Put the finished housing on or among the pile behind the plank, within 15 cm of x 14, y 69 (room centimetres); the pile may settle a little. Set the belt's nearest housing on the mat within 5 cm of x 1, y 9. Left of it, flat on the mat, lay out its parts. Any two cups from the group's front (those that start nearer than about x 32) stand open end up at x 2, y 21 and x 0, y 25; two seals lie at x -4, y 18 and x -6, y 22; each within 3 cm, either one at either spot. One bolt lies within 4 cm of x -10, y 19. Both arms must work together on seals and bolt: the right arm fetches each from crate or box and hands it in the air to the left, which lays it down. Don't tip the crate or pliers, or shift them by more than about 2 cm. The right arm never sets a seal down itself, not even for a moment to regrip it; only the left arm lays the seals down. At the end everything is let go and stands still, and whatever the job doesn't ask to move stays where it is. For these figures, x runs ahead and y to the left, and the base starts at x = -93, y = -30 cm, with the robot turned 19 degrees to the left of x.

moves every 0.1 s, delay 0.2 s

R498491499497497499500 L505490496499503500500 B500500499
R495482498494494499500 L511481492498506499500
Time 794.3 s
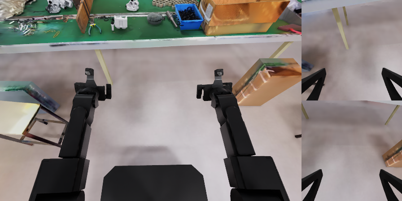C559 R572630351507553585599487500099e580607233 L437629348489553584599512505099e433607231

R496463499492490498500 L516461488499510500500
R496451500490488496500 L518452483498513501500
R495441504492486495500 L521446481499515501500
R491442503492485497500 L523444482499516501500
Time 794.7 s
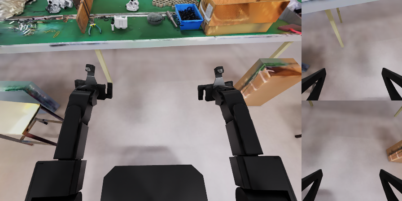C559 R571627347500567575599487511099e584605235 L443622345500559581599510494099e431606230

R492446500491486496500 L524444481499515501500
R493448500490486496500 L523443483500515501500
R491448500490486496500 L524440485500515500500
R494449501490487495500 L522442485500515501500
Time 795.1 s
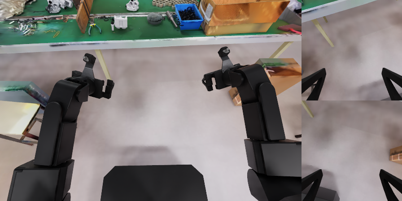C559 R568609345488580559594489533099e594599246 L452605336518565574596506471099e425604231

R492451499490486496500e584416546 L524443484500515500500
R502454496489485490500e588392546 L523445483500515500500e474478535
R505456495489485488500 L523446484500514500500e466471540
R495459495488485492500 L518450483499514504500
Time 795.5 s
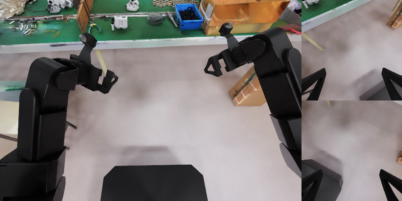C559 R563590344478589540586498552099e612579263 L463584329535569564587501451099e419599241

R494470496490489495500e517427527 L519458486500512501500
R505478500493494494500 L511470489502509504500e464458528
R507493500495498496500 L507486493500505502500e480476513
R505501502499500497500 L501496497501502502500
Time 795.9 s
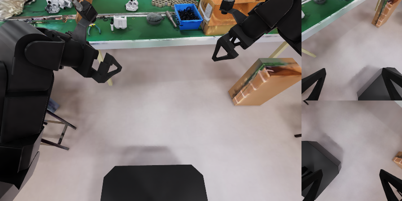C559 R560574342478595523574501568099e627546276 L470567323546570554578499437099e405586255

R503503500 L501498499
R504503500
R503502500
R504502500
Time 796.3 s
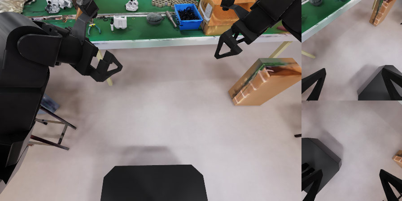C559 R561572342479595521573501569099e627541278 L471565322546571553576500435099e401581258

R503502500
R503501501
hold
hold
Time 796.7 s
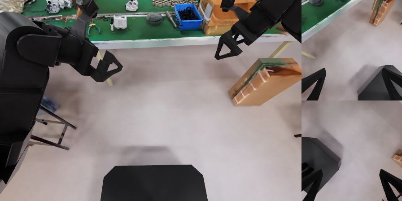C559 R561573342480596521573501568099e627541278 L471565322546571553576500434099e400581258

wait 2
B505501500
B510502500
B514503501
B518503501
B520504501
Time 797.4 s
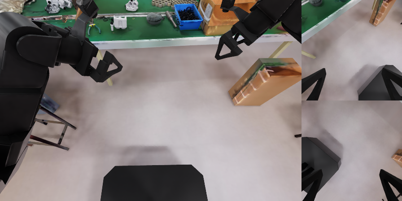C559 R561573342480596521573500568099e627541278 L471565322546571553575500434099e400581258

B521504501
B521504501
B521504501
B521504501
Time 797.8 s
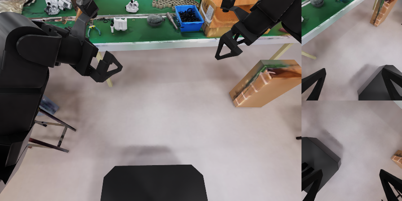C560 R562575342480596521573500568099e628543277 L472566322546571553575500434099e401582258

B520504501
B520504501
B520504501
B520504501
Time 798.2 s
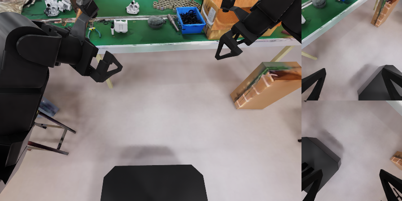C559 R562573343480596520573500569099e628541279 L471565322546571554576500435099e401581258

B520504501
B521504501
B521504501
B521504501
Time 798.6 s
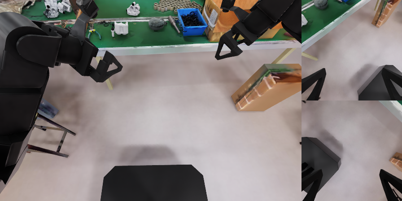C559 R562575343480596520573500568099e628543279 L472567322546571553576500435099e401583258

B521504501
B520504501
B520504501
B520504501
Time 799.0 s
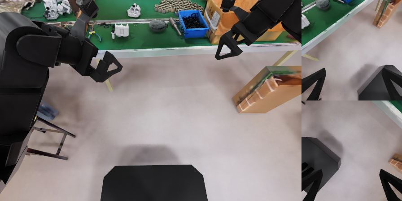C559 R561574342480596521573500568099e627541277 L471565322547571553575500434099e399581259

B520504501
B520504501
B521504501
B521504501
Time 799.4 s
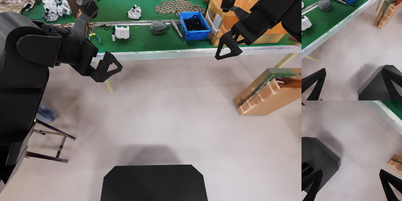C559 R563573341480596520573500569099e630541277 L473565321546571554576500435099e402581256

B521504501
B521504501
B520504501
B520504501
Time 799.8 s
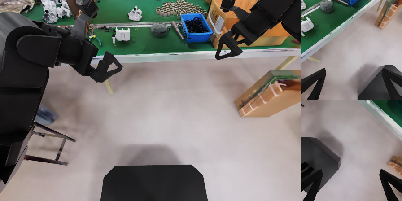C559 R563574338481596521574500567099e627542273 L472566320547571553574500433099e400582257

B520504501
B520504501
B520504501
B521504501
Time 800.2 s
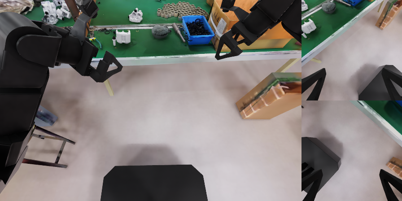C560 R560575341480596521573500568099e626542276 L470566321547571553575500434099e399582258

B521504501
B521504501
B521504501
B520504501
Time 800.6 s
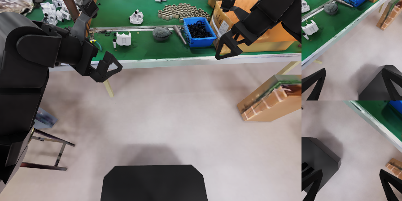C559 R563575345480596521574500568099e628543280 L473566326547571553575500434099e401582262

B520504501
B520504501
B520504501
B520504501
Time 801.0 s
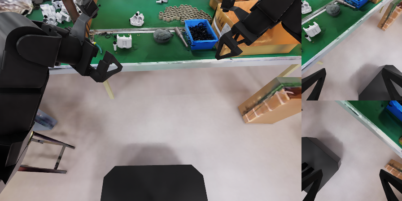C559 R563570342481596521574500567099e628537277 L472561323547571553575500433099e400577260

B520504501
B521504501
B521504501
B521504501
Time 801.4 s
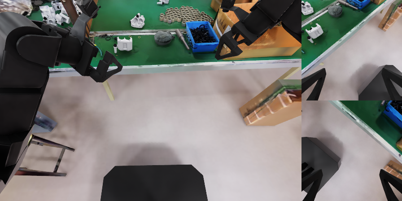C559 R562574342480596521573500568099e628541277 L472565322547571553575500434099e400581258

B521504501
B520504501
B520504501
B520504501
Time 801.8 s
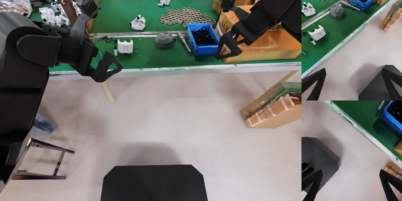C559 R560575342480596521573500568099e625543278 L469567322546571553575500434099e398583259

B520504501
B521504501
B521504501
B521504501
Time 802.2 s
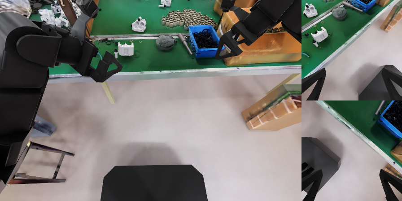C559 R566574345480596521573500568099e631542280 L475566326547571553575500434099e404582262

B520505501
B520505501
B520504501
B520504501
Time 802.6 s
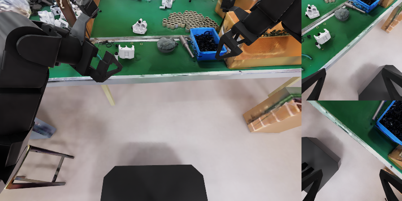C559 R561575343480596521573500568099e626542278 L470566323546571553575500434099e399582259

B521504501
B521504501
B521504501
B521504501
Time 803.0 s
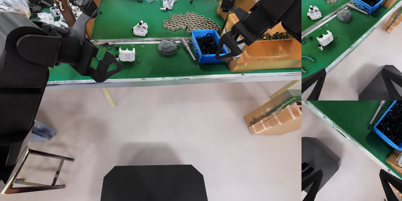C559 R565573345481596521574500567099e630541280 L475565325547571553575500434099e403581262

B520504501
B520504501
B520504501
B520504501
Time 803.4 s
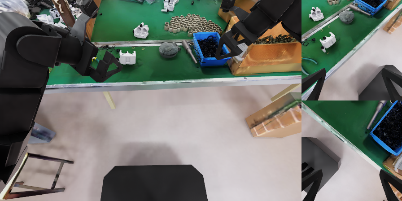C559 R561578343481596521574500567099e626546278 L471570324547571553575500434099e399586261

B520504501
B521504501
B521504501
B521504501
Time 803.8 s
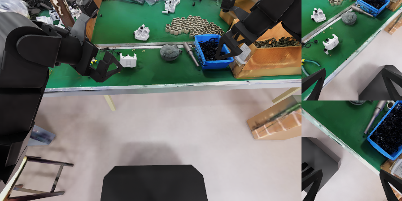C559 R561577345480596520573500569099e628545281 L471569324546571554576500435099e401585260

B521504501
B520504501
B520504501
B520504501
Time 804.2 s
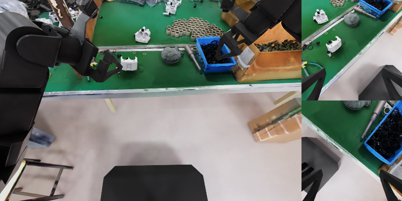C560 R560573346480596521573500568099e626541282 L470565327547571553575500434099e398580263

B520504501
B521504501
B521504501
B521504501
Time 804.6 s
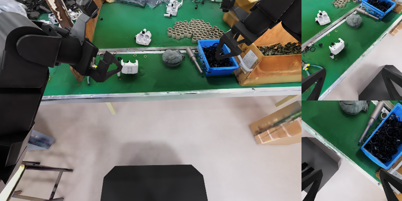C559 R564572347481596521574500567099e629540282 L474564328547571553575500433099e402580265

B521504501
B520504501
B520504501
B520504501
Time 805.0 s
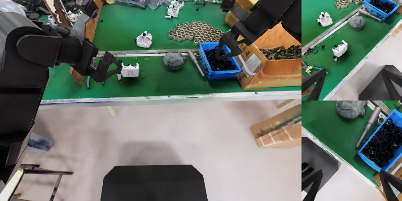C559 R563572345480596520573500568099e629540281 L473564325546571553576500434099e402579261

B520504501
B520504501
B521504501
B521504501
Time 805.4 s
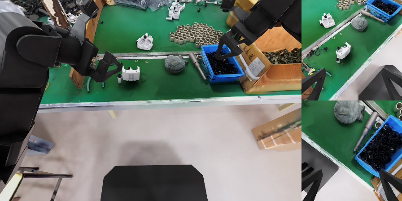C559 R560572344480596521573500568099e626540280 L470564324546571553575500434099e399580261

B521504501
B521504501
B520504501
B520504501
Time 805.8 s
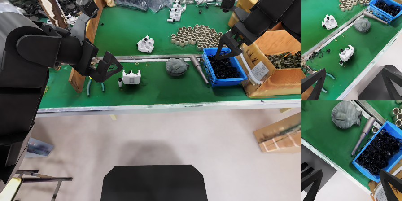C560 R559575339480596521573500568099e624542275 L468566320547571553575500434099e397582256

B520504501
B520504501
B520504501
B521504501
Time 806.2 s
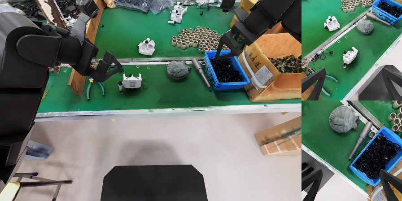C559 R560573341481596521574500567099e625541276 L469565322547571553575500434099e398581259

B521504501
B521504501
B521504501
B520504501
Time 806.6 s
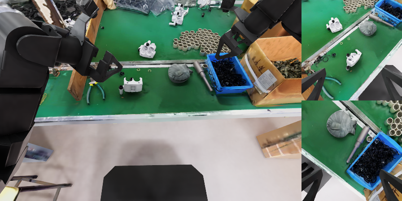C559 R562573342480596521574500568099e627541278 L472565323547571553575500434099e400581260

B520504501
B520504501
B520504501
B520504501
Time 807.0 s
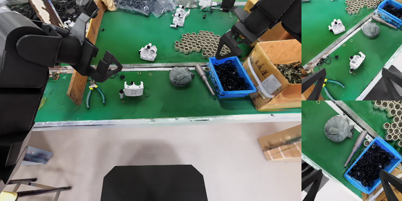C560 R562575340481596521574500567099e627543275 L471566321547571553574500433099e399582259

B521504501
B521504501
B521504501
B521504501
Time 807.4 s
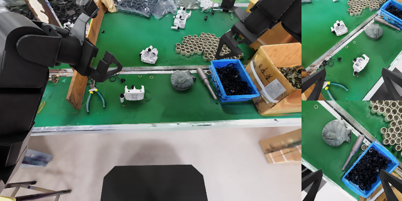C559 R559574347480596520573500568099e625542283 L469566327546571553576500435099e398582263

B520504501
B520504501
B520504501
B520504501
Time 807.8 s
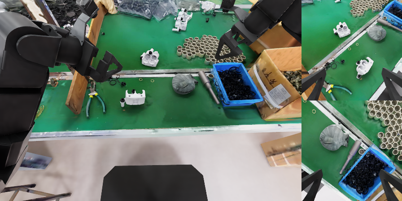C559 R563574344480596520573500569099e629541281 L473565324546571554576500435099e402581259

B520504501
B521504501
B521504501
B521504501
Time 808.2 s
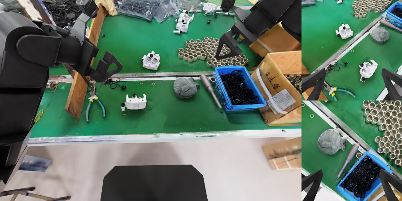C559 R561574342480596521573500568099e627542277 L471566322546571553575500434099e400582258

B521504501
B520504501
B520504501
B520504501
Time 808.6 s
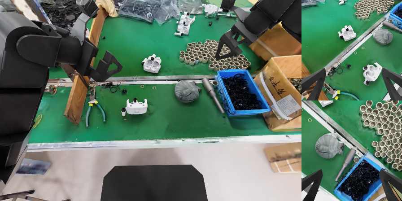C558 R562572344480596521573500568099e627540280 L471564324546571553575500434099e400580260

B520504501
B520504501
B521504501
B516504501
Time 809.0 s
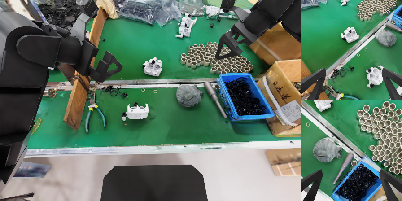C559 R561575343480596521573500568099e627542279 L471566323546571553575500434099e400582259

B511503501
B506502501
hold
hold
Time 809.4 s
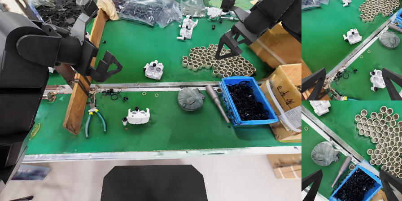C559 R563575341480596521574500568099e628543276 L472566322547571553575500434099e401582259

hold
R501502501499496499485 L503502497499503502487
R503504503499492498485 L506505493498505504487
R507508507498489497464e501482506 L510509487497509506468e484479508
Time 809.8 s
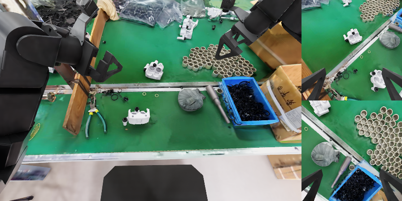C559 R563575341481596521573500569096e628542277 L473566322547571553575500433096e400582259

R507508510498486496472e499476509 L511508485497512508476e481472512
R514509511498485494466 L508508484497513512482
R516511511497486495483 L515508481497515509500
R513513512497486495492 L518509481497515508500e493476519
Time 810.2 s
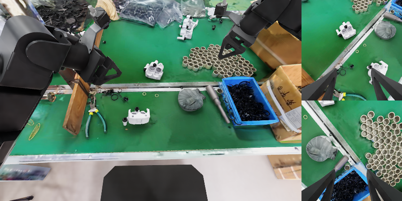C559 R563578343482597515556497583049e627537279 L476571317546578543566502425060e396575262

R508510513498485496500e490479516 L515509481496514509500e492469522
R505510513498484496500e488475519 L511508482497515511500
R511509512498484493500 L514509481497515510500
R509512513498484494500 L516511480495515509500e503474526
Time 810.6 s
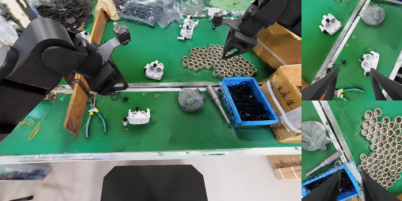C559 R568583346485598509534497594036e625533283 L482575310543586529549504413057e394567269

R507515512498484495500 L516510482496515509500e506471528
R508515513498485495500e481486520 L512512485497513509500
R509516513498485495500e480486520 L512515484496513509500
R511517513499486493500 L512515488496510506500e511484520
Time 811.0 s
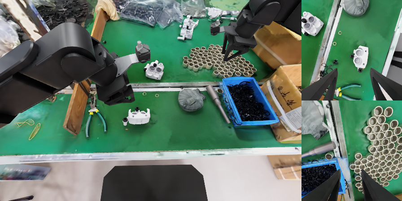C559 R571589349490599503508497600036e619530290 L487580302536592516530504405057e395558278

R505521511499488496500 L513511493498508504500e511483520
R501519507498492499500 L508509496498505504500
R498517504498496501500 L508509496498504503500
R499513504500498500500 L509509497499504501500e508487513
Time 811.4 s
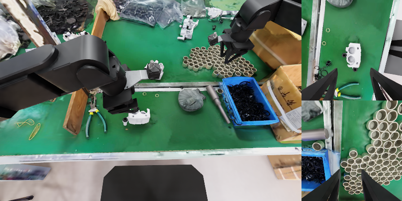C559 R575596353499600501486499599036e613529295 L489585298529595508518502402057e397552283

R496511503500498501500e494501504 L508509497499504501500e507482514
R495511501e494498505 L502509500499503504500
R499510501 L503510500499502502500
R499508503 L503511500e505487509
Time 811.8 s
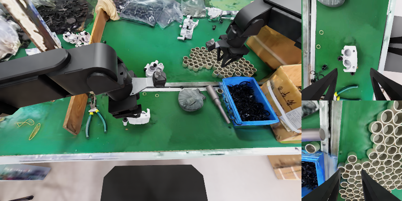C559 R575602354498600500482500598036e611533296 L491589296527596505513501401057e399548287

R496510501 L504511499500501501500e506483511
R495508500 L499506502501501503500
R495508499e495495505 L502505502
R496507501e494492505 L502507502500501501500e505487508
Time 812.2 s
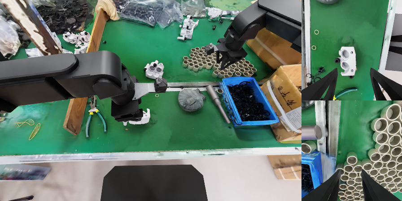C559 R576606354500600500481500598036e609533297 L492593295526597503512500401057e400544289

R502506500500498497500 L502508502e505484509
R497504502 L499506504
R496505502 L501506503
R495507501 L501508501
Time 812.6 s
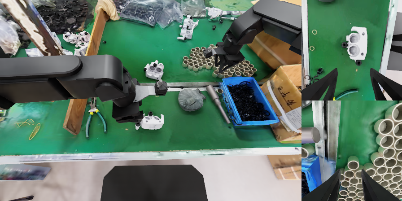C559 R576609354499600500482500598036e609533298 L492595295526597503511500401057e401541291

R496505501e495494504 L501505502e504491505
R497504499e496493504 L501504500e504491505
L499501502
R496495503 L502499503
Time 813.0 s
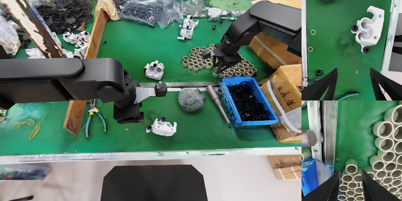C559 R575612354499600500481500598036e608533298 L492597295526597503511500401057e401540291

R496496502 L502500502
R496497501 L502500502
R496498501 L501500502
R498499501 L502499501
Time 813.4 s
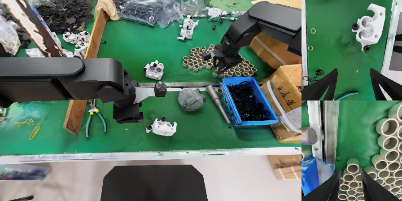C559 R576612354499600500481500598036e607532299 L491597295525597503511500401057e401539292

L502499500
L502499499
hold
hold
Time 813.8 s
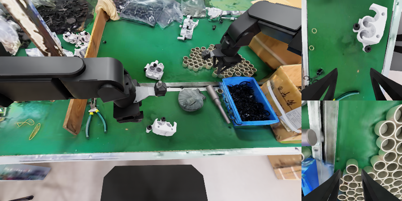C559 R575611354499600500481500598036e607531299 L492597296525597503511501401057e402539292

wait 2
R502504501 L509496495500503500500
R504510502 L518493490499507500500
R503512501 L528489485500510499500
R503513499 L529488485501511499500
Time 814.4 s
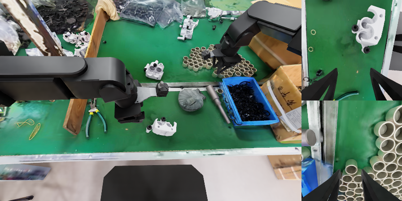C559 R575612355499600500480499598036e607531299 L494597295525597502509500400057e404539294

R503516498e494501503 L528488484500512499500e532486521
R502516497e493501504 L527488483500511499500e533481521
R505510497498500498500 L519490489502509501500
R503502501 L514494488500507500500
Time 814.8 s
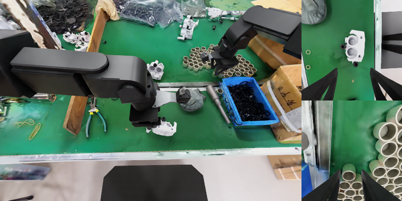C559 R574616355498600500480499598036e605532300 L505593290525597498495499400057e414537301

R504500501500501499476 L510496491500505500500
R504500501500501499476 L509496493500504500500e513486507
R503491501500501499488 L509499493500504499500e514485507
R503481501500501500490 L506502495501504500500
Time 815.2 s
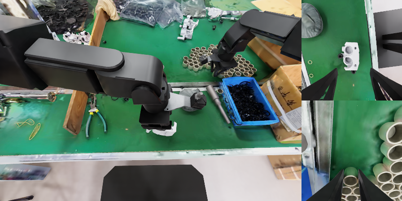C559 R575618355498600499480500598024e604532301 L511591286525597496487499401057e422534305

R502472502501500501490e506478499 L503507496
R504472501501500500490e506477498 L502508498
R507476499 L501509500
R504488497 L500507498e504498501
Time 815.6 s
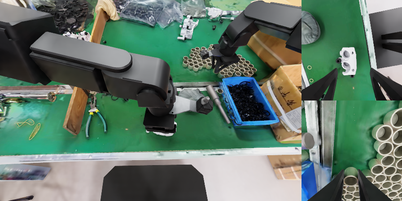C559 R574611356498600499481500598023e604528301 L513591285525597496483500401057e426530307

R504492496 L500507498e504497502
R504490496 L499506500
R505488498 L501504501
R505489499e503486498 L500505501
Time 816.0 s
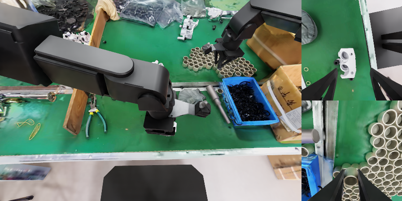C559 R574605356499600500481500598023e605524301 L513594284525597495483499401057e427530308

R504492497e502487499 L500504500
R505495498 L500506500
R503498498 L500508501
R504501497 L500510500
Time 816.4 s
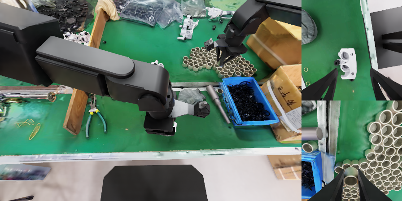C559 R574602356499600500480500598023e605520301 L513595285525597496483500401057e427530308

R504501497 L500508499
R504501497 L500505498
R504501497 L501502498
R503501497 L501502498
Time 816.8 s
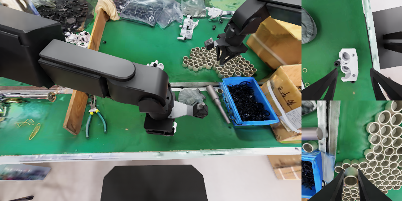C559 R574601356499600500480500598023e605519301 L513597285525597496483500401057e428531308

R502501498 L501502498
Re499496501
hold
R501498500
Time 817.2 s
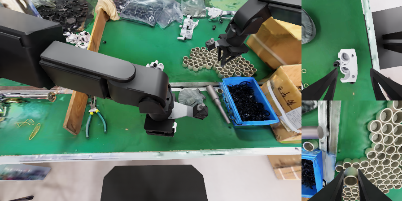C559 R575602355499600500481500598023e606519301 L513598285525597496483500401057e428532308

R498496502
R498497502
R499498501
R499498501
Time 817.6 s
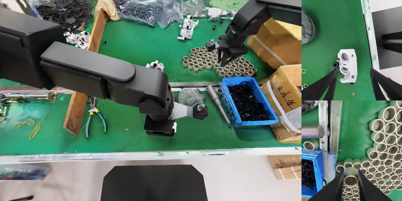C559 R576602355500600499480501598023e606519301 L513598285525597495483500401057e428532308

hold
hold
hold
hold
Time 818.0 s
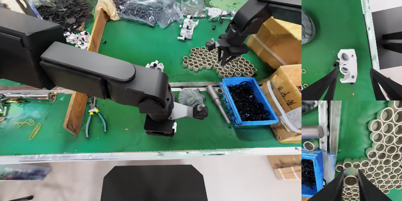C559 R576601355499600499480500598023e606518301 L513598285525597495483500401057e428533308

L501506500
L502514500
L500518499
L499518498499499501500
L498515500
L498515498
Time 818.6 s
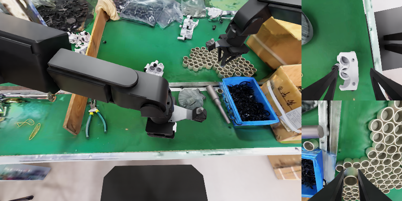C559 R576602355499600499481500598023e606518301 L514602285526597496483500401057e429536307

L498510499
L499504499
L500500500500500501460
L499500500500500501460
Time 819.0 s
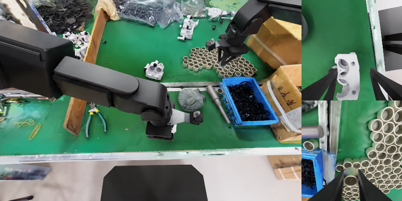C559 R576602355499600499481500598023e606518301 L514607285526597496484500401057e429538307

L499500500500500500462
L498500500500500500483
L498500500500500501492
L498500501500500501492
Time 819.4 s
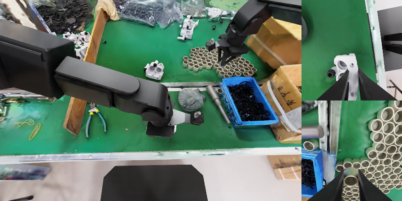C559 R576602355499600499481500598023e606518301 L514607285526597496484500401015e429538307

L499500500500500500492
L499490500
L498480500
L500463501
L503449500501501497490
L506450500503502496490e494476501
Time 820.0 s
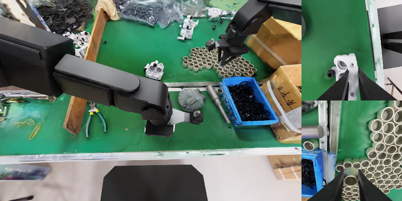C559 R576602355499600499481500598023e606518301 L513605284522597494485497401015e429536307

L505460499503502496490
L504476497500502497490
L502485499501502497490
L502490500
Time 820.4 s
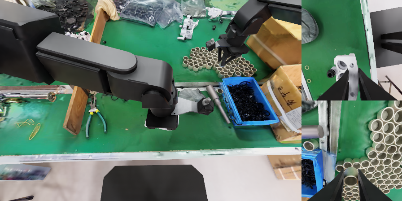C559 R576602355499600499481500598023e606518301 L514592285523597495485498401015e428530308

L502491500
L502491499
L502491499
L501492499
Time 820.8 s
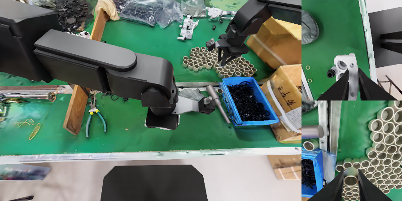C559 R576602355499600499481500598023e606518301 L514591284523597495484498401015e428529308

L500495500
L500497501
hold
hold
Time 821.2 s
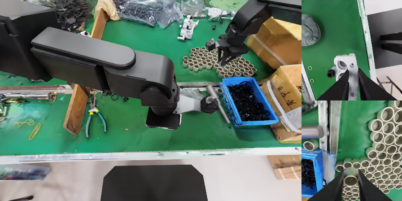C559 R576602355499600499481500598023e606518301 L515589284525597495483499401015e428528308

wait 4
R489500495 L490498503500495500490
R479499490 L480496506500491500490
R471500485 L469494507500488500490
R468500483 L467493507500487500490
R466500482 L466492506500487500490e464487483
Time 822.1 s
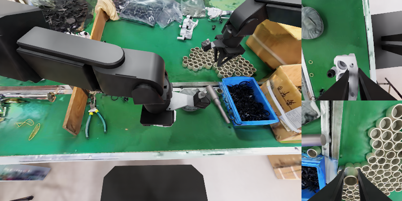C559 R570601353499600500482500598023e605518301 L509588286526597498492500400015e422527306

R465500482 L466492507499487500490e465486481
R463500483 L465494507500487501490
R462500483500497500490 L464497506499486501490
R462499482 L465496504499487501490
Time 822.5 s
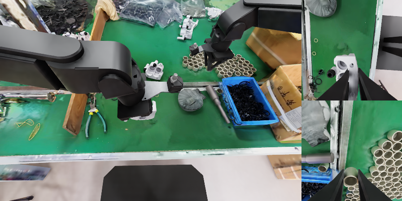C559 R558601347499600500483500599023e604517302 L496584290526597504512501401015e407523298

R463499482 L466494507499486500490
R463500482499497500490 L467492508500486500490
R463500482 L467492509500486500490
R463500482 L467493508500487500490
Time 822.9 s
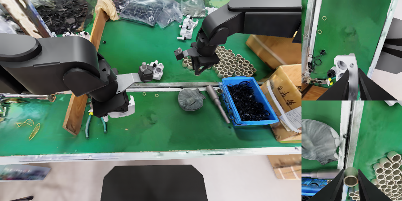C559 R545601341499600500483500599023e600517304 L482582293524597507531500405015e394521288

R463501481e486510507 L466494509500486500490
R463501481e485511507 L465494507500487500490
R460502479499498503490 L465494507500489500490
R460501480499497502490 L465495506500490500490
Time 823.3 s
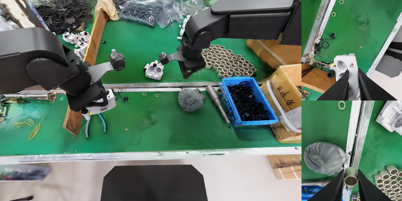C559 R533600336501600500483500598023e594518307 L468580296522597512549500413015e383518275

R461500480 L464496508501490500490
R460500481 L463497508500490500490
R460500480 L460498510500490500490
R461500480e471499509 L460499510500491500490
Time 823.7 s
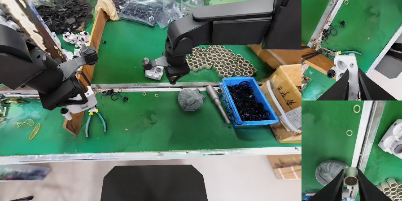C559 R519600330500600500482500598023e587520310 L456578296521597514558500418015e375515260

R461501480e469497508 L458499509500492501490
R464501481 L459500508500493501490
R465499483 L458500508500494500490
R465499482 L457500508500494500490
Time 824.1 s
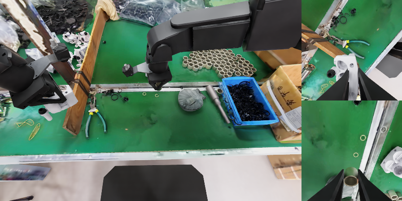C559 R505600323499600499482501598023e576521313 L442577296520597516563500422015e369513245

R463501481 L456500508500493500490
R463506481e463499503 L457500508500494500490
R464511481e462501502 L457500507500494501490
R478523489 L456500508500493501490
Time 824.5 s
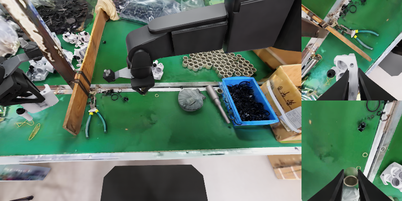C559 R492600317499600500481500598023e565521314 L428577296520597516565499424015e367511232

R486530497 L456500509500493500490
R496537501 L455500512500492500490
R499537499 L455499515500491500490
R499527501 L458499520500490500490
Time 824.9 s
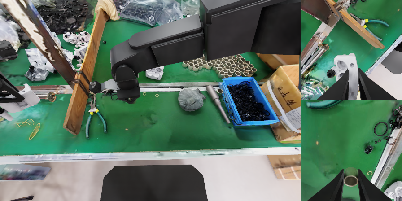C559 R483607312498600499479500598023e555524315 L414577297519597516567499426015e367510225

R499521502 L460500523501489500490
R498513501 L465501528501488500490
R498508501 L470501532500488500490
R498504501500500500524 L477500537500489500490
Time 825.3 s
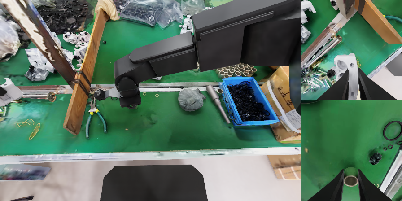C559 R483616312499600499481501598023e553530314 L400577303517597519575500434015e367510224

R498504500500500500524 L485500542500490500490
R498494500500501500517 L491500543500489500490
R498484500 L492501543500489500490
R498470500 L497501543500490500490e505511535
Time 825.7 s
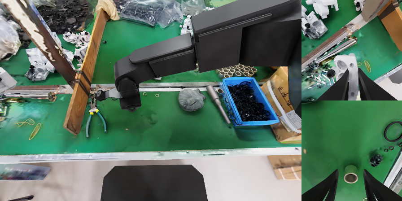C559 R483616312499600499481501598044e553530314 L391577314514597521585500447015e367511231

R497459501 L498501543500489500490e507512535
R497469502 L501505528500493499490
R500476501 L501506526499494500490
R501476500 L499506532499490500490
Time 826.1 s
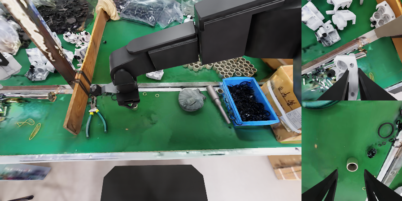C559 R483607312500600499481501598045e553525314 L390576329511596524591500459015e369514242

R500480501 L501505542499489500490
R499488503 L505504543499491499490
R501497501e498489500 L503501543500490499490
R501498500e497488500 L500501542501488500490
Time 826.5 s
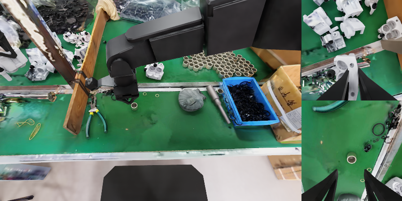C559 R483600312500600499480501598045e555520315 L390578340507597524595500470015e371515252

R503497502 L500501542500488500490
R500499499 L501501542500489500490
R499499498 L501504543501489500490
L501507541500489500490
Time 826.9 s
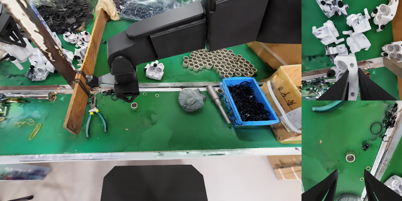C559 R483600313499600499481501598045e554518315 L390578354504597525599500485015e377517265

L500512533500491500490
Re496492500 L500514526500493500490
Re495492500 L499516515499495500490
L498518510498495500490
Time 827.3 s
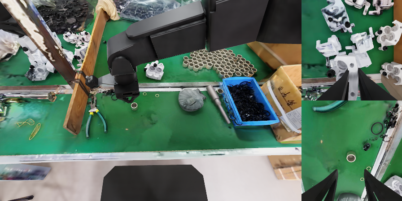C559 R483600312498600498481501598045e554518315 L390580367501596526600500496015e385519277

L500519507498497500490
L502518507
L504518506499498500490
L503519505
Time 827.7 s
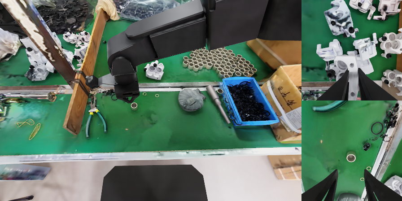C559 R483600312499600499481501598045e554516315 L389584371500596527600500501015e388521281

L503514503
L503514502
L503514502
L504514502
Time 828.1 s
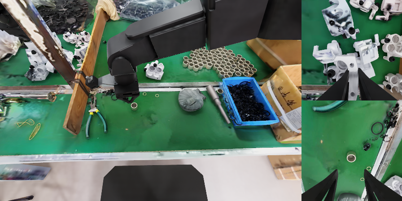C559 R483600312499600499481501598045e553516314 L389588372499596527600500502015e389522283

L505514502
L505516501
L504517501
L504514501
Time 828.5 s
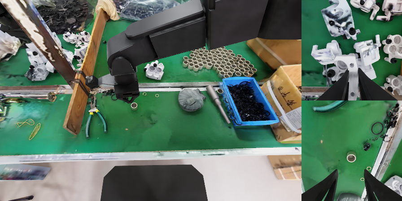C559 R483600312499600499481501598045e553516314 L388590372499596527600500503015e390523283

L503510501
L504508502
L504508501
L505508501
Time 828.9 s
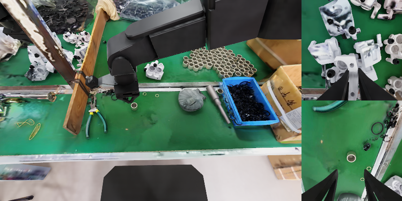C559 R483600312499600499481501598045e553516314 L388592372499596527600500503015e390524284

L505507501
L504506501
L505506501
L504505500
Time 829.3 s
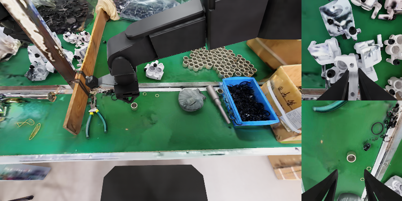C559 R483600312499600499481501598045e553516314 L388592372499596527600500503015e390525284

L503503499
L503503499
L502503499
R508500509501501500488 L502503499499500500520
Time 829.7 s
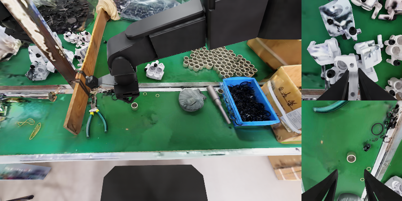C559 R483600312499600499481501598045e553516314 L389593373499596527600500503015e391525285

R517499517501502500488 L502503499499500500520
R526499527501504499493 L502494499499501500526
R532499535501506499500 L495482499500500501513
R532499538501507500500 L492473500501499501512
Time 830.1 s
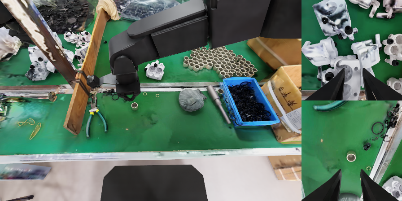C559 R485599313499600498480502598032e555515314 L391595373500597525600499502034e392525285

R532499538502507500500 L494467502502499501507
R533499538502507499500 L494460501502499501505
R532499538502506499500 L491456499
R532499538502507499500e522504498 L488457499503499501500
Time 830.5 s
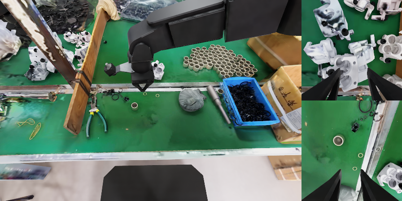C559 R495599323498600498484502599032e564514314 L393588374500597524600499501047e392523285

R534499539502507499500e522506497 L486464498503499501500
R532499537501508501500 L488478497
R531501535501508501500 L488486498
R531502534501507501500 L489490497
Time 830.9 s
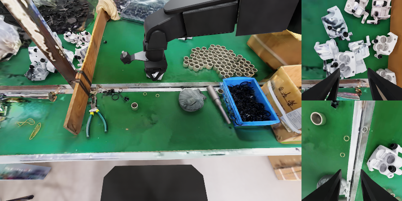C559 R506598335500600499489501599032e570513313 L393577374501597525600499501048e391518284

R532501535501507500500 L489490497
R534501535501507500500 L489490497
R534502535501507500500 L488490497
R536502535501508499500 L490492498
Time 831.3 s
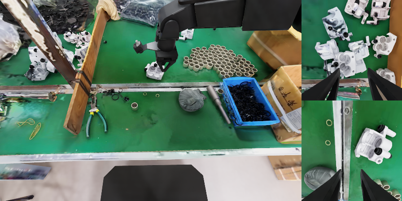C559 R515598346499600499493501600032e574514313 L393576374500597525600499501048e390517284

R536503534500508499500e508511499 L495496499
R537504533500508499500e506513499
R535505533500509501500 Le501492501
R533506531501508500500 Le502492501
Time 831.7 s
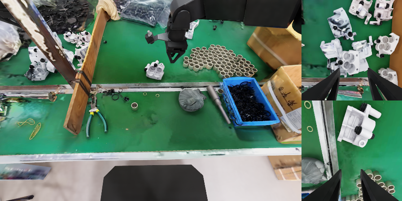C559 R524598357499600499497501600032e575515313 L391575373499597526600500502048e389516283

R528508528502507500500 L498499499
R517512517501504500500 L498502499
R510512510500503500500
R508512507
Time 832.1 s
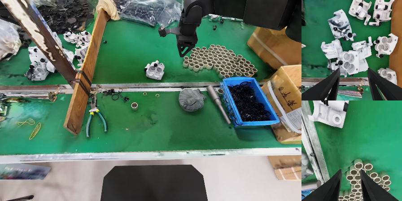C559 R535599367499600500504500600032e574518313 L391574374499596526600501502048e390515283

R509513507 L499501499
R509515506499503499500 L499501499
R508516504499503499500
R506515503
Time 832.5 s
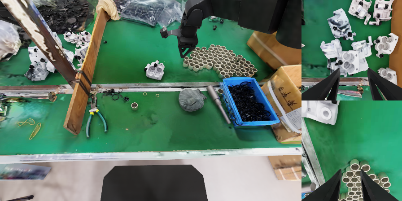C559 R537603369499600500504500600032e571520314 L391574373499597526600500502048e390515283

R507514502
R506512502
R505512501 Le502493501
R506513500 Le502492501
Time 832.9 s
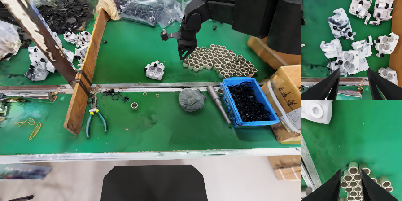C559 R537607370498600500506500600032e568523314 L391574373499597525600500502048e390515283

R506513499 L497497500
R506511499
R506508499
R506506499
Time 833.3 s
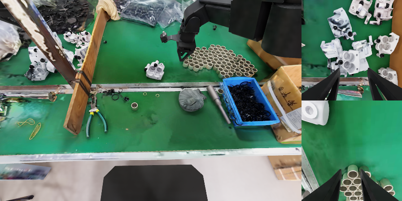C559 R537609371498600500506500600032e567525314 L390574373499597525600500502048e390513283

R507506499
R507506499
R506506499
R505504499
R503502500
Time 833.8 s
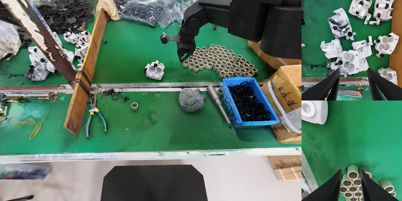C559 R537610371498600500506500600032e567526314 L391574373499597526600500502048e390513283

R503500500
R502500500
hold
hold
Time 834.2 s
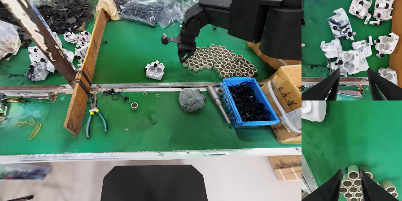C559 R538611371499600500507500600032e566526314 L391574373499597526600500502048e390513283

R502506501
R502511501
R502514501
R498512500
R499508501
R502506501
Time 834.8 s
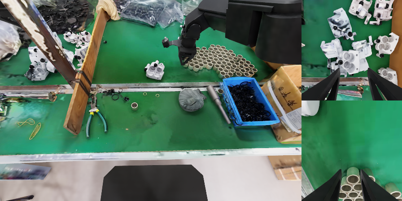C559 R539615371499600499507501600032e565529314 L390574373499597526600500502048e390513283

R505503501
R507500500
R508499500
R510499500
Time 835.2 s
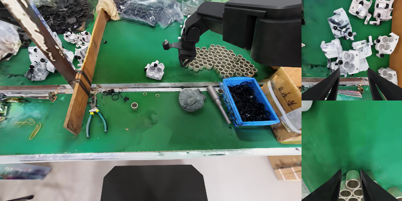C559 R540618371499600500507501600032e564530314 L390574373499597526600500502048e390513283

R509498500
R507498500
R506498500501500499480
R506498501501500499480
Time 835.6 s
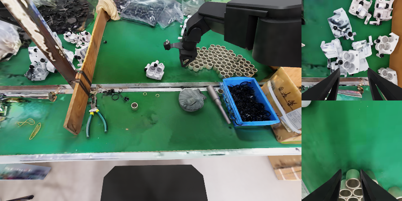C559 R541618371498600499507501600032e564530314 L390574373499597526600500502048e390513283

R504497500500500500490
R503497501500500500491
R503498501500500500491
R503498501
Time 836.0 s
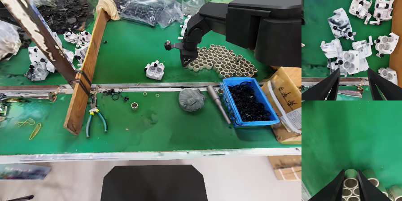C559 R542618370498600500507500600022e565530314 L390574373499597526600500502048e390513283

R503489500
R502480500
R498467502
R493461504
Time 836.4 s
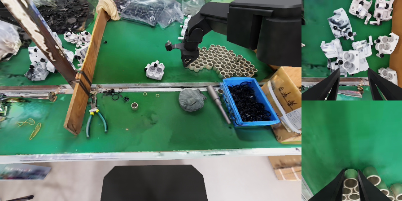C559 R544617370500600499507501600022e567529314 L390574373499597526600500502048e390513283

R491463504502499503490
R491469502501499503490e514486498
R491482499
R489491500500500505490
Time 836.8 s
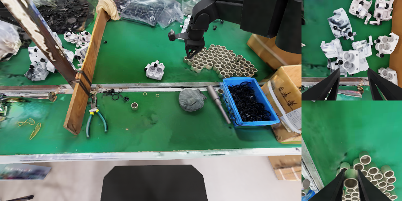C559 R546605371502600500507500600022e573522313 L390574373499597526600500502048e390513283

R490496500500499503490
R492496500
R492496501
R492496501
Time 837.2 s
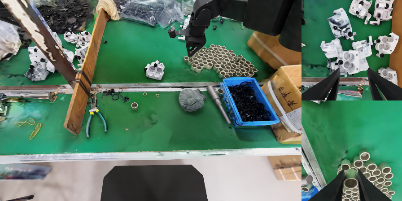C559 R545603370502600499507501600022e575522313 L390574373499597526600500502048e390513283

R494496501
R495497500
R497498501
R497498500
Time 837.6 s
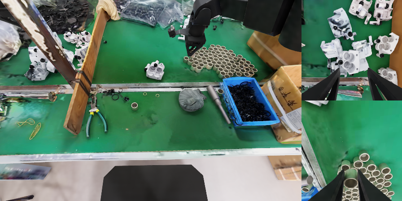C559 R545603370500600499507501600022e575521313 L390574373499597526600500502048e390513283

R499498501
R498498501
R499498501
hold
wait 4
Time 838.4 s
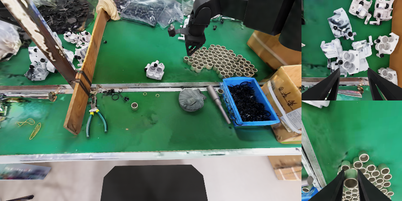C559 R544602370500600500507501600022e575521313 L390574373499597526600500502048e390513283

hold
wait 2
R492500491 L500499489501502499500
R485499483 L499499478502505499500
R479500472 L499499467503508499500
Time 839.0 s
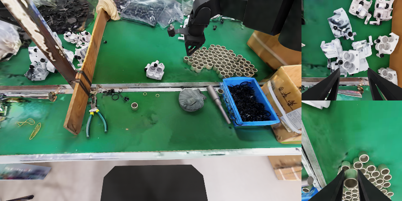C559 R543602370500600500508500600022e575521313 L391574373499597526600500501048e389513282

R482501470 L501499464504509499500
R480500468 L506499463504510498500
R478499468 L507499464503510499500
R478499468 L507499465503510499500
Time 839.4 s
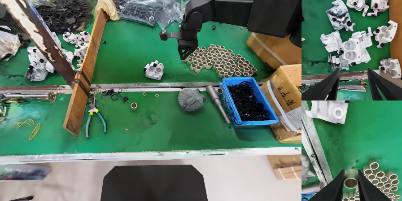C559 R535602362500600500508500600022e580520312 L388573361503595531600498494048e380512269

R479499469e511505497 L506500465504510499500
R480500469e509505497 L504501463503510499500
R479502468 L503501462503509499500
R481506465 L503500464504509499500
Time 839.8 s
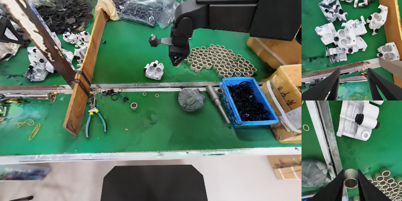C559 R525600352500600501507499600022e582520311 L389573347509593535598497481048e373512254

R481506465 L504500464503509499500
R480505466 L502499464503509499500
R477505465 L503499465504509500500
R474504464 L503499464504508500500
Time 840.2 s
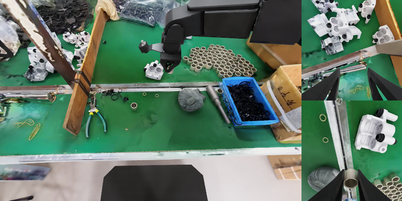C559 R518599342500600501508499600022e582521311 L389573333515591538595497470048e368511239

R473504463498497501490e485498504 L505500463503509499500
R474503464e484496504 L508500464504509499500
R479504466499497498490 L510500465504509499500
R479503468 L518500465504510498500
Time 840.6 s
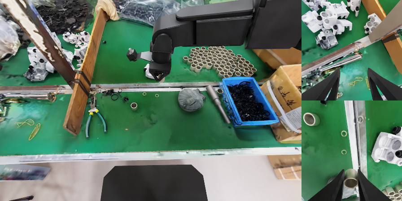C559 R507599331497600500509500600022e579521312 L390571320521588543591498459048e367510225

R479504466 L521501468504509498500
R480511466e478502504 L528502471503509498500
R480517466498497499490e475505504 L531502475503508498500
R489528475499497498490 L536502481503508498500e502491492
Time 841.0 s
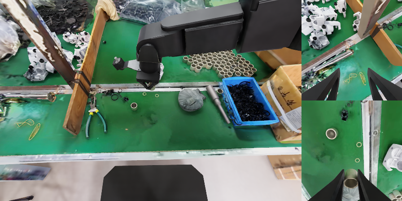C559 R498599321498600501509499600022e572521313 L396570308529583547586499449048e367509213

R495534484 L539502484503507498500e502491497
R504540490 L539499490503506498500
R505537495498500497490 L540493495505506497500
R504528501 L540495498504505498500
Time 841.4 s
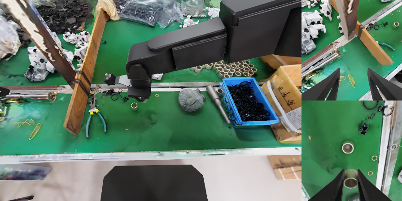C559 R493607313497600500506500600022e565525314 L408571302536580548582498443048e368507209

R504524502 L542497499503506498500
R504517499 L540497499503506498500
R505511499 L537499501503506498500
R504507499500501499525 L529501499502506498500
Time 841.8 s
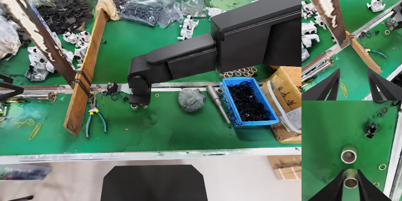C559 R493615313498600499506501600022e563530314 L420569301538576553581499442048e368507210

R504507499500501499525 L523502498500505499500
R504497499500500499518 L519502499500504500500
R504487499 L521502499501504499500
R503476499 L520502499501504499500
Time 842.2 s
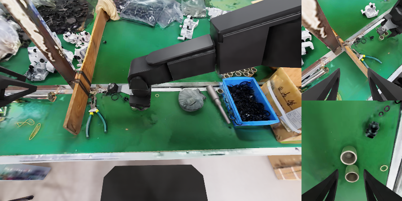C559 R493616313498600499507501600044e563530314 L427568302541573554580500439048e367508214

R501470499 L519503498500504499500
R502471501 L517503499499504499500
R503484501 L514503498499504500500
R504487500 L513503499500503500500
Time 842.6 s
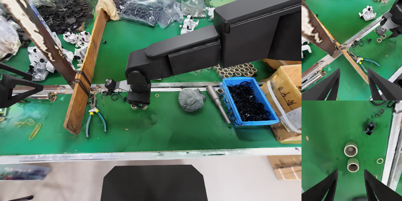C559 R493608312500600499506501600045e564526314 L431567302543572555579500439048e367509216

R504487499e502484500 L513503498500503499500
R503485501e502480500 L514503498499504499500
R504487503 L513503498499503500500
R505494498 L512503499500503500500
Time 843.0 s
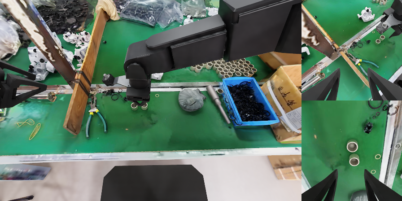C559 R493602312499600499506501600045e565522314 L433567302543571555578500438048e367509217

R504498496 L512503497499504499500
R504498499 L512503498499503500500
R504499499e498490500 L514503499
R504499499e498489500 L518503498500504499500
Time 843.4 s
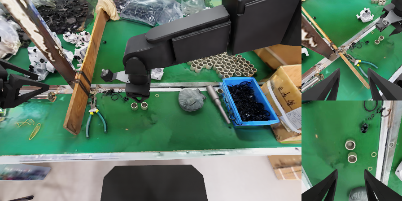C559 R492600313498600499506501600045e565518314 L434567303543571555578501438048e367509219

R506500501 L515503497500504499500
R503501497 L510504497499503499500
R502502497 L508503498499503500500
R502501499 L507503498499503500500
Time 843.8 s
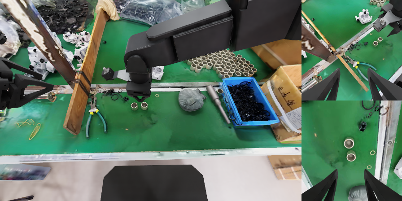C559 R493599313499600500507500600045e564516314 L437567303544570555578500437048e367510220

L507503499
L506503499
L505502499
L503501500
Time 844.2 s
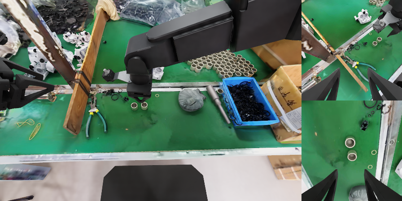C559 R494600313499600499507501600045e564516314 L438567302545570555577500436048e367510221

L502500500
hold
hold
hold
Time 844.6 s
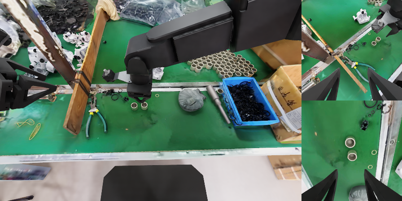C559 R494600313499600499507501600045e564516314 L439568302546571554576500436048e367510222

R501488503
R502476506501501501500
R504475522502503504514
R507482533502506506514
R511492541502509506508
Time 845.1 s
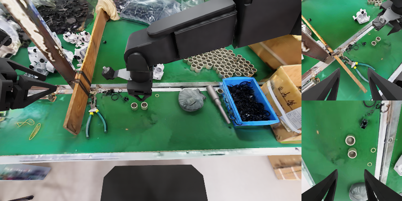C559 R494596313499600499506501600048e565514314 L439568302546571554576500435048e367510222

R511495546502509506500
R511496546502509506500
R512497546503510506500
R513497545503510506500
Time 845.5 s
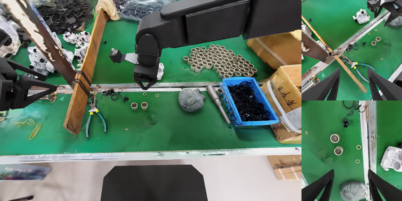C559 R498593325492600500512501599058e572512313 L439568302546571554576500435048e367510222

R513499544502509506500
R513500545502509505500
R514500546502509505500e509515499
R514500541502509505500e508516499
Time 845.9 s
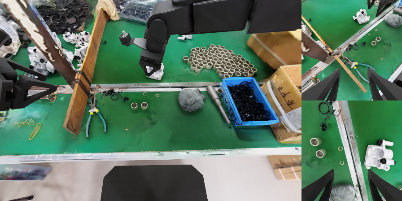C559 R501592339484599503521500598058e575513313 L439568302546571554576500435048e367510222

R513502536501509505500
R511503528501506503500
R508502523501505503500
R506505517501504502500
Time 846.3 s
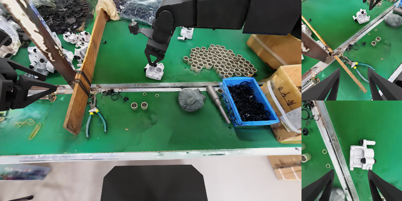C559 R504593352479598506528500596058e577517312 L439568302546571554576500435048e367510222

R506507516501504502500
R505508514500504502500
R504509514500503501500
R501505510
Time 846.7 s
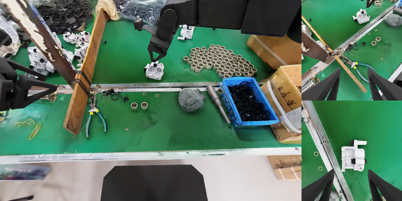C559 R507595357477597507532500595058e577518312 L439568302546571554576500435048e367510222

R499506507
R499507505501501501500
R500509505
R500509504
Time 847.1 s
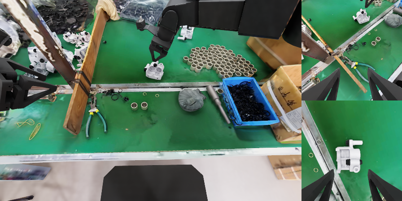C559 R507597360476597508533501594058e576520313 L439568302546571554576500435048e367510222

R500509504
R499510503
R499508503
R500505503
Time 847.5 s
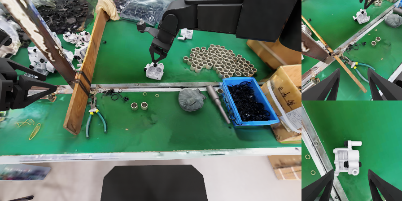C559 R507599360475596509534501594058e576522313 L439568302546571554576500435048e367510222

R500503503e500507500
R500502503
R499502501
R500500503
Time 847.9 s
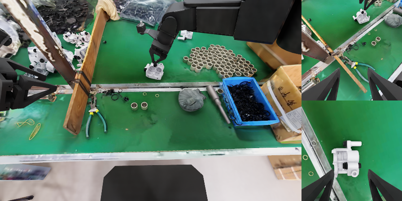C559 R507601361475597509533500594058e575523313 L439568302546571554576500435048e367510222

R499500503
R500500501
R499500500
hold
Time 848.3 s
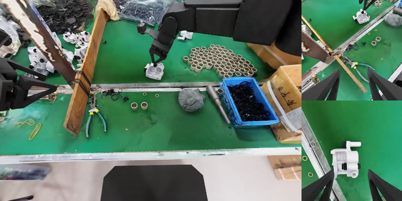C559 R508601361475596509534500594058e575524313 L439568302546571554576500435048e367510222

hold
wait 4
R500507500
R499515500
R500519500
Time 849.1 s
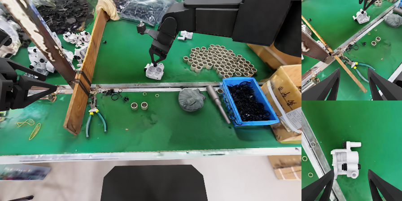C559 R507601361475596509534500594058e575525313 L439568302546571554576500435048e367510222

R502518500
R503515502
R503516502
R503512500
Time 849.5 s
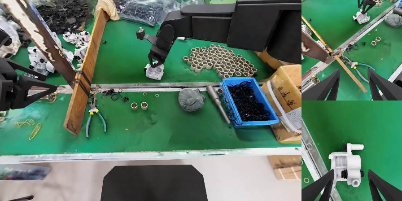C559 R506607361474596509534501594058e574528313 L439568302546571554576500435048e367510222

R504507499
R504502501500499499467
R504502501500500499467
R505502502500501499480
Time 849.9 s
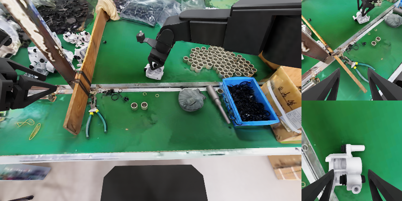C559 R506610361474596508534501594052e572530313 L439568302546571554576500435048e367510222

R503502501500500499487
R504502501500500499487
R504502501500500499487
R504491501
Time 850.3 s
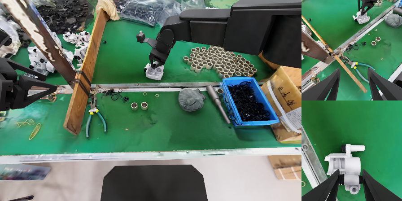C559 R506610361474596508533501594039e573529313 L439568302546571554576500435048e367510222

R504481501
R503465501
R500450502
R500450505503500502490e517480497
R499458504502500503490e515487497
R497476501501500503490
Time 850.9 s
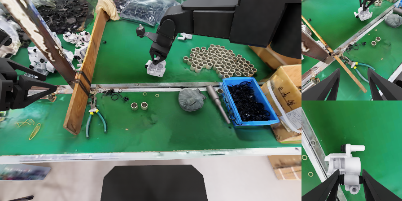C559 R507601360477597507533501594039e574525313 L439568302546571554576500435048e367510222

R499486501
R499487502
R500487503
R500487503
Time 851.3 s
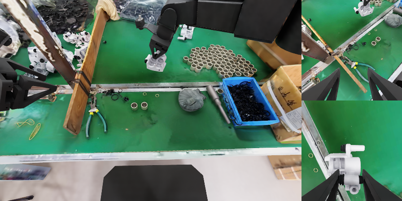C559 R507596360477597507533501594039e577523313 L439568302546571554576500435048e367510222

R500487503
R500490503
R500495501
hold
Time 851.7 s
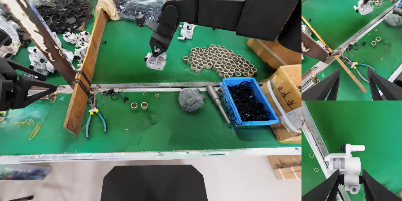C559 R507593361476597508534501594039e577522312 L439568302546571554576500435048e367510222

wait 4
R503500488
R507500477
R509502466
R508503462
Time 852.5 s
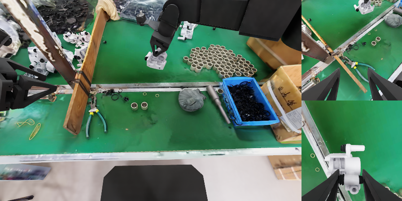C559 R508593359475596509535500594039e580522312 L439568302546571554576500435048e367510222

R507504458500497500490
R508507457499496499490
R510509456499497499490
R510510457e523514489
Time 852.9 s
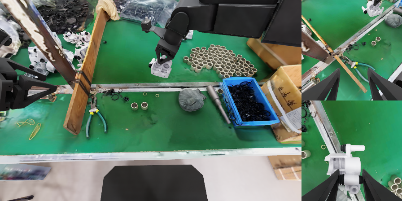C559 R512591347474596510536500593039e591522308 L439568302546571554576500435048e367510222

R510510454498497499490e523516488
R507509455498497501490
R506505458499497500490
R508503460
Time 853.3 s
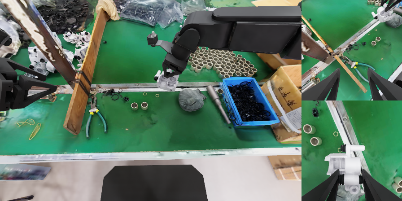C559 R517594332476597509535501594039e600525304 L439568302546571554576500435048e367510222

R509506458
R511509456
R511511455
R510512456e515517487
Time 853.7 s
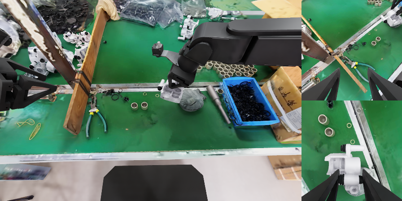C559 R520592320474596510535500594039e607526300 L439568302546571554576500435048e367510222

R509521461e511522489
R506528466
R503532480
R502536488
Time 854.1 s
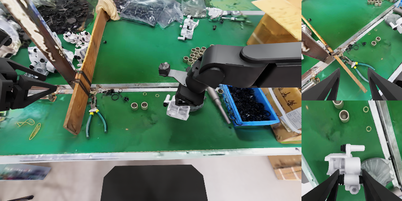C559 R525597306475596509534500594039e612531296 L439568302546571554576500435048e367510222

R502534494
R503529498
R501518499
R499511497
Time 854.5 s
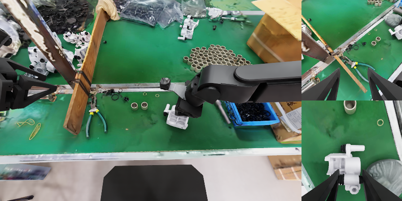C559 R526607303474596509534500594039e612537294 L439568302546571554576500435048e367510222

R498508497500499500520
R498508497500499500520
R499508496499499499516
R499508495
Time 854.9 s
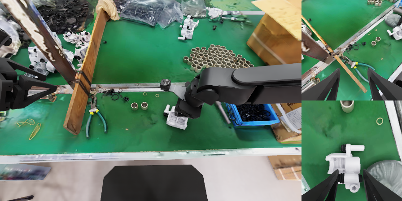C559 R526609304474596510535500594048e612538294 L439568302546571554576500435048e367510222

R499507496
R500505498
R501503499
R500493499
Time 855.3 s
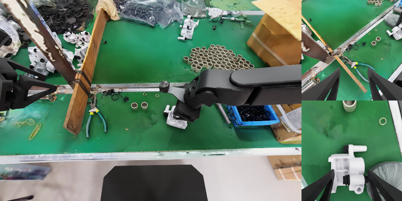C559 R525610303474596509534500594057e611539295 L439568302546571554576500435048e367510222

R500484499
R498470500
R497459501
R496459504503499502500e508486497
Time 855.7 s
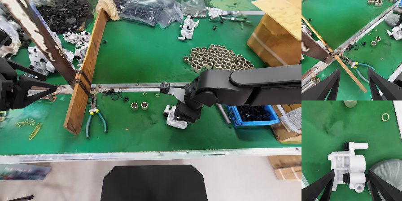C559 R526609302477597507534501594057e611538295 L439568302546571554576500435048e367510222

R499467503e508490496
R500481501
R501490499
R501492501
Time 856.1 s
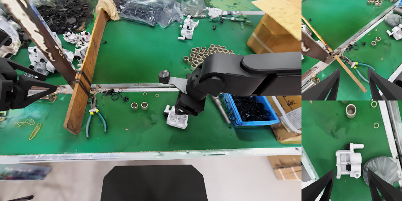C559 R525599303476597508533500594057e612534295 L439568302546571554576500435048e367510222

R501492501
R502492501
R502492501
R501493502
R500496501
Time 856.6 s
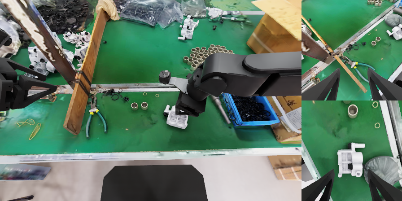C559 R525598302476597508533501595057e613534295 L439568302546571554576500435048e367510222

R500498500
hold
hold
hold
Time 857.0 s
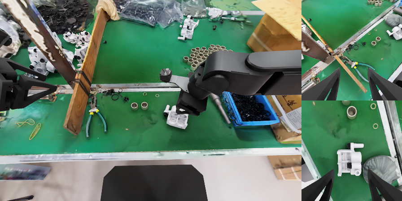C559 R525596302475597509533500594057e614533294 L439568302546571554576500435048e367510222

R512499503499500500489
R523500504499500499489
R535501510500502498493
R535502510
R538503512500503498500
R540504512500503497500
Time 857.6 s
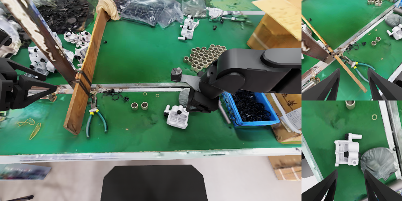C559 R534596302475597507530501595046e621530288 L439568302546571554576500435048e367510222

R539504511499502497500
R539504512499503497500
R540505512499503497500e517495476
R541506510499502497500e516496476
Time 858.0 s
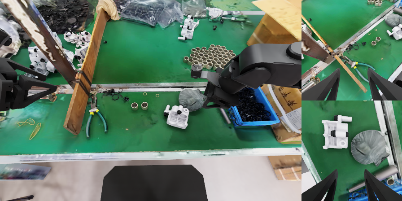C559 R547595306477597507531500595046e630525279 L439568302546571554576500435048e367510222

R540506512500503498500
R540507511499503498500
R541505512499503497500
R542505512500503497500
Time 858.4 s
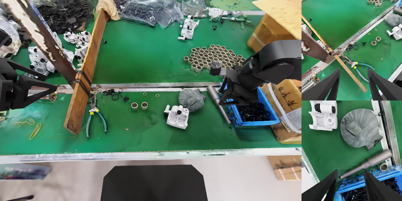C559 R561596308479598506530501595046e636522270 L439568302546571554576500435048e367510222

R537503512500503497500
R533504510500503497500
R523505508
R520506507
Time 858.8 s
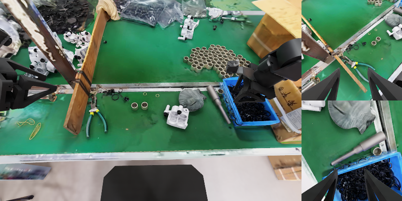C559 R574596311480598505531501595046e639520263 L439568302546571554576500435048e367510222

R517508505
R516510504
R515513503
R513515502499501497500
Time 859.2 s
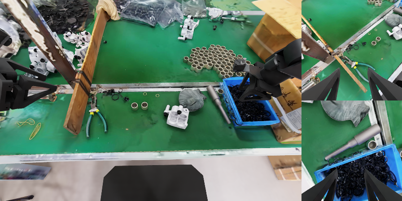C559 R579597313480598506531500595046e640520262 L439568302546571554576500435048e367510222

R511517499498501497500
R507518497497501498500
R506517497
R505516498
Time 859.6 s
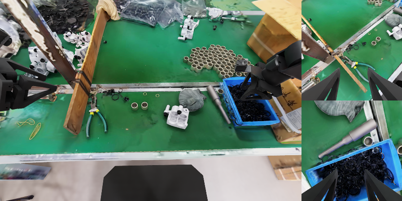C559 R582599315482598508532499595046e640520261 L439568302546571554576500435048e367510222

R503516498
R502517498e498510504
R501515497e498509503
R500510499
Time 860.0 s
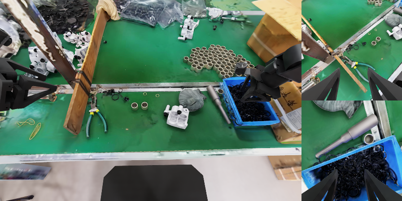C559 R583603314482598507533499594046e640521261 L439568302546571554576500435048e367510222

R500505502
R500504503
R500504503
R500503501
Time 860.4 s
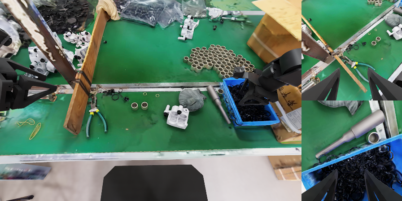C559 R584605313482598506533500594046e640523262 L439568302546571554576500435048e367510222

R501503499
R501502499
hold
hold
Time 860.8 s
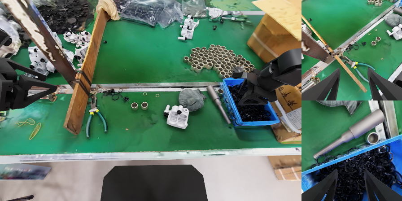C559 R584606314483598506533500594046e640523262 L439568302546571554576500435048e367510222

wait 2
R500503500500502500500
R501506500500504500500
R501505499
R501505498500502500500
R501506499500504500500
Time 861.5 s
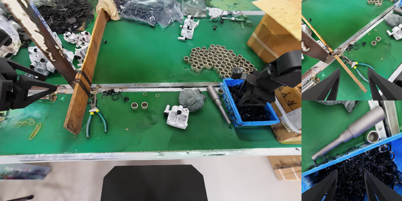C559 R584607314483598506535501594046e640524262 L439568302546571554576500435048e367510222

R501505497500503500500
R500505497499502501500
R500506498
R500505498
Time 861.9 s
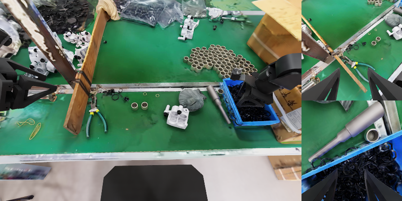C559 R584609314484598507539500592046e640524262 L439568302546571554576500435048e367510222

R500506499
R500507499
R501506498
R501505498
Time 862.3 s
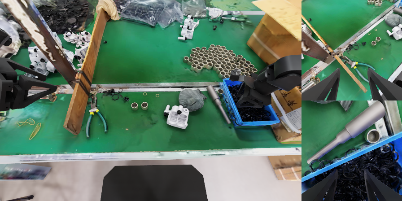C559 R584611314483598507540500592046e640525263 L439568302546571554576500435048e367510222

R501506499
R501507498
R501508497
R501508497
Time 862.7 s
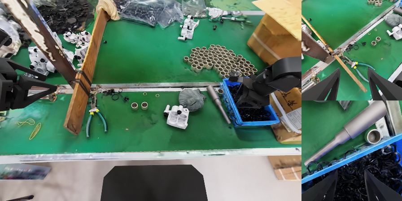C559 R584612314483598507540500592046e639526263 L439568302546571554576500435048e367510222

R501508497
R501508497
R500500500500500500500
R500500500
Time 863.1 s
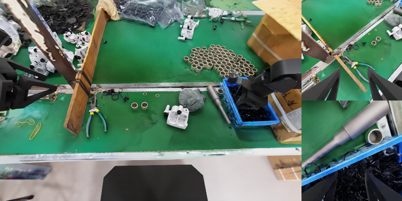C559 R584614314483598508540500592046e639527263 L439568302546571554576500435048e367510222

hold
hold
R500500500500500500475
R500500500500500500475
R500501499500500500486
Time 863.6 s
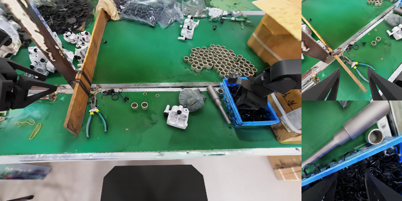C559 R584614315482598508540500592040e639527264 L439568302546571554576500435048e367510222

R501502498499500500495
R501502498499500500495
R501501498499500500495
R501501498500500500505
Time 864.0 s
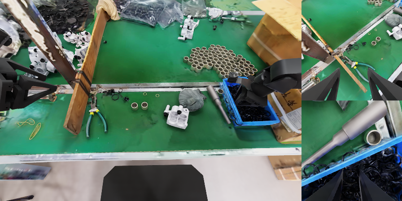C559 R584614315482598508540499592027e639526263 L439568302546571554576500435048e367510222

hold
R500500498
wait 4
R500488499 L507500500502503499500
R500475499 L514499501505505498500
R495463500500501504500 L520500500507508497500
R488455504502502508500 L525501497507510496500
R486456506502502509500 L524503496506509496500
R479460506502503514500 L529502497508511496500
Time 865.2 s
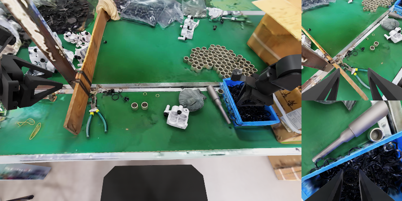C559 R584608312480598504541504591027e640524262 L444567304552564557571504430048e367511225

R474465505502504518500 L534501497510513495500
R472470503501504519500 L537501497510514494500
R472473503500504519500 L536502497510514494500
R472475502500504519500 L535502498510514495500
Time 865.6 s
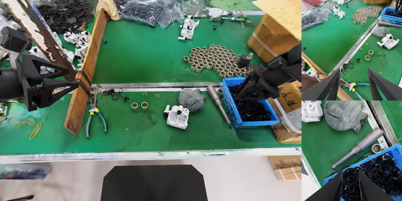C559 R575597312461592503544515589027e641521259 L455566305564551557560512421048e367514233

R473477500500505519500 L533503499510513495500
R473478498499504519500 L532503502511512495500
R473477498499504519500 L529504504510512495500
R473477499499504519500e501510496 L530504505510512495500
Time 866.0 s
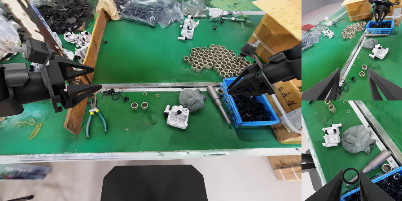C559 R563589312438578504544530585027e642522258 L470564304579535549544523413048e369519245

R471477498499504520500e501511497 L529505507511511496500e512524529
R470477498499504520500 L530505506511511495500e514525528
R469475498499503520500 L530500509512511494500
R467475498499503520500 L530498510513511495500
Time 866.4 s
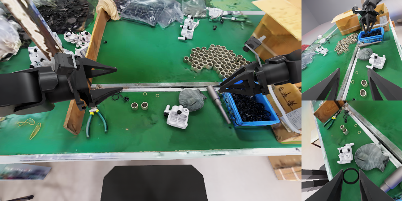C559 R554583311420559507541545580027e642526257 L484565303590522538529535411048e374526258

R467476496499502520500 L530498510513511495500
R468475496499502520500 L529499510512510495500
R469476497499503520500 L527500510511509496500
R473479497500502516500 L521501510509507497500
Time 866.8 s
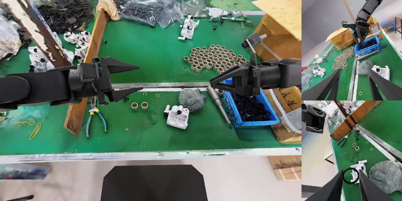C559 R543577310408536511532557575027e641529259 L497564304597509523516549414048e381534270

R478481497500501513500 L515500509507505497500
R483481499500501511500 L510500510506503498500
R485483499500501510500 L509500509505503499500
R485484499501501510500 L510499508505503499500e509508508
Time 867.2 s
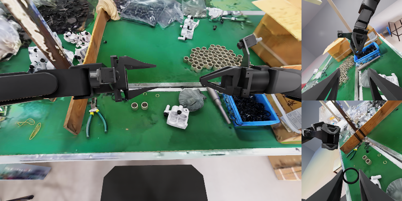C559 R535572309403518515523565573027e639534262 L505564305599501512509558419048e387538278

R485484499501501509500 L511498508506503498500e509509507
R486484499500500509500 L511498508505503497500
R486483499500500509500 L510501507504503499500
R490486500501501506500e497510501 L505500508503501499500
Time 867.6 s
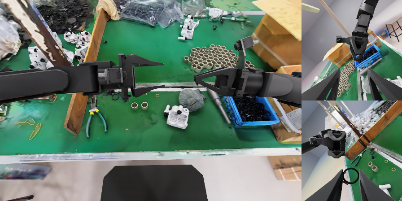C559 R530570308402508517518568571027e638537263 L510564305600498505505563423048e391541281

R491486499501500506500e497510500 L504499508503500499500
R491485500501501507500 L505500508504501499500
R490486501501501507500 L507499507504502499500
R490485500502500507500 L507499507504501499500
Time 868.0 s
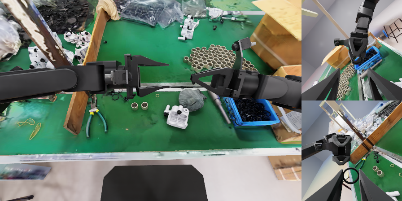C559 R527568308402501519514570570027e637541264 L513564305600496501503566425048e394542284

R491486500501500507500 L506499507504501499500
R491486500501500506500 L506499507503502499500
R493488500502500504500 L504499507
R496488501502500503500 L501499508
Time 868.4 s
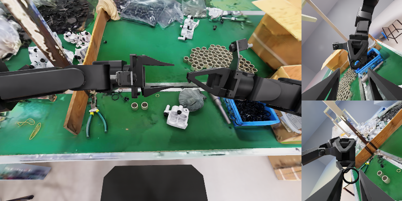C559 R525566307402495520510572569027e635543265 L516564305600494497502569427048e396543286

R497489501 L499498507
R498490501 L499498507
R498490501 L499498507
R498489501 L499498507
R498492501 L499498506
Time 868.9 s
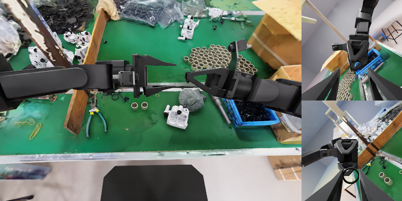C559 R524566307402493520509572569027e635544265 L517564306600494496501569428048e398544287

R498495500 L500498503
R499497501 L500499501
R500497501
R500498501
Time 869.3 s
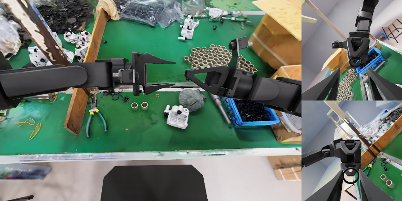C559 R523564307402491520508571570027e635544265 L516564307600494496501570428048e398543287

hold
L505499501
L509499501
L512499500
L512499500
L511499501
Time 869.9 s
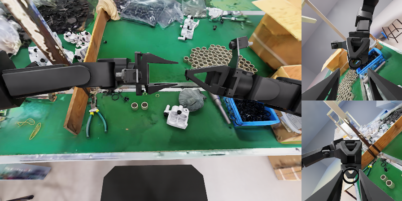C559 R523564307402491520508571570027e635544265 L519564307600494496501570429048e399544289

L509499500
L507499500
L507499500
L508499500
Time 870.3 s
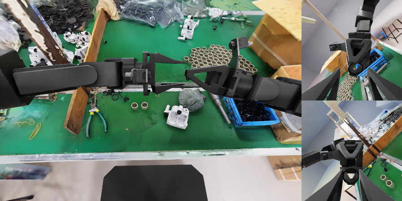C559 R523564307402491520508571570027e635544265 L523564307600494496501570429048e402545291

L508499499
L505499500
L501500501500499500472
L500500501500499500472
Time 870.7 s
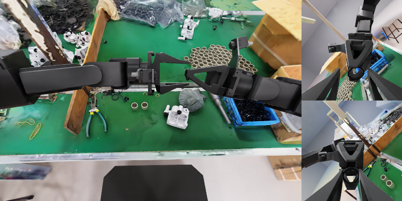C559 R523564307402491520508571570027e635544265 L526564307600494496501570429048e404546292

L499500500500500500483
R500502498 L499500500500500500494
R500502498 L499500501500499500494
L499500501500499500494
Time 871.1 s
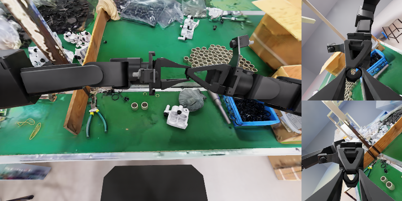C559 R523563308403490521508571570027e635544265 L526564307600495496501570429027e405546292

L499500500500500500504
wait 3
R500500500500500500516
R500500500500500500516
R501500501500500500511
hold
hold
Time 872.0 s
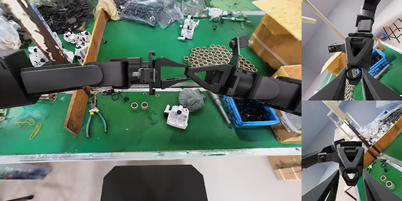C559 R523563308403491521508571570041e635544265 L526563307600494496502571429027e405546292

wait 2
R510501499
R520502496
R531507498500501494500 L489502500499499501500
R536511499500500490500 L478504501498498503500
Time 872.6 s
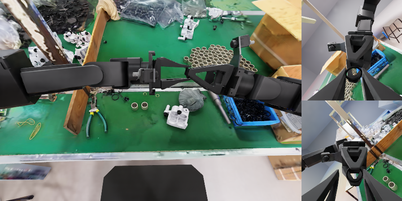C559 R524562306402489518505571571041e635543264 L526563307600494496501571429027e404545292

R535512503501499487500 L471510499496496508500
R534512506502499484500 L471513496494495513500
R531509508503498483500 L479513489493496514500
R528508507503498483500 L484513487492496515500
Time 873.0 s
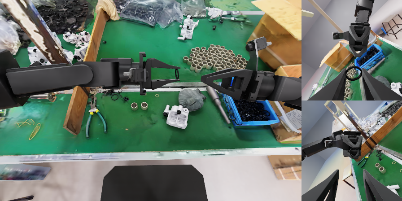C559 R535566304401503514512568572042e640536258 L519567309600503501499568427027e399543289

R525508508503498484500 L486515486492496516500
R525508506503497483500 L486514487493495515500
R526509507504498482500 L485514487492495515500e491492493
R526509508504498482500 L485516485491496516500
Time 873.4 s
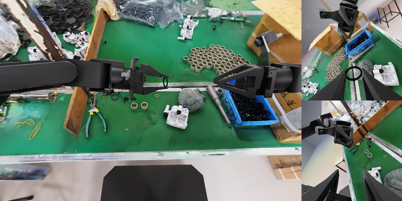C559 R544570304403525507521562576042e643530254 L512574307596526509492559419027e395538286

R526508507503498483500 L486513488492495515500
R525508507504497483500 L486512490493495515500
R526508506504497483500 L486515487492495515500
R526508507503498483500 L485516487492495516500
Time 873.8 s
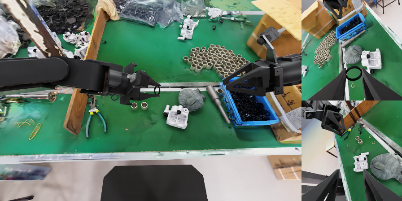C559 R552574305412547502530551581042e644525253 L507581305586549513487546412027e393535285

R526508507503498483500 L486516487492496516500
R525507507504498483500 L487515488492496515500
R525507506503498483500 L488516488492495515500
R525507505503497483500e501499496 L489516487492496515500
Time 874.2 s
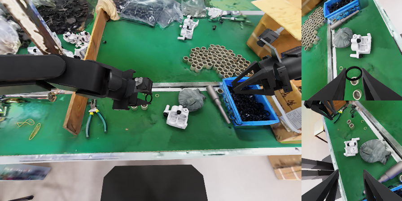C559 R560578306426567499535539585042e644523252 L500589303571569514487532406027e393532286

R525507505504497483500e501500497 L491515485492497515500
R523505507504497484500 L493515485492497515500
R523506506503497484500 L494515485492497515500e513505510
R522504507504497484500 L493516485491497515500e513507510
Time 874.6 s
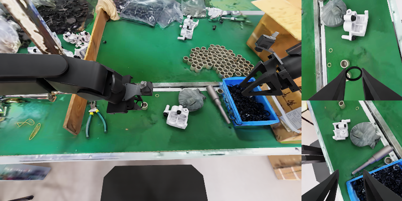C559 R570582306445584498538527589042e644522251 L493596301551585512492519402027e395531288

R521504507504497484500 L494519486491496514500
R519505506504496484500 L492524488491495515500
R518508504503495484500 L493531488492497512500
R517511503502495485500 L495535492494498509500
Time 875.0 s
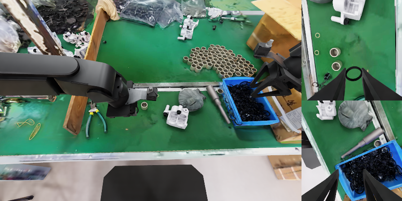C559 R580585308468595500538513592042e644521252 L488602298530595506496507400027e399532291

R513516502502496488500 L497534494496498506500
R509519502502496491500 L500531496498500502500
R504518500500498495500 L501525495
R501516497 L500521495
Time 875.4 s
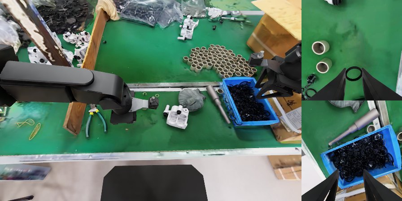C559 R587590310488599504534501594042e643522253 L486613297520598502500502400027e403537294

R501514499 L501513495
R502514500 L502507495
R501515500 L502504495498500501516
R501514499 L502504495498500501516
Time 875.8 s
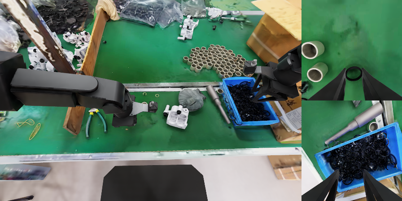C559 R587595309490599504532500595042e643523255 L485618297519598501500501400027e404540294

R502514500 L503493495498501500512
R502514500 L502481495
R501513500 L501470499e493490497
R501511499 L502464500e491487496
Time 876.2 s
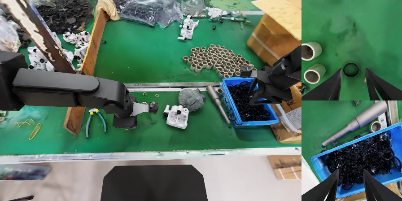C559 R587599309490599504532500595042e642525256 L486618296518598499500499400041e405540294

R502509500 L504466500502500497500
R502508500 L499472501
R502506500 L498479501
R501507500 L498482501
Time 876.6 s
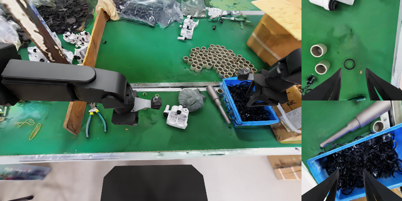C559 R587602309490599503532500595042e642526256 L487609295518598498498499400041e404537294

R501507500 L497483500
R501508499 L497483501
R502507500 L497484501
R502506500 L498485500
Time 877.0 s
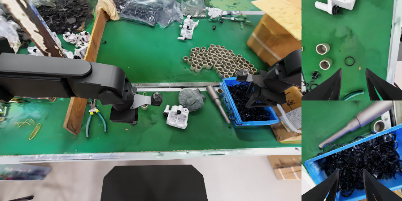C559 R587603309490599503532500595042e642526257 L487604295518598499498499400041e403534294

R502506500 L497485501
R501506500 L497485501
R501506499 L497488501
R501505500 L497491500
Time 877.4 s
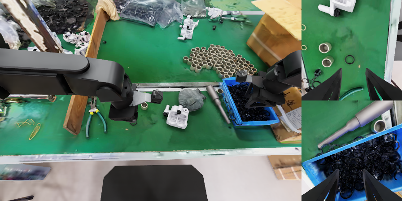C559 R587604310490599503532500595042e642527257 L487601295519598499499499400041e403533294

R502504500 L497493500
R502504500 L497493500
R501503500 L497493500
R501503499 L497493500
R501502500 L498495500
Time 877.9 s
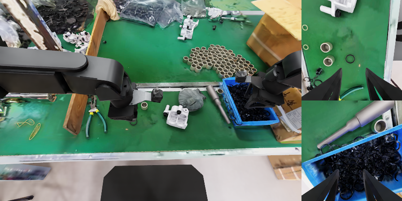C559 R587605310490599503532500595042e642527257 L487600295519598499498499400041e402532294

R501502500 L499497500
hold
hold
hold
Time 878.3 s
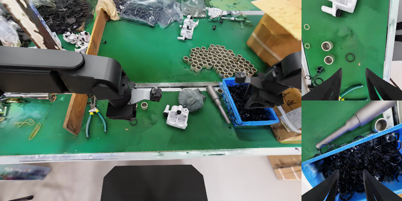C559 R587606310490599503533500595042e642527257 L487599295519598499499500400041e402531294

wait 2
R500502500
R500505500500499499500
R500505500
R499505500
R500506500
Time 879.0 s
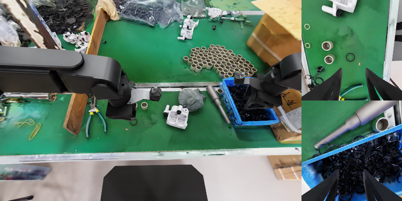C559 R588607310491600503532500595042e641528258 L487599295519598500499500400041e401531293

R501504500
R500504500
R500505501
R500505500
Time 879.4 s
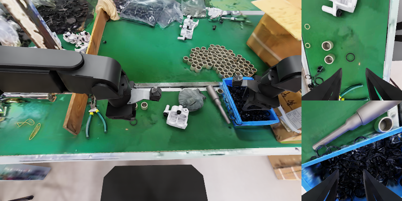C559 R588609309491600503532500595042e641529258 L487599295519598500499500400041e401531293

R500505500
R500506501
R500505500
R500504499
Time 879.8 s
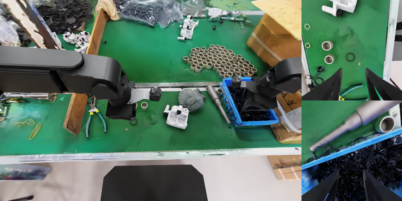C559 R588611310491600503532500595042e641529259 L487599295519598500499500400041e401531293

R500503500
R500504500
R500505500
R500505501
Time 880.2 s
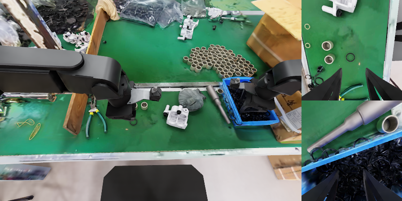C559 R588613309491600503532500595042e641530259 L487599295519598500499500400041e401531293

R500505500
R500500500
R500500500
hold
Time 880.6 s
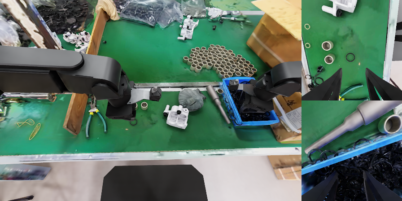C559 R587614310491600503532500595042e640531260 L487599295519598500499500400041e401531293

hold
R500500500500500500479
R500500500500500500479
R500500500500500500488
R500500500500500500495
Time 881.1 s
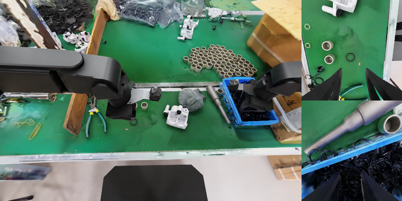C559 R587614310491600503532500595030e640531260 L487599295519598500499500400041e401531293

R500500499500500500495
R500500499500500500495
R500500499500500500505
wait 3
R500488499
R500476500
R494463501500501504500 L502498501501501498507
R490455505501501507500 L504497501501502497507
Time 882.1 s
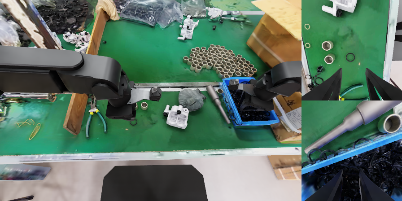C559 R588613309492600502532501595027e640530259 L487599295519598500499500400041e401531293

R489455506502501508500 L503496502502502496500
R480460506502503512500 L506493504504503492500
R474465504500504516500 L508490505506504489500
R471470504499504518500 L509488504507505488500
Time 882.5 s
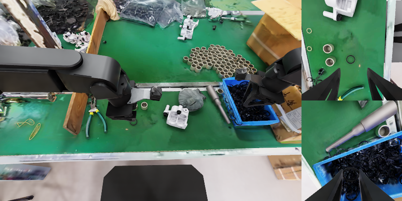C559 R583601308482598498534508594027e642527258 L488597296525597501496501400047e400531293

R471472505499505519500 L510489503506505487500
R471473505499505518500 L510489503506505486500
R471475504499504518500 L509491503506505487500
R469475503499504519500 L509492501505505487500
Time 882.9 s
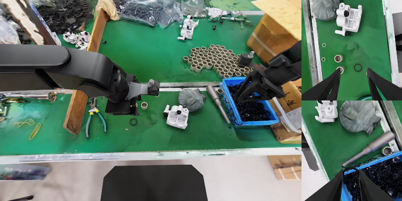C559 R572593308458591494537523590027e642526257 L493592298543590508490513401047e396530289

R467477501498504519500 L510491502505505487500
R467478499497503519500 L509492502505505487500
R466477499497503519500e498512502 L509491503505505487500
R467476499498503519500e498514502 L508492504505504487500
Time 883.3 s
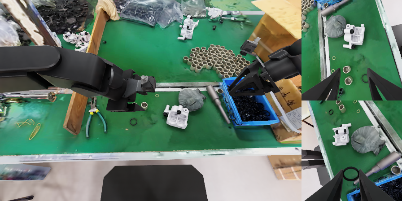C559 R561586308436577495537537585027e642527257 L497586300561578511486525404047e393531286

R466476498498503520500 L508493507506504487500
R467475499498503519500 L507494506505504488500
R467475499497503519500 L507494509505503488500
R467476498497503519500 L507494510505502488500
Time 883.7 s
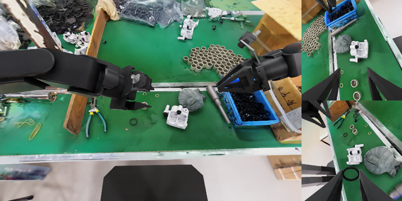C559 R549579308418557496531551580027e641532258 L502581300577563511483537409047e391533283

R469477497498503518500 L507495510505503488500
R475480497498502514500 L507495510505503487500
R481481497499501511500 L507496512505503488500
R485483499500501510500 L508496510504503488500
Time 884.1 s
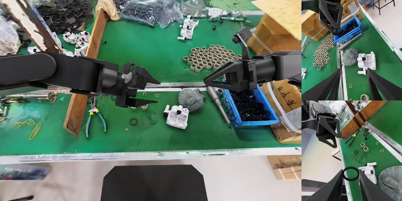C559 R537573308407536499523562575027e639537261 L507575301589545510485548414047e390536282

R486484499500501509500 L510495511505503488500
R486485499500500508500 L511495510505504487500
R487483498500500508500 L512495509505504487500e509521502
R487483499500501509500 L515495508505504487500e512522504
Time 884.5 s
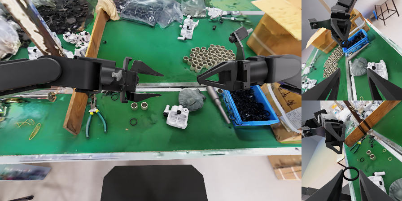C559 R532571308403526501518566573027e637540262 L509570303596527507490558419047e390540281

R488484498500501508500 L515494506504504487500
R491487498500500506500 L511499506502503493500
R492486498501500506500 L509500506502502494500
R492486500501500506500 L509499506502502493500
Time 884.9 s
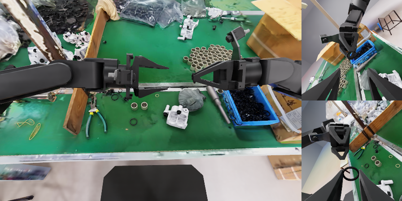C559 R528568307402518502514569571027e636542264 L512566305600509502496566425047e392545281

R491486499500500505500 L511500505501502493500
R493486499501500505500 L510502504501502496500
R494486498501500505500 L508503503501502497500
R493487499501500506500 L507502504502501496500
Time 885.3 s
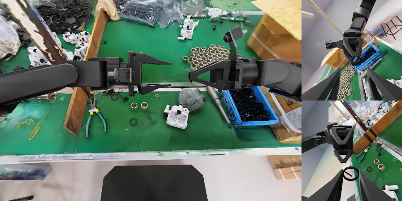C559 R526567307401513504512570570027e635544264 L514564306600500499499569427047e394547282

R491486499501500506500 L508501504501501496500
R493488499501500504500 L508504502
R497488499501499503500 L506504502
R499489499 L505505502
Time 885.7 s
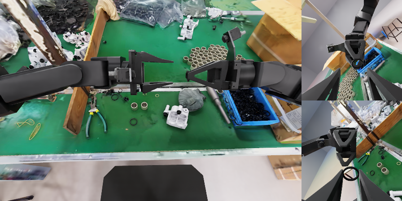C559 R524566307400509504509571570027e635545265 L515562307600495497501570429047e395548283

R499490501 L505505502
R499490501 L505505502
R499490501 L505505502
R499492500 L504503501
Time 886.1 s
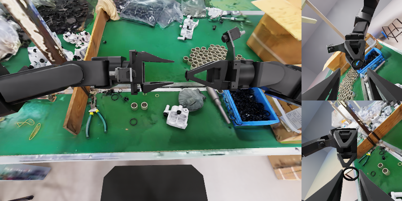C559 R524565307400508505509572569027e634546265 L515563307600495497501571429047e396549283

R499494499 L502501501
R499496499
R499497500
R500498500
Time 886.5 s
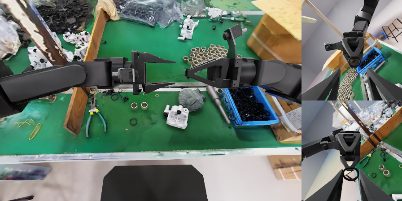C559 R524564307400506504508571570027e634546265 L516564307600495497501570429047e397550284

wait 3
L505500500
L510500500
L513499499
L512500499
L510501500
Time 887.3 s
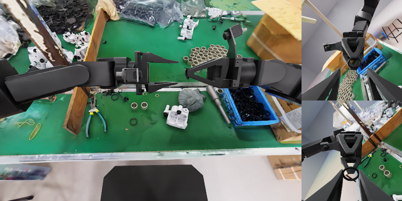C559 R523564307400506504507571570027e634546265 L519563307600494496501570429047e398551285

L509501500
L507501499
L507501499
L507501499
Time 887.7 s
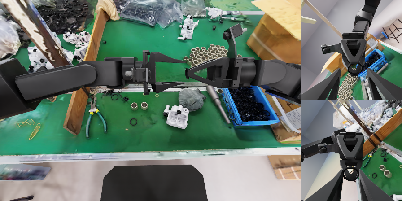C559 R523564307400506504507571570027e634546265 L523563307600494496501570429047e402552287

L508501499
L505501499
L502501499500500500474
L500502499500500500474
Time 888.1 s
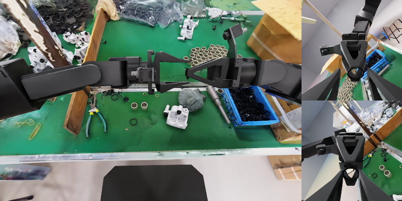C559 R523564307400506504507571570027e634546265 L526563307600494496502570429047e404553288

L500502499500500501484
L499501500500500501494
L499501500500500501494
L499501501500500501494
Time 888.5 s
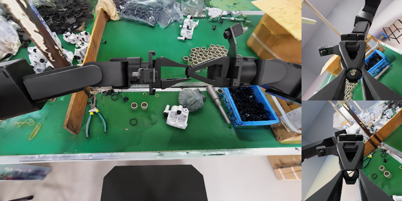C559 R523563307400506505507571570027e634546265 L526563307600494496502571429027e404553289

L499501501500499501504
hold
hold
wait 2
R499499500500500500516
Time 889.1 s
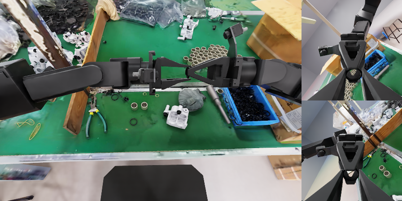C559 R523563308400506505507571570027e634546265 L526563307600494496502571429027e404553289

R499499500500500500516
R500499500500500500511
L500499499
hold
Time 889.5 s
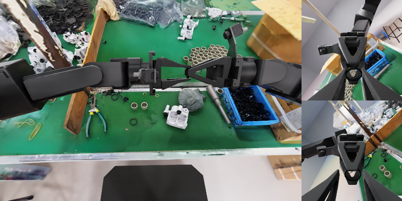C559 R523563307400506504507571570041e634546265 L526564307600495497502571429027e404553289

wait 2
R512499501
R524498500
R536501502499503496500 L489501500499500501500
R541503504499504493500 L478504501498499503500
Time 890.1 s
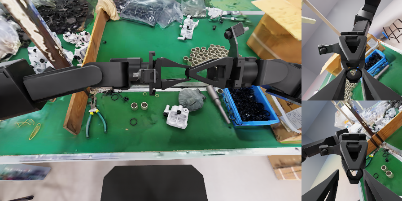C559 R525562306400505502505571571041e635545264 L526563307600494496502571429027e404553288

R542502505499505491500 L473510501496496509500
R542502506498505489500 L475514498495494513500
R542500506499505487500 L484512490494495514500
R541501507499506486500 L489512488493496515500
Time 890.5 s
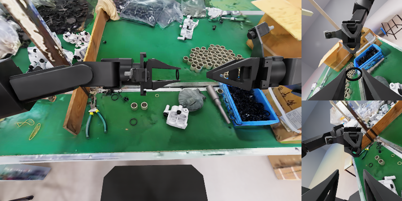C559 R539563305401514504513571569042e641536255 L519568309600503501499567426027e399550286

R541500506498506486500 L491511488493496515500
R541499504499505486500 L491511490494495515500
R541499505499506486500 L491513489494496515500
R542499506499506486500 L490513489493496515500
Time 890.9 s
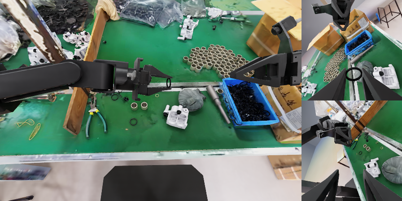C559 R553564305406533507529569567042e645526246 L515575307596527509492557418027e396546284

R542498506499506486500 L490513491493495515500
R542497507500506487500 L491512490493495515500e500497500
R542497506500506487500 L491513490493495515500e501499502
R543498506500506486500 L494511490494496513500
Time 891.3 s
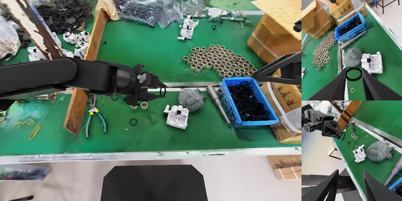C559 R568565305415552510545563563042e647518238 L511582305585550513487545411027e395543285

R544498505500506485500 L495511490493496513500
R544498505499506486500 L496512489493496514500
R544498505499506487500 L499512488493497514500
R544499505500506487500 L501511486493498514500
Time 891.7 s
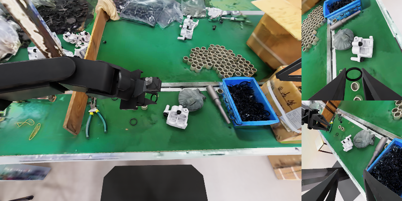C559 R583565305427567512559554560042e648513231 L505590304569571515488531406027e396542286

R544499504500507487500 L499512488493497514500
R544498503500507487500 L499512488493497514500
R544498502499506488500 L498514489493496515500
R544497502499506488500 L499514490493496514500
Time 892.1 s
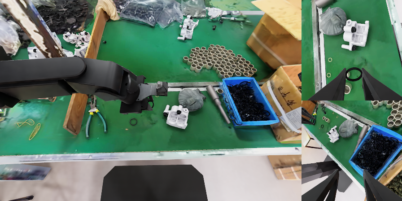C559 R597566305441579514571543556042e648511227 L501597301550586511491518402027e401541291

R545498502500507488500 L499517491493496514500
R544498501500506489500 L497521494492495515500
R545499500499506489500 L498526497494496512500
R544498501499507489500 L500530498496497509500
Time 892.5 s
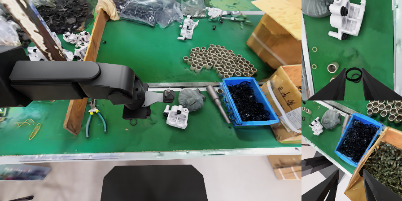C559 R612567305456588515580532551042e648509224 L499603297529596504496505400027e407543295

R545498500500507489500 L500531498497499505500
R544498499500506489500 L502530496
R545498498499506489500 L502523498
R544498499499507490500 L503519497
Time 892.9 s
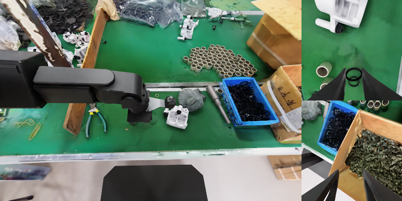C559 R627568304471594515587520546042e648508222 L497613297519598500499501400027e412546297

R545498498500507490500 L504511497
R544499497499506489500e499493498 L504506496
R544502496498507489500 L504502497500500499516
R542511493495506490500 L504502497500500499516
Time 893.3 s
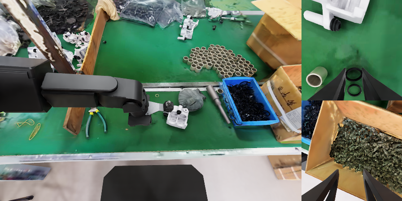C559 R642569304486598514591507541042e647507221 L497619298518598500500500400027e413549297

R534518493494505493500 L504491496499501499512
R526527493492504494500 L503479497
R513534494490502497500 L504465500
R504535493489501500500 L505453503502501497500
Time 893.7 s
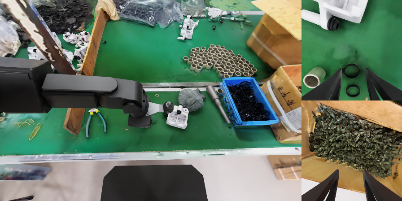C559 R657572302500599510594496535042e647507222 L497619296517599498500498400041e413549297

R502530494491501500500 L504456503503500497500
R503528492491501499500 L503462501502500498500e497473506
R503527489489501498500 L502465499e499470507
R503524489490501498500 L500475502503502499500
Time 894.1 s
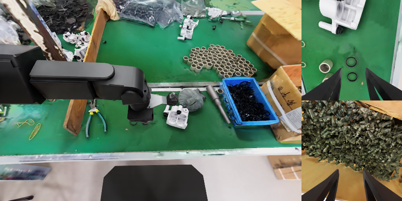C559 R658582301502600499594499535042e648511228 L498606296518598498500498400041e412543298

R502520492492501498500 L499490498
R503516491493501497500 L499498495
R502516491493501498500 L499498496e501488503
R501517491492501498500 L499498496e502485504
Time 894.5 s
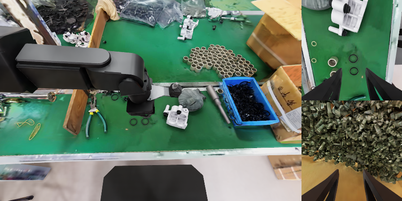C559 R658589298505599489594500535042e648514231 L499599298519598500499500400041e412536300

R501517492493501498500 L496496498
R501517494495500499500 L500496499
R503514494496500499500 L501498498
R503513495497501499500
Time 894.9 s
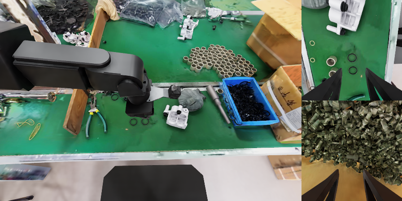C559 R658594296507598482594500535042e648516233 L498599297518598499498500400041e413533301

R502513496 Le503488503
R502513496 Le504487504
R502513496 L498500502
R502511496
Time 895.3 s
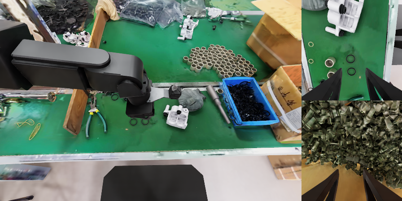C559 R658597295508598480594500535042e648517234 L499598297519598499499499400041e413532301

R502508496
R502506497
R502506496
R502506496
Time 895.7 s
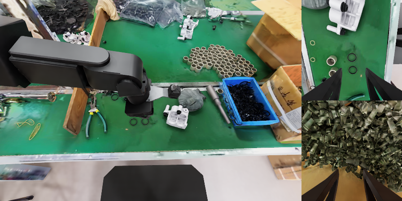C559 R658598295508598480594500535042e648518235 L498598297519598499499500400041e413530301

R501504497
hold
hold
hold
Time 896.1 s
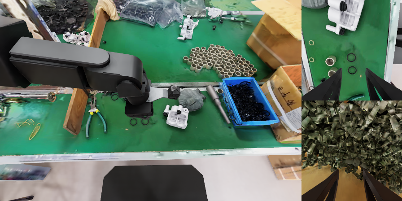C559 R659600294508597478594500535042e648519235 L498599297519598499499499400041e413530301

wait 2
R500502502500502500500
R499504504500504500500
R498504504500504501500
R498505503
R499505503500502501500
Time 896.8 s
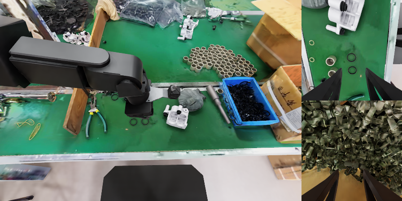C559 R659601295508597478595499531042e648520236 L498599297519598499499499400041e413530302

R499505502
R499505501
R500506499
R500505499
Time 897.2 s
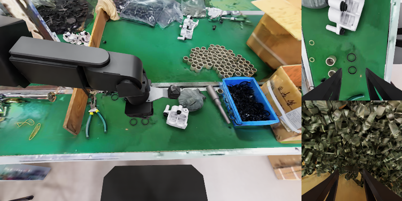C559 R659603296507597478595500530042e647521238 L498599297519598499499499400041e413530302

R499506500
R500506501
R500505500
R500504500e499496505
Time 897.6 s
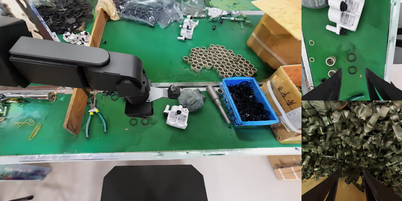C559 R659605296506597478596500529042e647522239 L498599297519598499499499400041e413530302

R500504499e499496505
R501501501
R500500500500500500500
hold
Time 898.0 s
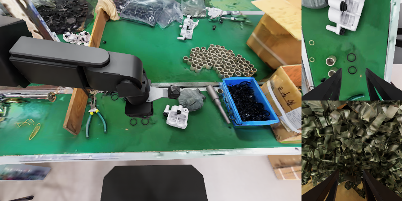C559 R658608296507597477595500530042e647522240 L498599297519598499499499400041e413530302

R499499500
R499498500
R498497500
R498497500
R497496500
R498495499
R498495500
R498495497
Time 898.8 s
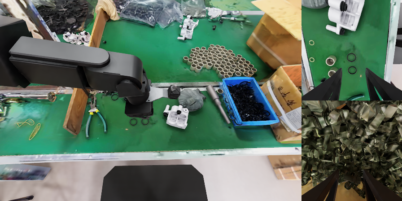C559 R659608296507597477596500529042e647522240 L498599297519598499499499400041e413530302

R499495494
R500495492
R501496490
R500496493
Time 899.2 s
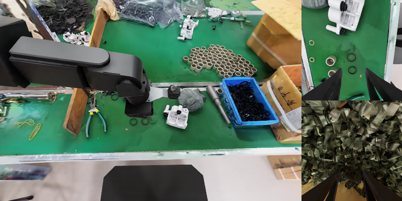C559 R659608295508597477595500530042e647521240 L498599297519598499499499400041e413530302

R499496495
R499496498500500501478
R498496498500500501478
R499496498500500501489
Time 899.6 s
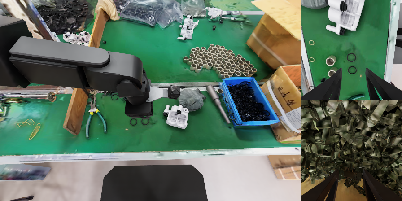C559 R659608294508597477596500529037e647520238 L498599297519598499499499400041e413530302

R500496498500499500492
R500498499501500500492
R499499500500500500492
hold
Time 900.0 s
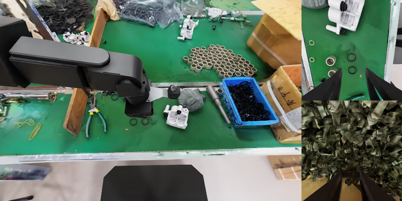C559 R659607293507597477596500529029e647520238 L498599297519598499499499400041e413530302

hold
R499492502
R499484502
R500479504
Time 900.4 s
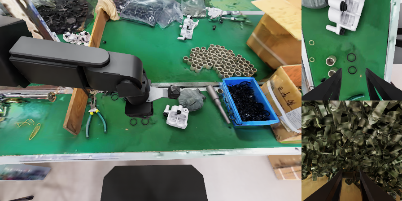C559 R659607293507597476596500530029e647519238 L498599297519598499499499400041e413530302

R502476506
R501483507503500500490
R500490507503500500490
R500494505
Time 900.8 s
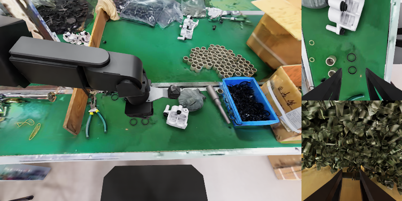C559 R659602292507596474596501529029e647518236 L498599297519598499499499400041e413530302

R500494505
R500494505
R500494505
R500495504
R500497502
hold
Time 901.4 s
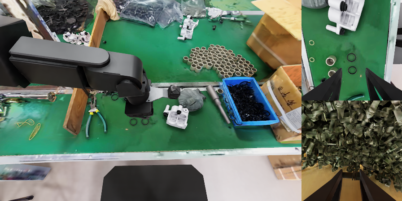C559 R659600293507597476596500530029e648517236 L498599297519598499499499400041e413530302

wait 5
R500491505505500501490
R500483511509500503490
R501472515512501503490
R501468517514501503490
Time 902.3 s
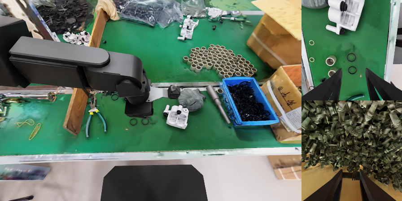C559 R658598294506598480596501530029e648516234 L498599297519598499499499400041e413530302

R500473514512500503490
R500471509511500502490
R498468507510500501490 Le502493502
R498462507511499500490 Le502493502
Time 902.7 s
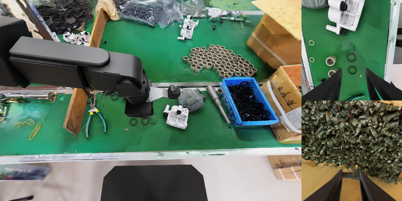C559 R659587300501600497596500528029e648512229 L498599297519598499499499400041e413530302

R499474506508499500490
R487480505506498504490
R476480505506497508490
R482483504505497504490
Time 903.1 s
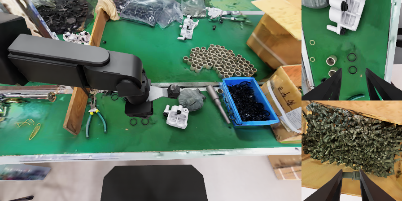C559 R658575302499599510596498528029e648508223 L498598297519598499499500400041e414528302

R480491502504496505490
R469495503503495509490
R463497502502494511490
R463498502502494510490
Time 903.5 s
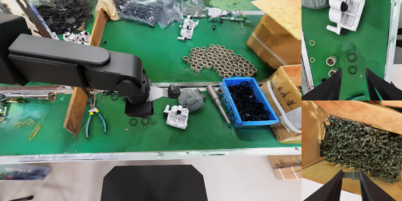C559 R649569304488598517594506532029e647506220 L498598297519598499499500400041e414528302

R464499501502494510490
R462499501502494511490
R463501500501494510490
R463502500500494510490
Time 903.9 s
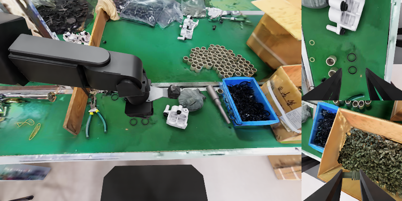C559 R634566306471594520590519540029e647506220 L498599297519598499499499400041e414528302

R461503500500494511490
R460504501501494512490
R458506501501493512490 L501497501502501497491
R458506500500493511490 L503494501503502495491e495495498
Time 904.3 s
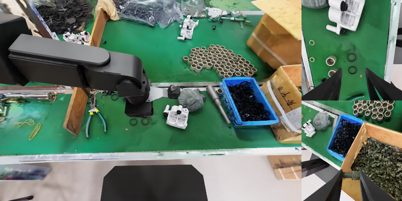C559 R620563306456587522583530546029e647507221 L498599297519598499499499400041e414528302

R457506499500493511490 L504490502504503491494e490495495
R457506499500493512490 L505487503506505489500
R458507498499494512490 L503485505507504488500
R458508498499494512490 L502483506506503486500
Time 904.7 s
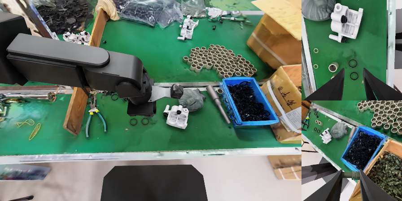C559 R605562307441578522574540554029e648508223 L502597297529596502494504400032e413528302

R458507497499494512490 L503481507506504485500
R458508497499494512490 L503483507507504486500
R458507497499494512490 L503484506507503486500
R457507497498494512490 L504485504506503486500
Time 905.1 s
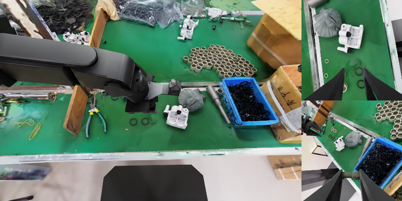C559 R591561308428567520563550559029e648511228 L506591299547588508488515402032e408527299

R457507496499495512490 L503484504506504486500
R457507496499495513490 L504484505506504486500
R458508494498494512490e498525519 L503485507506503486500
R458507496499494512490e497529520 L503485507506503486500
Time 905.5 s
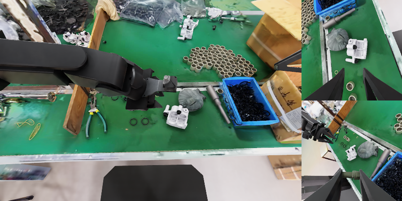C559 R576560308417553518551558564029e648516234 L510586300565576511484527405032e404529296

R457502497501495513490 L501486509506502487500
R459500499501496513490 L501486510506502487500e487512487
R460502497500495512490 L501487511506502487500e488514488
R459505497500495512490 L502488514506501486500
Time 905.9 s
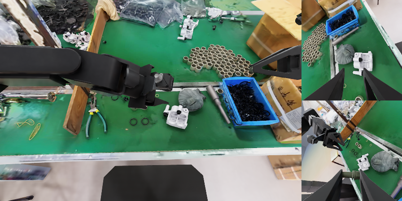C559 R560560308408538513536565566029e647525241 L514580300580560510482539410032e401531293

R463504497500496511490 L501488516506501487500
R467505496500496509490 L500488516506501487500
R475505496500496506490 L500488516506501487500
R480506496499497505490 L500489515506501488500
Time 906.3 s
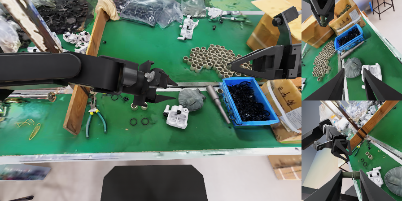C559 R547559308403522510523568569029e644534248 L518574301591541507484550415032e399536291

R483506497499498505490 L501489515506501488500
R484506496499498504490 L502488514506501487500
R483505497499498504490 L504489514506501487500
R484505497499498504490 L504490513506502488500
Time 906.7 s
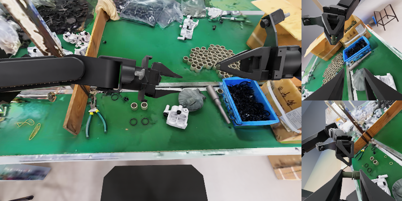C559 R541559308402516508517569570029e642539252 L520568303598522503489560420032e399539290

R487506496499498503490 L504493510504501492500
R489507496499498502490 L504493509503500493500
R489506497499498502490 L502492508503501493500
R488506497499498503490e493516505 L503493509503501493500
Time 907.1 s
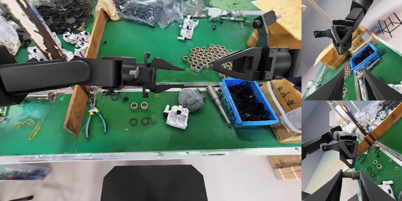C559 R537558308401511507513569571029e640542254 L522565305600507500495566425032e400543290

R491506497498499502490e495514503 L502495509503500495500
R492505499499499502490 L501498508502499497500
R491502499500499503490 L501497507502499497500
R488503500500499503490 L502495507502500496500
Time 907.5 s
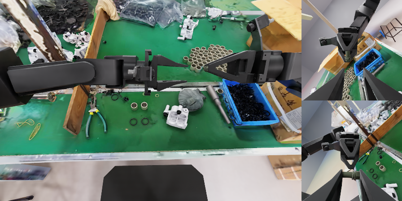C559 R534559307401509506510570571029e639545255 L523562305600499497498569427032e402544291

R491505500 L501496507502499497500
R494505500 L500498508
R497505500 L498500506
R497505499 L498500506
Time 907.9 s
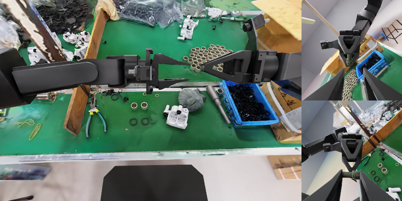C559 R532559307400506505508570571029e638547257 L524561306600495495500570429032e403545291

R497505500 L498500506
R497505499 L498499506
R498503500 L499500504
R499502500 L499500502
L499500502
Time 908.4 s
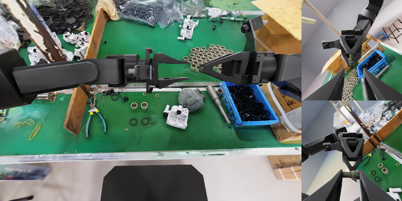C559 R531559307400506504507570571029e638548257 L524561307600495496501570429032e403546291

L499499502
hold
hold
hold
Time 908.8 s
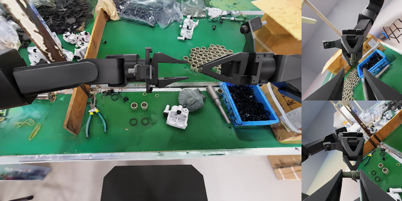C559 R531560306400506504507570571029e637548257 L524561307600494497502571429032e403546291

L503498500
L507497499
L511496497
L514494495
L514494495
L512494496
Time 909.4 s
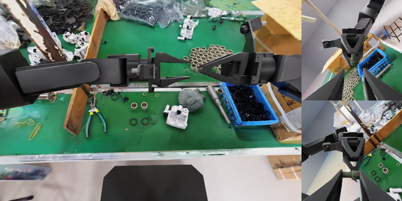C559 R531560306400506504507570571029e637548257 L526561307600495498502571429032e404546291

L512494497
L511495497
L510495498
L509496499
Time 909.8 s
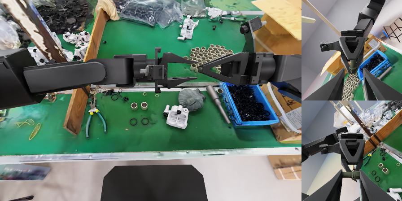C559 R531560306400506504507570571029e637548257 L530561307600495497502571429032e407547293

L510496499
L510496499
L507496498499501499474
L504497499500501499474
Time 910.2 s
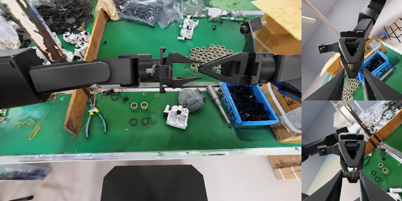C559 R531560306400506504507570571029e637548257 L532560306600495497502571429032e409548295

L502497499500501500486
L502498500500501500492
L502497500500500499492
L502497500500500500492
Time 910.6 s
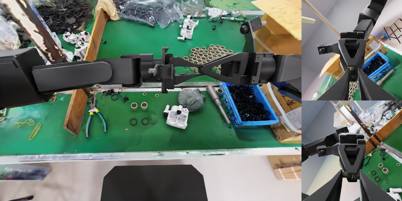C559 R531560306400506504507570571029e637548257 L533560306600495497502570429015e410548295

L502498499
L502497499
L502497499
L502497499
L502498499
L502498498
L502498498
L502498498
R500499500500499501516 L502498498
R500499500500499501516 L502498498
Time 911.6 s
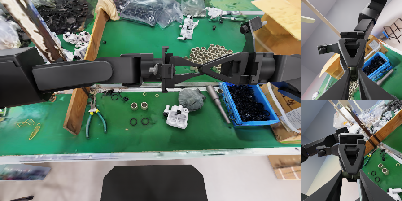C559 R531560307400506505507570571029e637548257 L533560307600495497501570429015e410548295

R500500500499500500512 L501498498
L497501500
L497501500
L497501501
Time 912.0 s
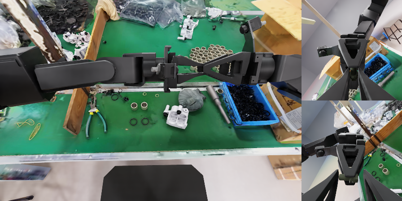C559 R531560307400505504507570571042e637549257 L535559306600494496501570429015e411548296

L498501500
R507499500
R514499499
R518501502 L488502500
R518501504 L477505500499499502490
R516499503 L469513498496496509490
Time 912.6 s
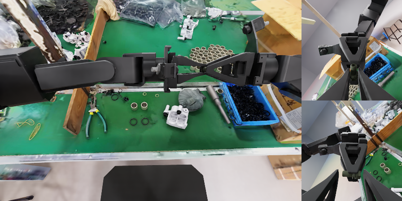C559 R533559306400505502505570571042e638548256 L534559306600494496501570429015e410548295

R516499502 L470516493494495513490
R516499503 L477515486494496514490
R516499504 L482517483493495516490
R516499504 L483519482493495516490
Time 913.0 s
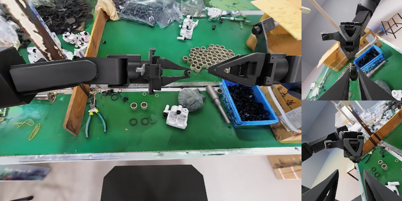C559 R538559305400505503505571570042e640545253 L524564307600507503498566425015e402544291

R516499504 L483518481493496515490
R516499503 L482519483492495516490
R516499503 L483518484492495516490
R512499503 L483518484493496516490
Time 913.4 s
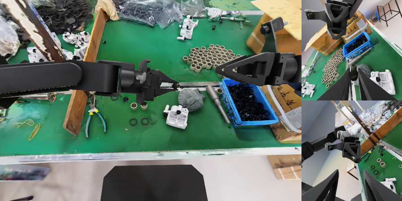C559 R542559305400505503505571570042e641542251 L518573302595531510491555417015e398541288

R507499504 L483518484493496516490
R504499503 L482518484492495516490e495499496
R503499502 L482518484492495516490e496501496
R503499502 L483518485492494515490
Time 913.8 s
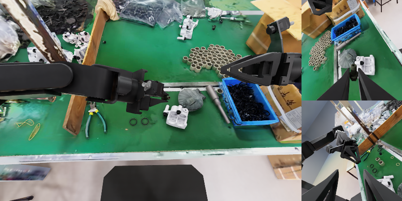C559 R545559306400505503506571570042e642541250 L512581298583554513486543411015e396538288

R503498502 L484518485492494515490
R503499502 L484519482492495516490
R502499502 L485520481492496516490
L487519481492496515490
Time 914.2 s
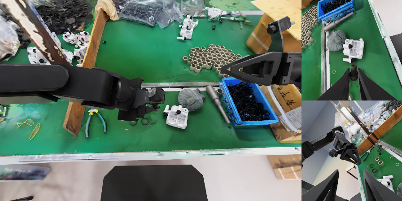C559 R546559306400505504506571570042e642541250 L504588294566574514488529405015e396538288

L488518482492496515490
L490517481491497515490
L490518481491497515490
L490521483492497515490
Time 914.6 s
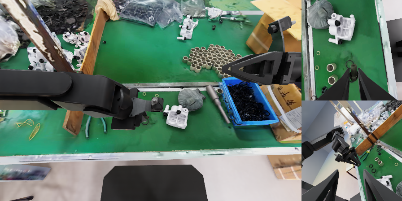C559 R546559306400506504507571571042e642541250 L496597290545589510493515401015e398538289

L490524483492496515490
L492529486493497512490e513518504
L494535487494498509490
L496536493496498506490
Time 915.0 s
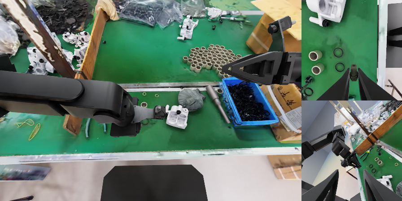C559 R546559306400506504507571570042e642541250 L491604286525597504498505400015e402541292

L500531497498500502490
L501525498
L500522497
L500514497
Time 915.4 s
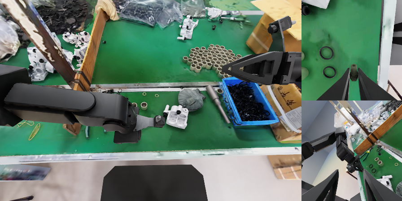C559 R546559306400506504507571570042e642541250 L490615284520598501500501400015e404547292

L501508497
L502505497499501501516
L502505497499501501516
L502505497499500501513
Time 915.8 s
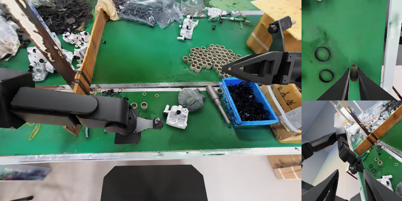C559 R546559306400506504507571570042e642541250 L489618284519598501500501400015e405548291

L501505497
L501504496
L500502498
hold
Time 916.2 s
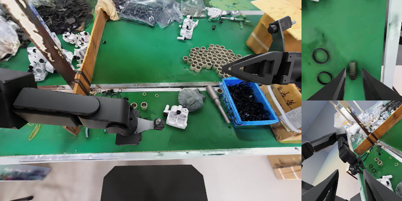C559 R546559306400506504507571570042e642541250 L490619283519598500499500400028e406549292

L500489500
L500478500
L503467499
L505461502502501497500
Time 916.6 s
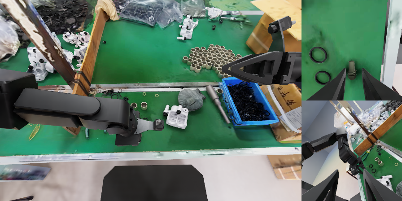C559 R546559306400506504507571570042e642541250 L489619283516599499500498400028e406549292

L503464502502501497500
L501470501502501497500
L501477501502501498500
L501481500e499481505
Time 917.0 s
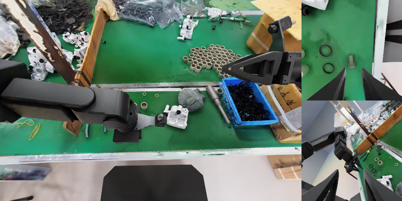C559 R546559306400506504507571570042e642541250 L490609282517599498499498400028e405544293

L501482501e499480505
L498484500
L498487496
L499487496
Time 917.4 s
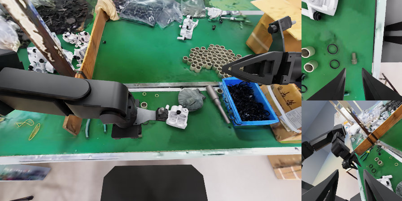C559 R546559306400506504507571570042e642541250 L490604284518598500500500400028e405539295

L499485499e498482503
L499485499e499480503
L498488499
L500494495
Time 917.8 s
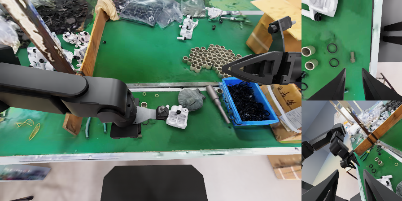C559 R546559306400506504507571570042e642541250 L490601284518598500500500400028e405537295

L500496495
L500496495
L500495495
L500495495
L500496497
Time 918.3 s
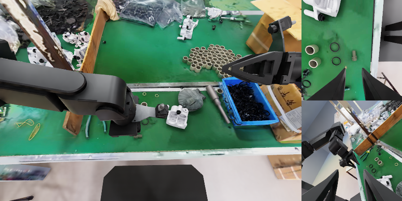C559 R546559306400506504507571570042e642541250 L490599284517598500500500400028e406534296

L499497500
L499498500
hold
hold
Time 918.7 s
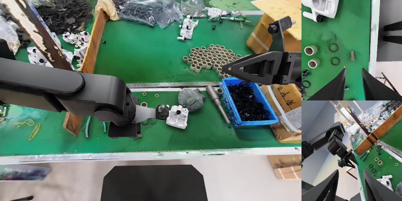C559 R546559306400506504507571570042e642541250 L490599283518598500499500400028e406534296

hold
hold
hold
hold
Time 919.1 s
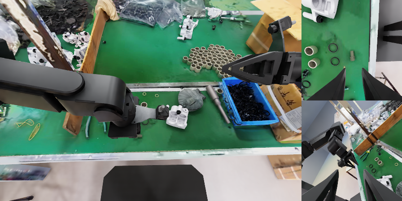C559 R546559306400506504507571570042e642541250 L490598283518598500499500400028e406534296

hold
hold
hold
hold
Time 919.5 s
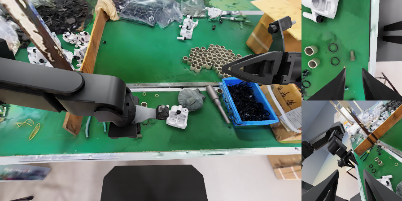C559 R546559306400506504507571570042e642541250 L490598283518598500499500400028e406533296

hold
hold
hold
hold
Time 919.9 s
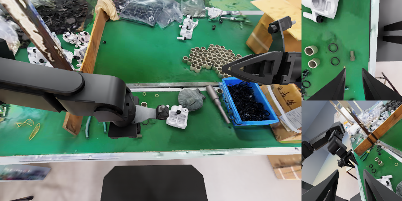C559 R546559306400506504507571570042e642541250 L490598283518598500499500400028e406533296

done
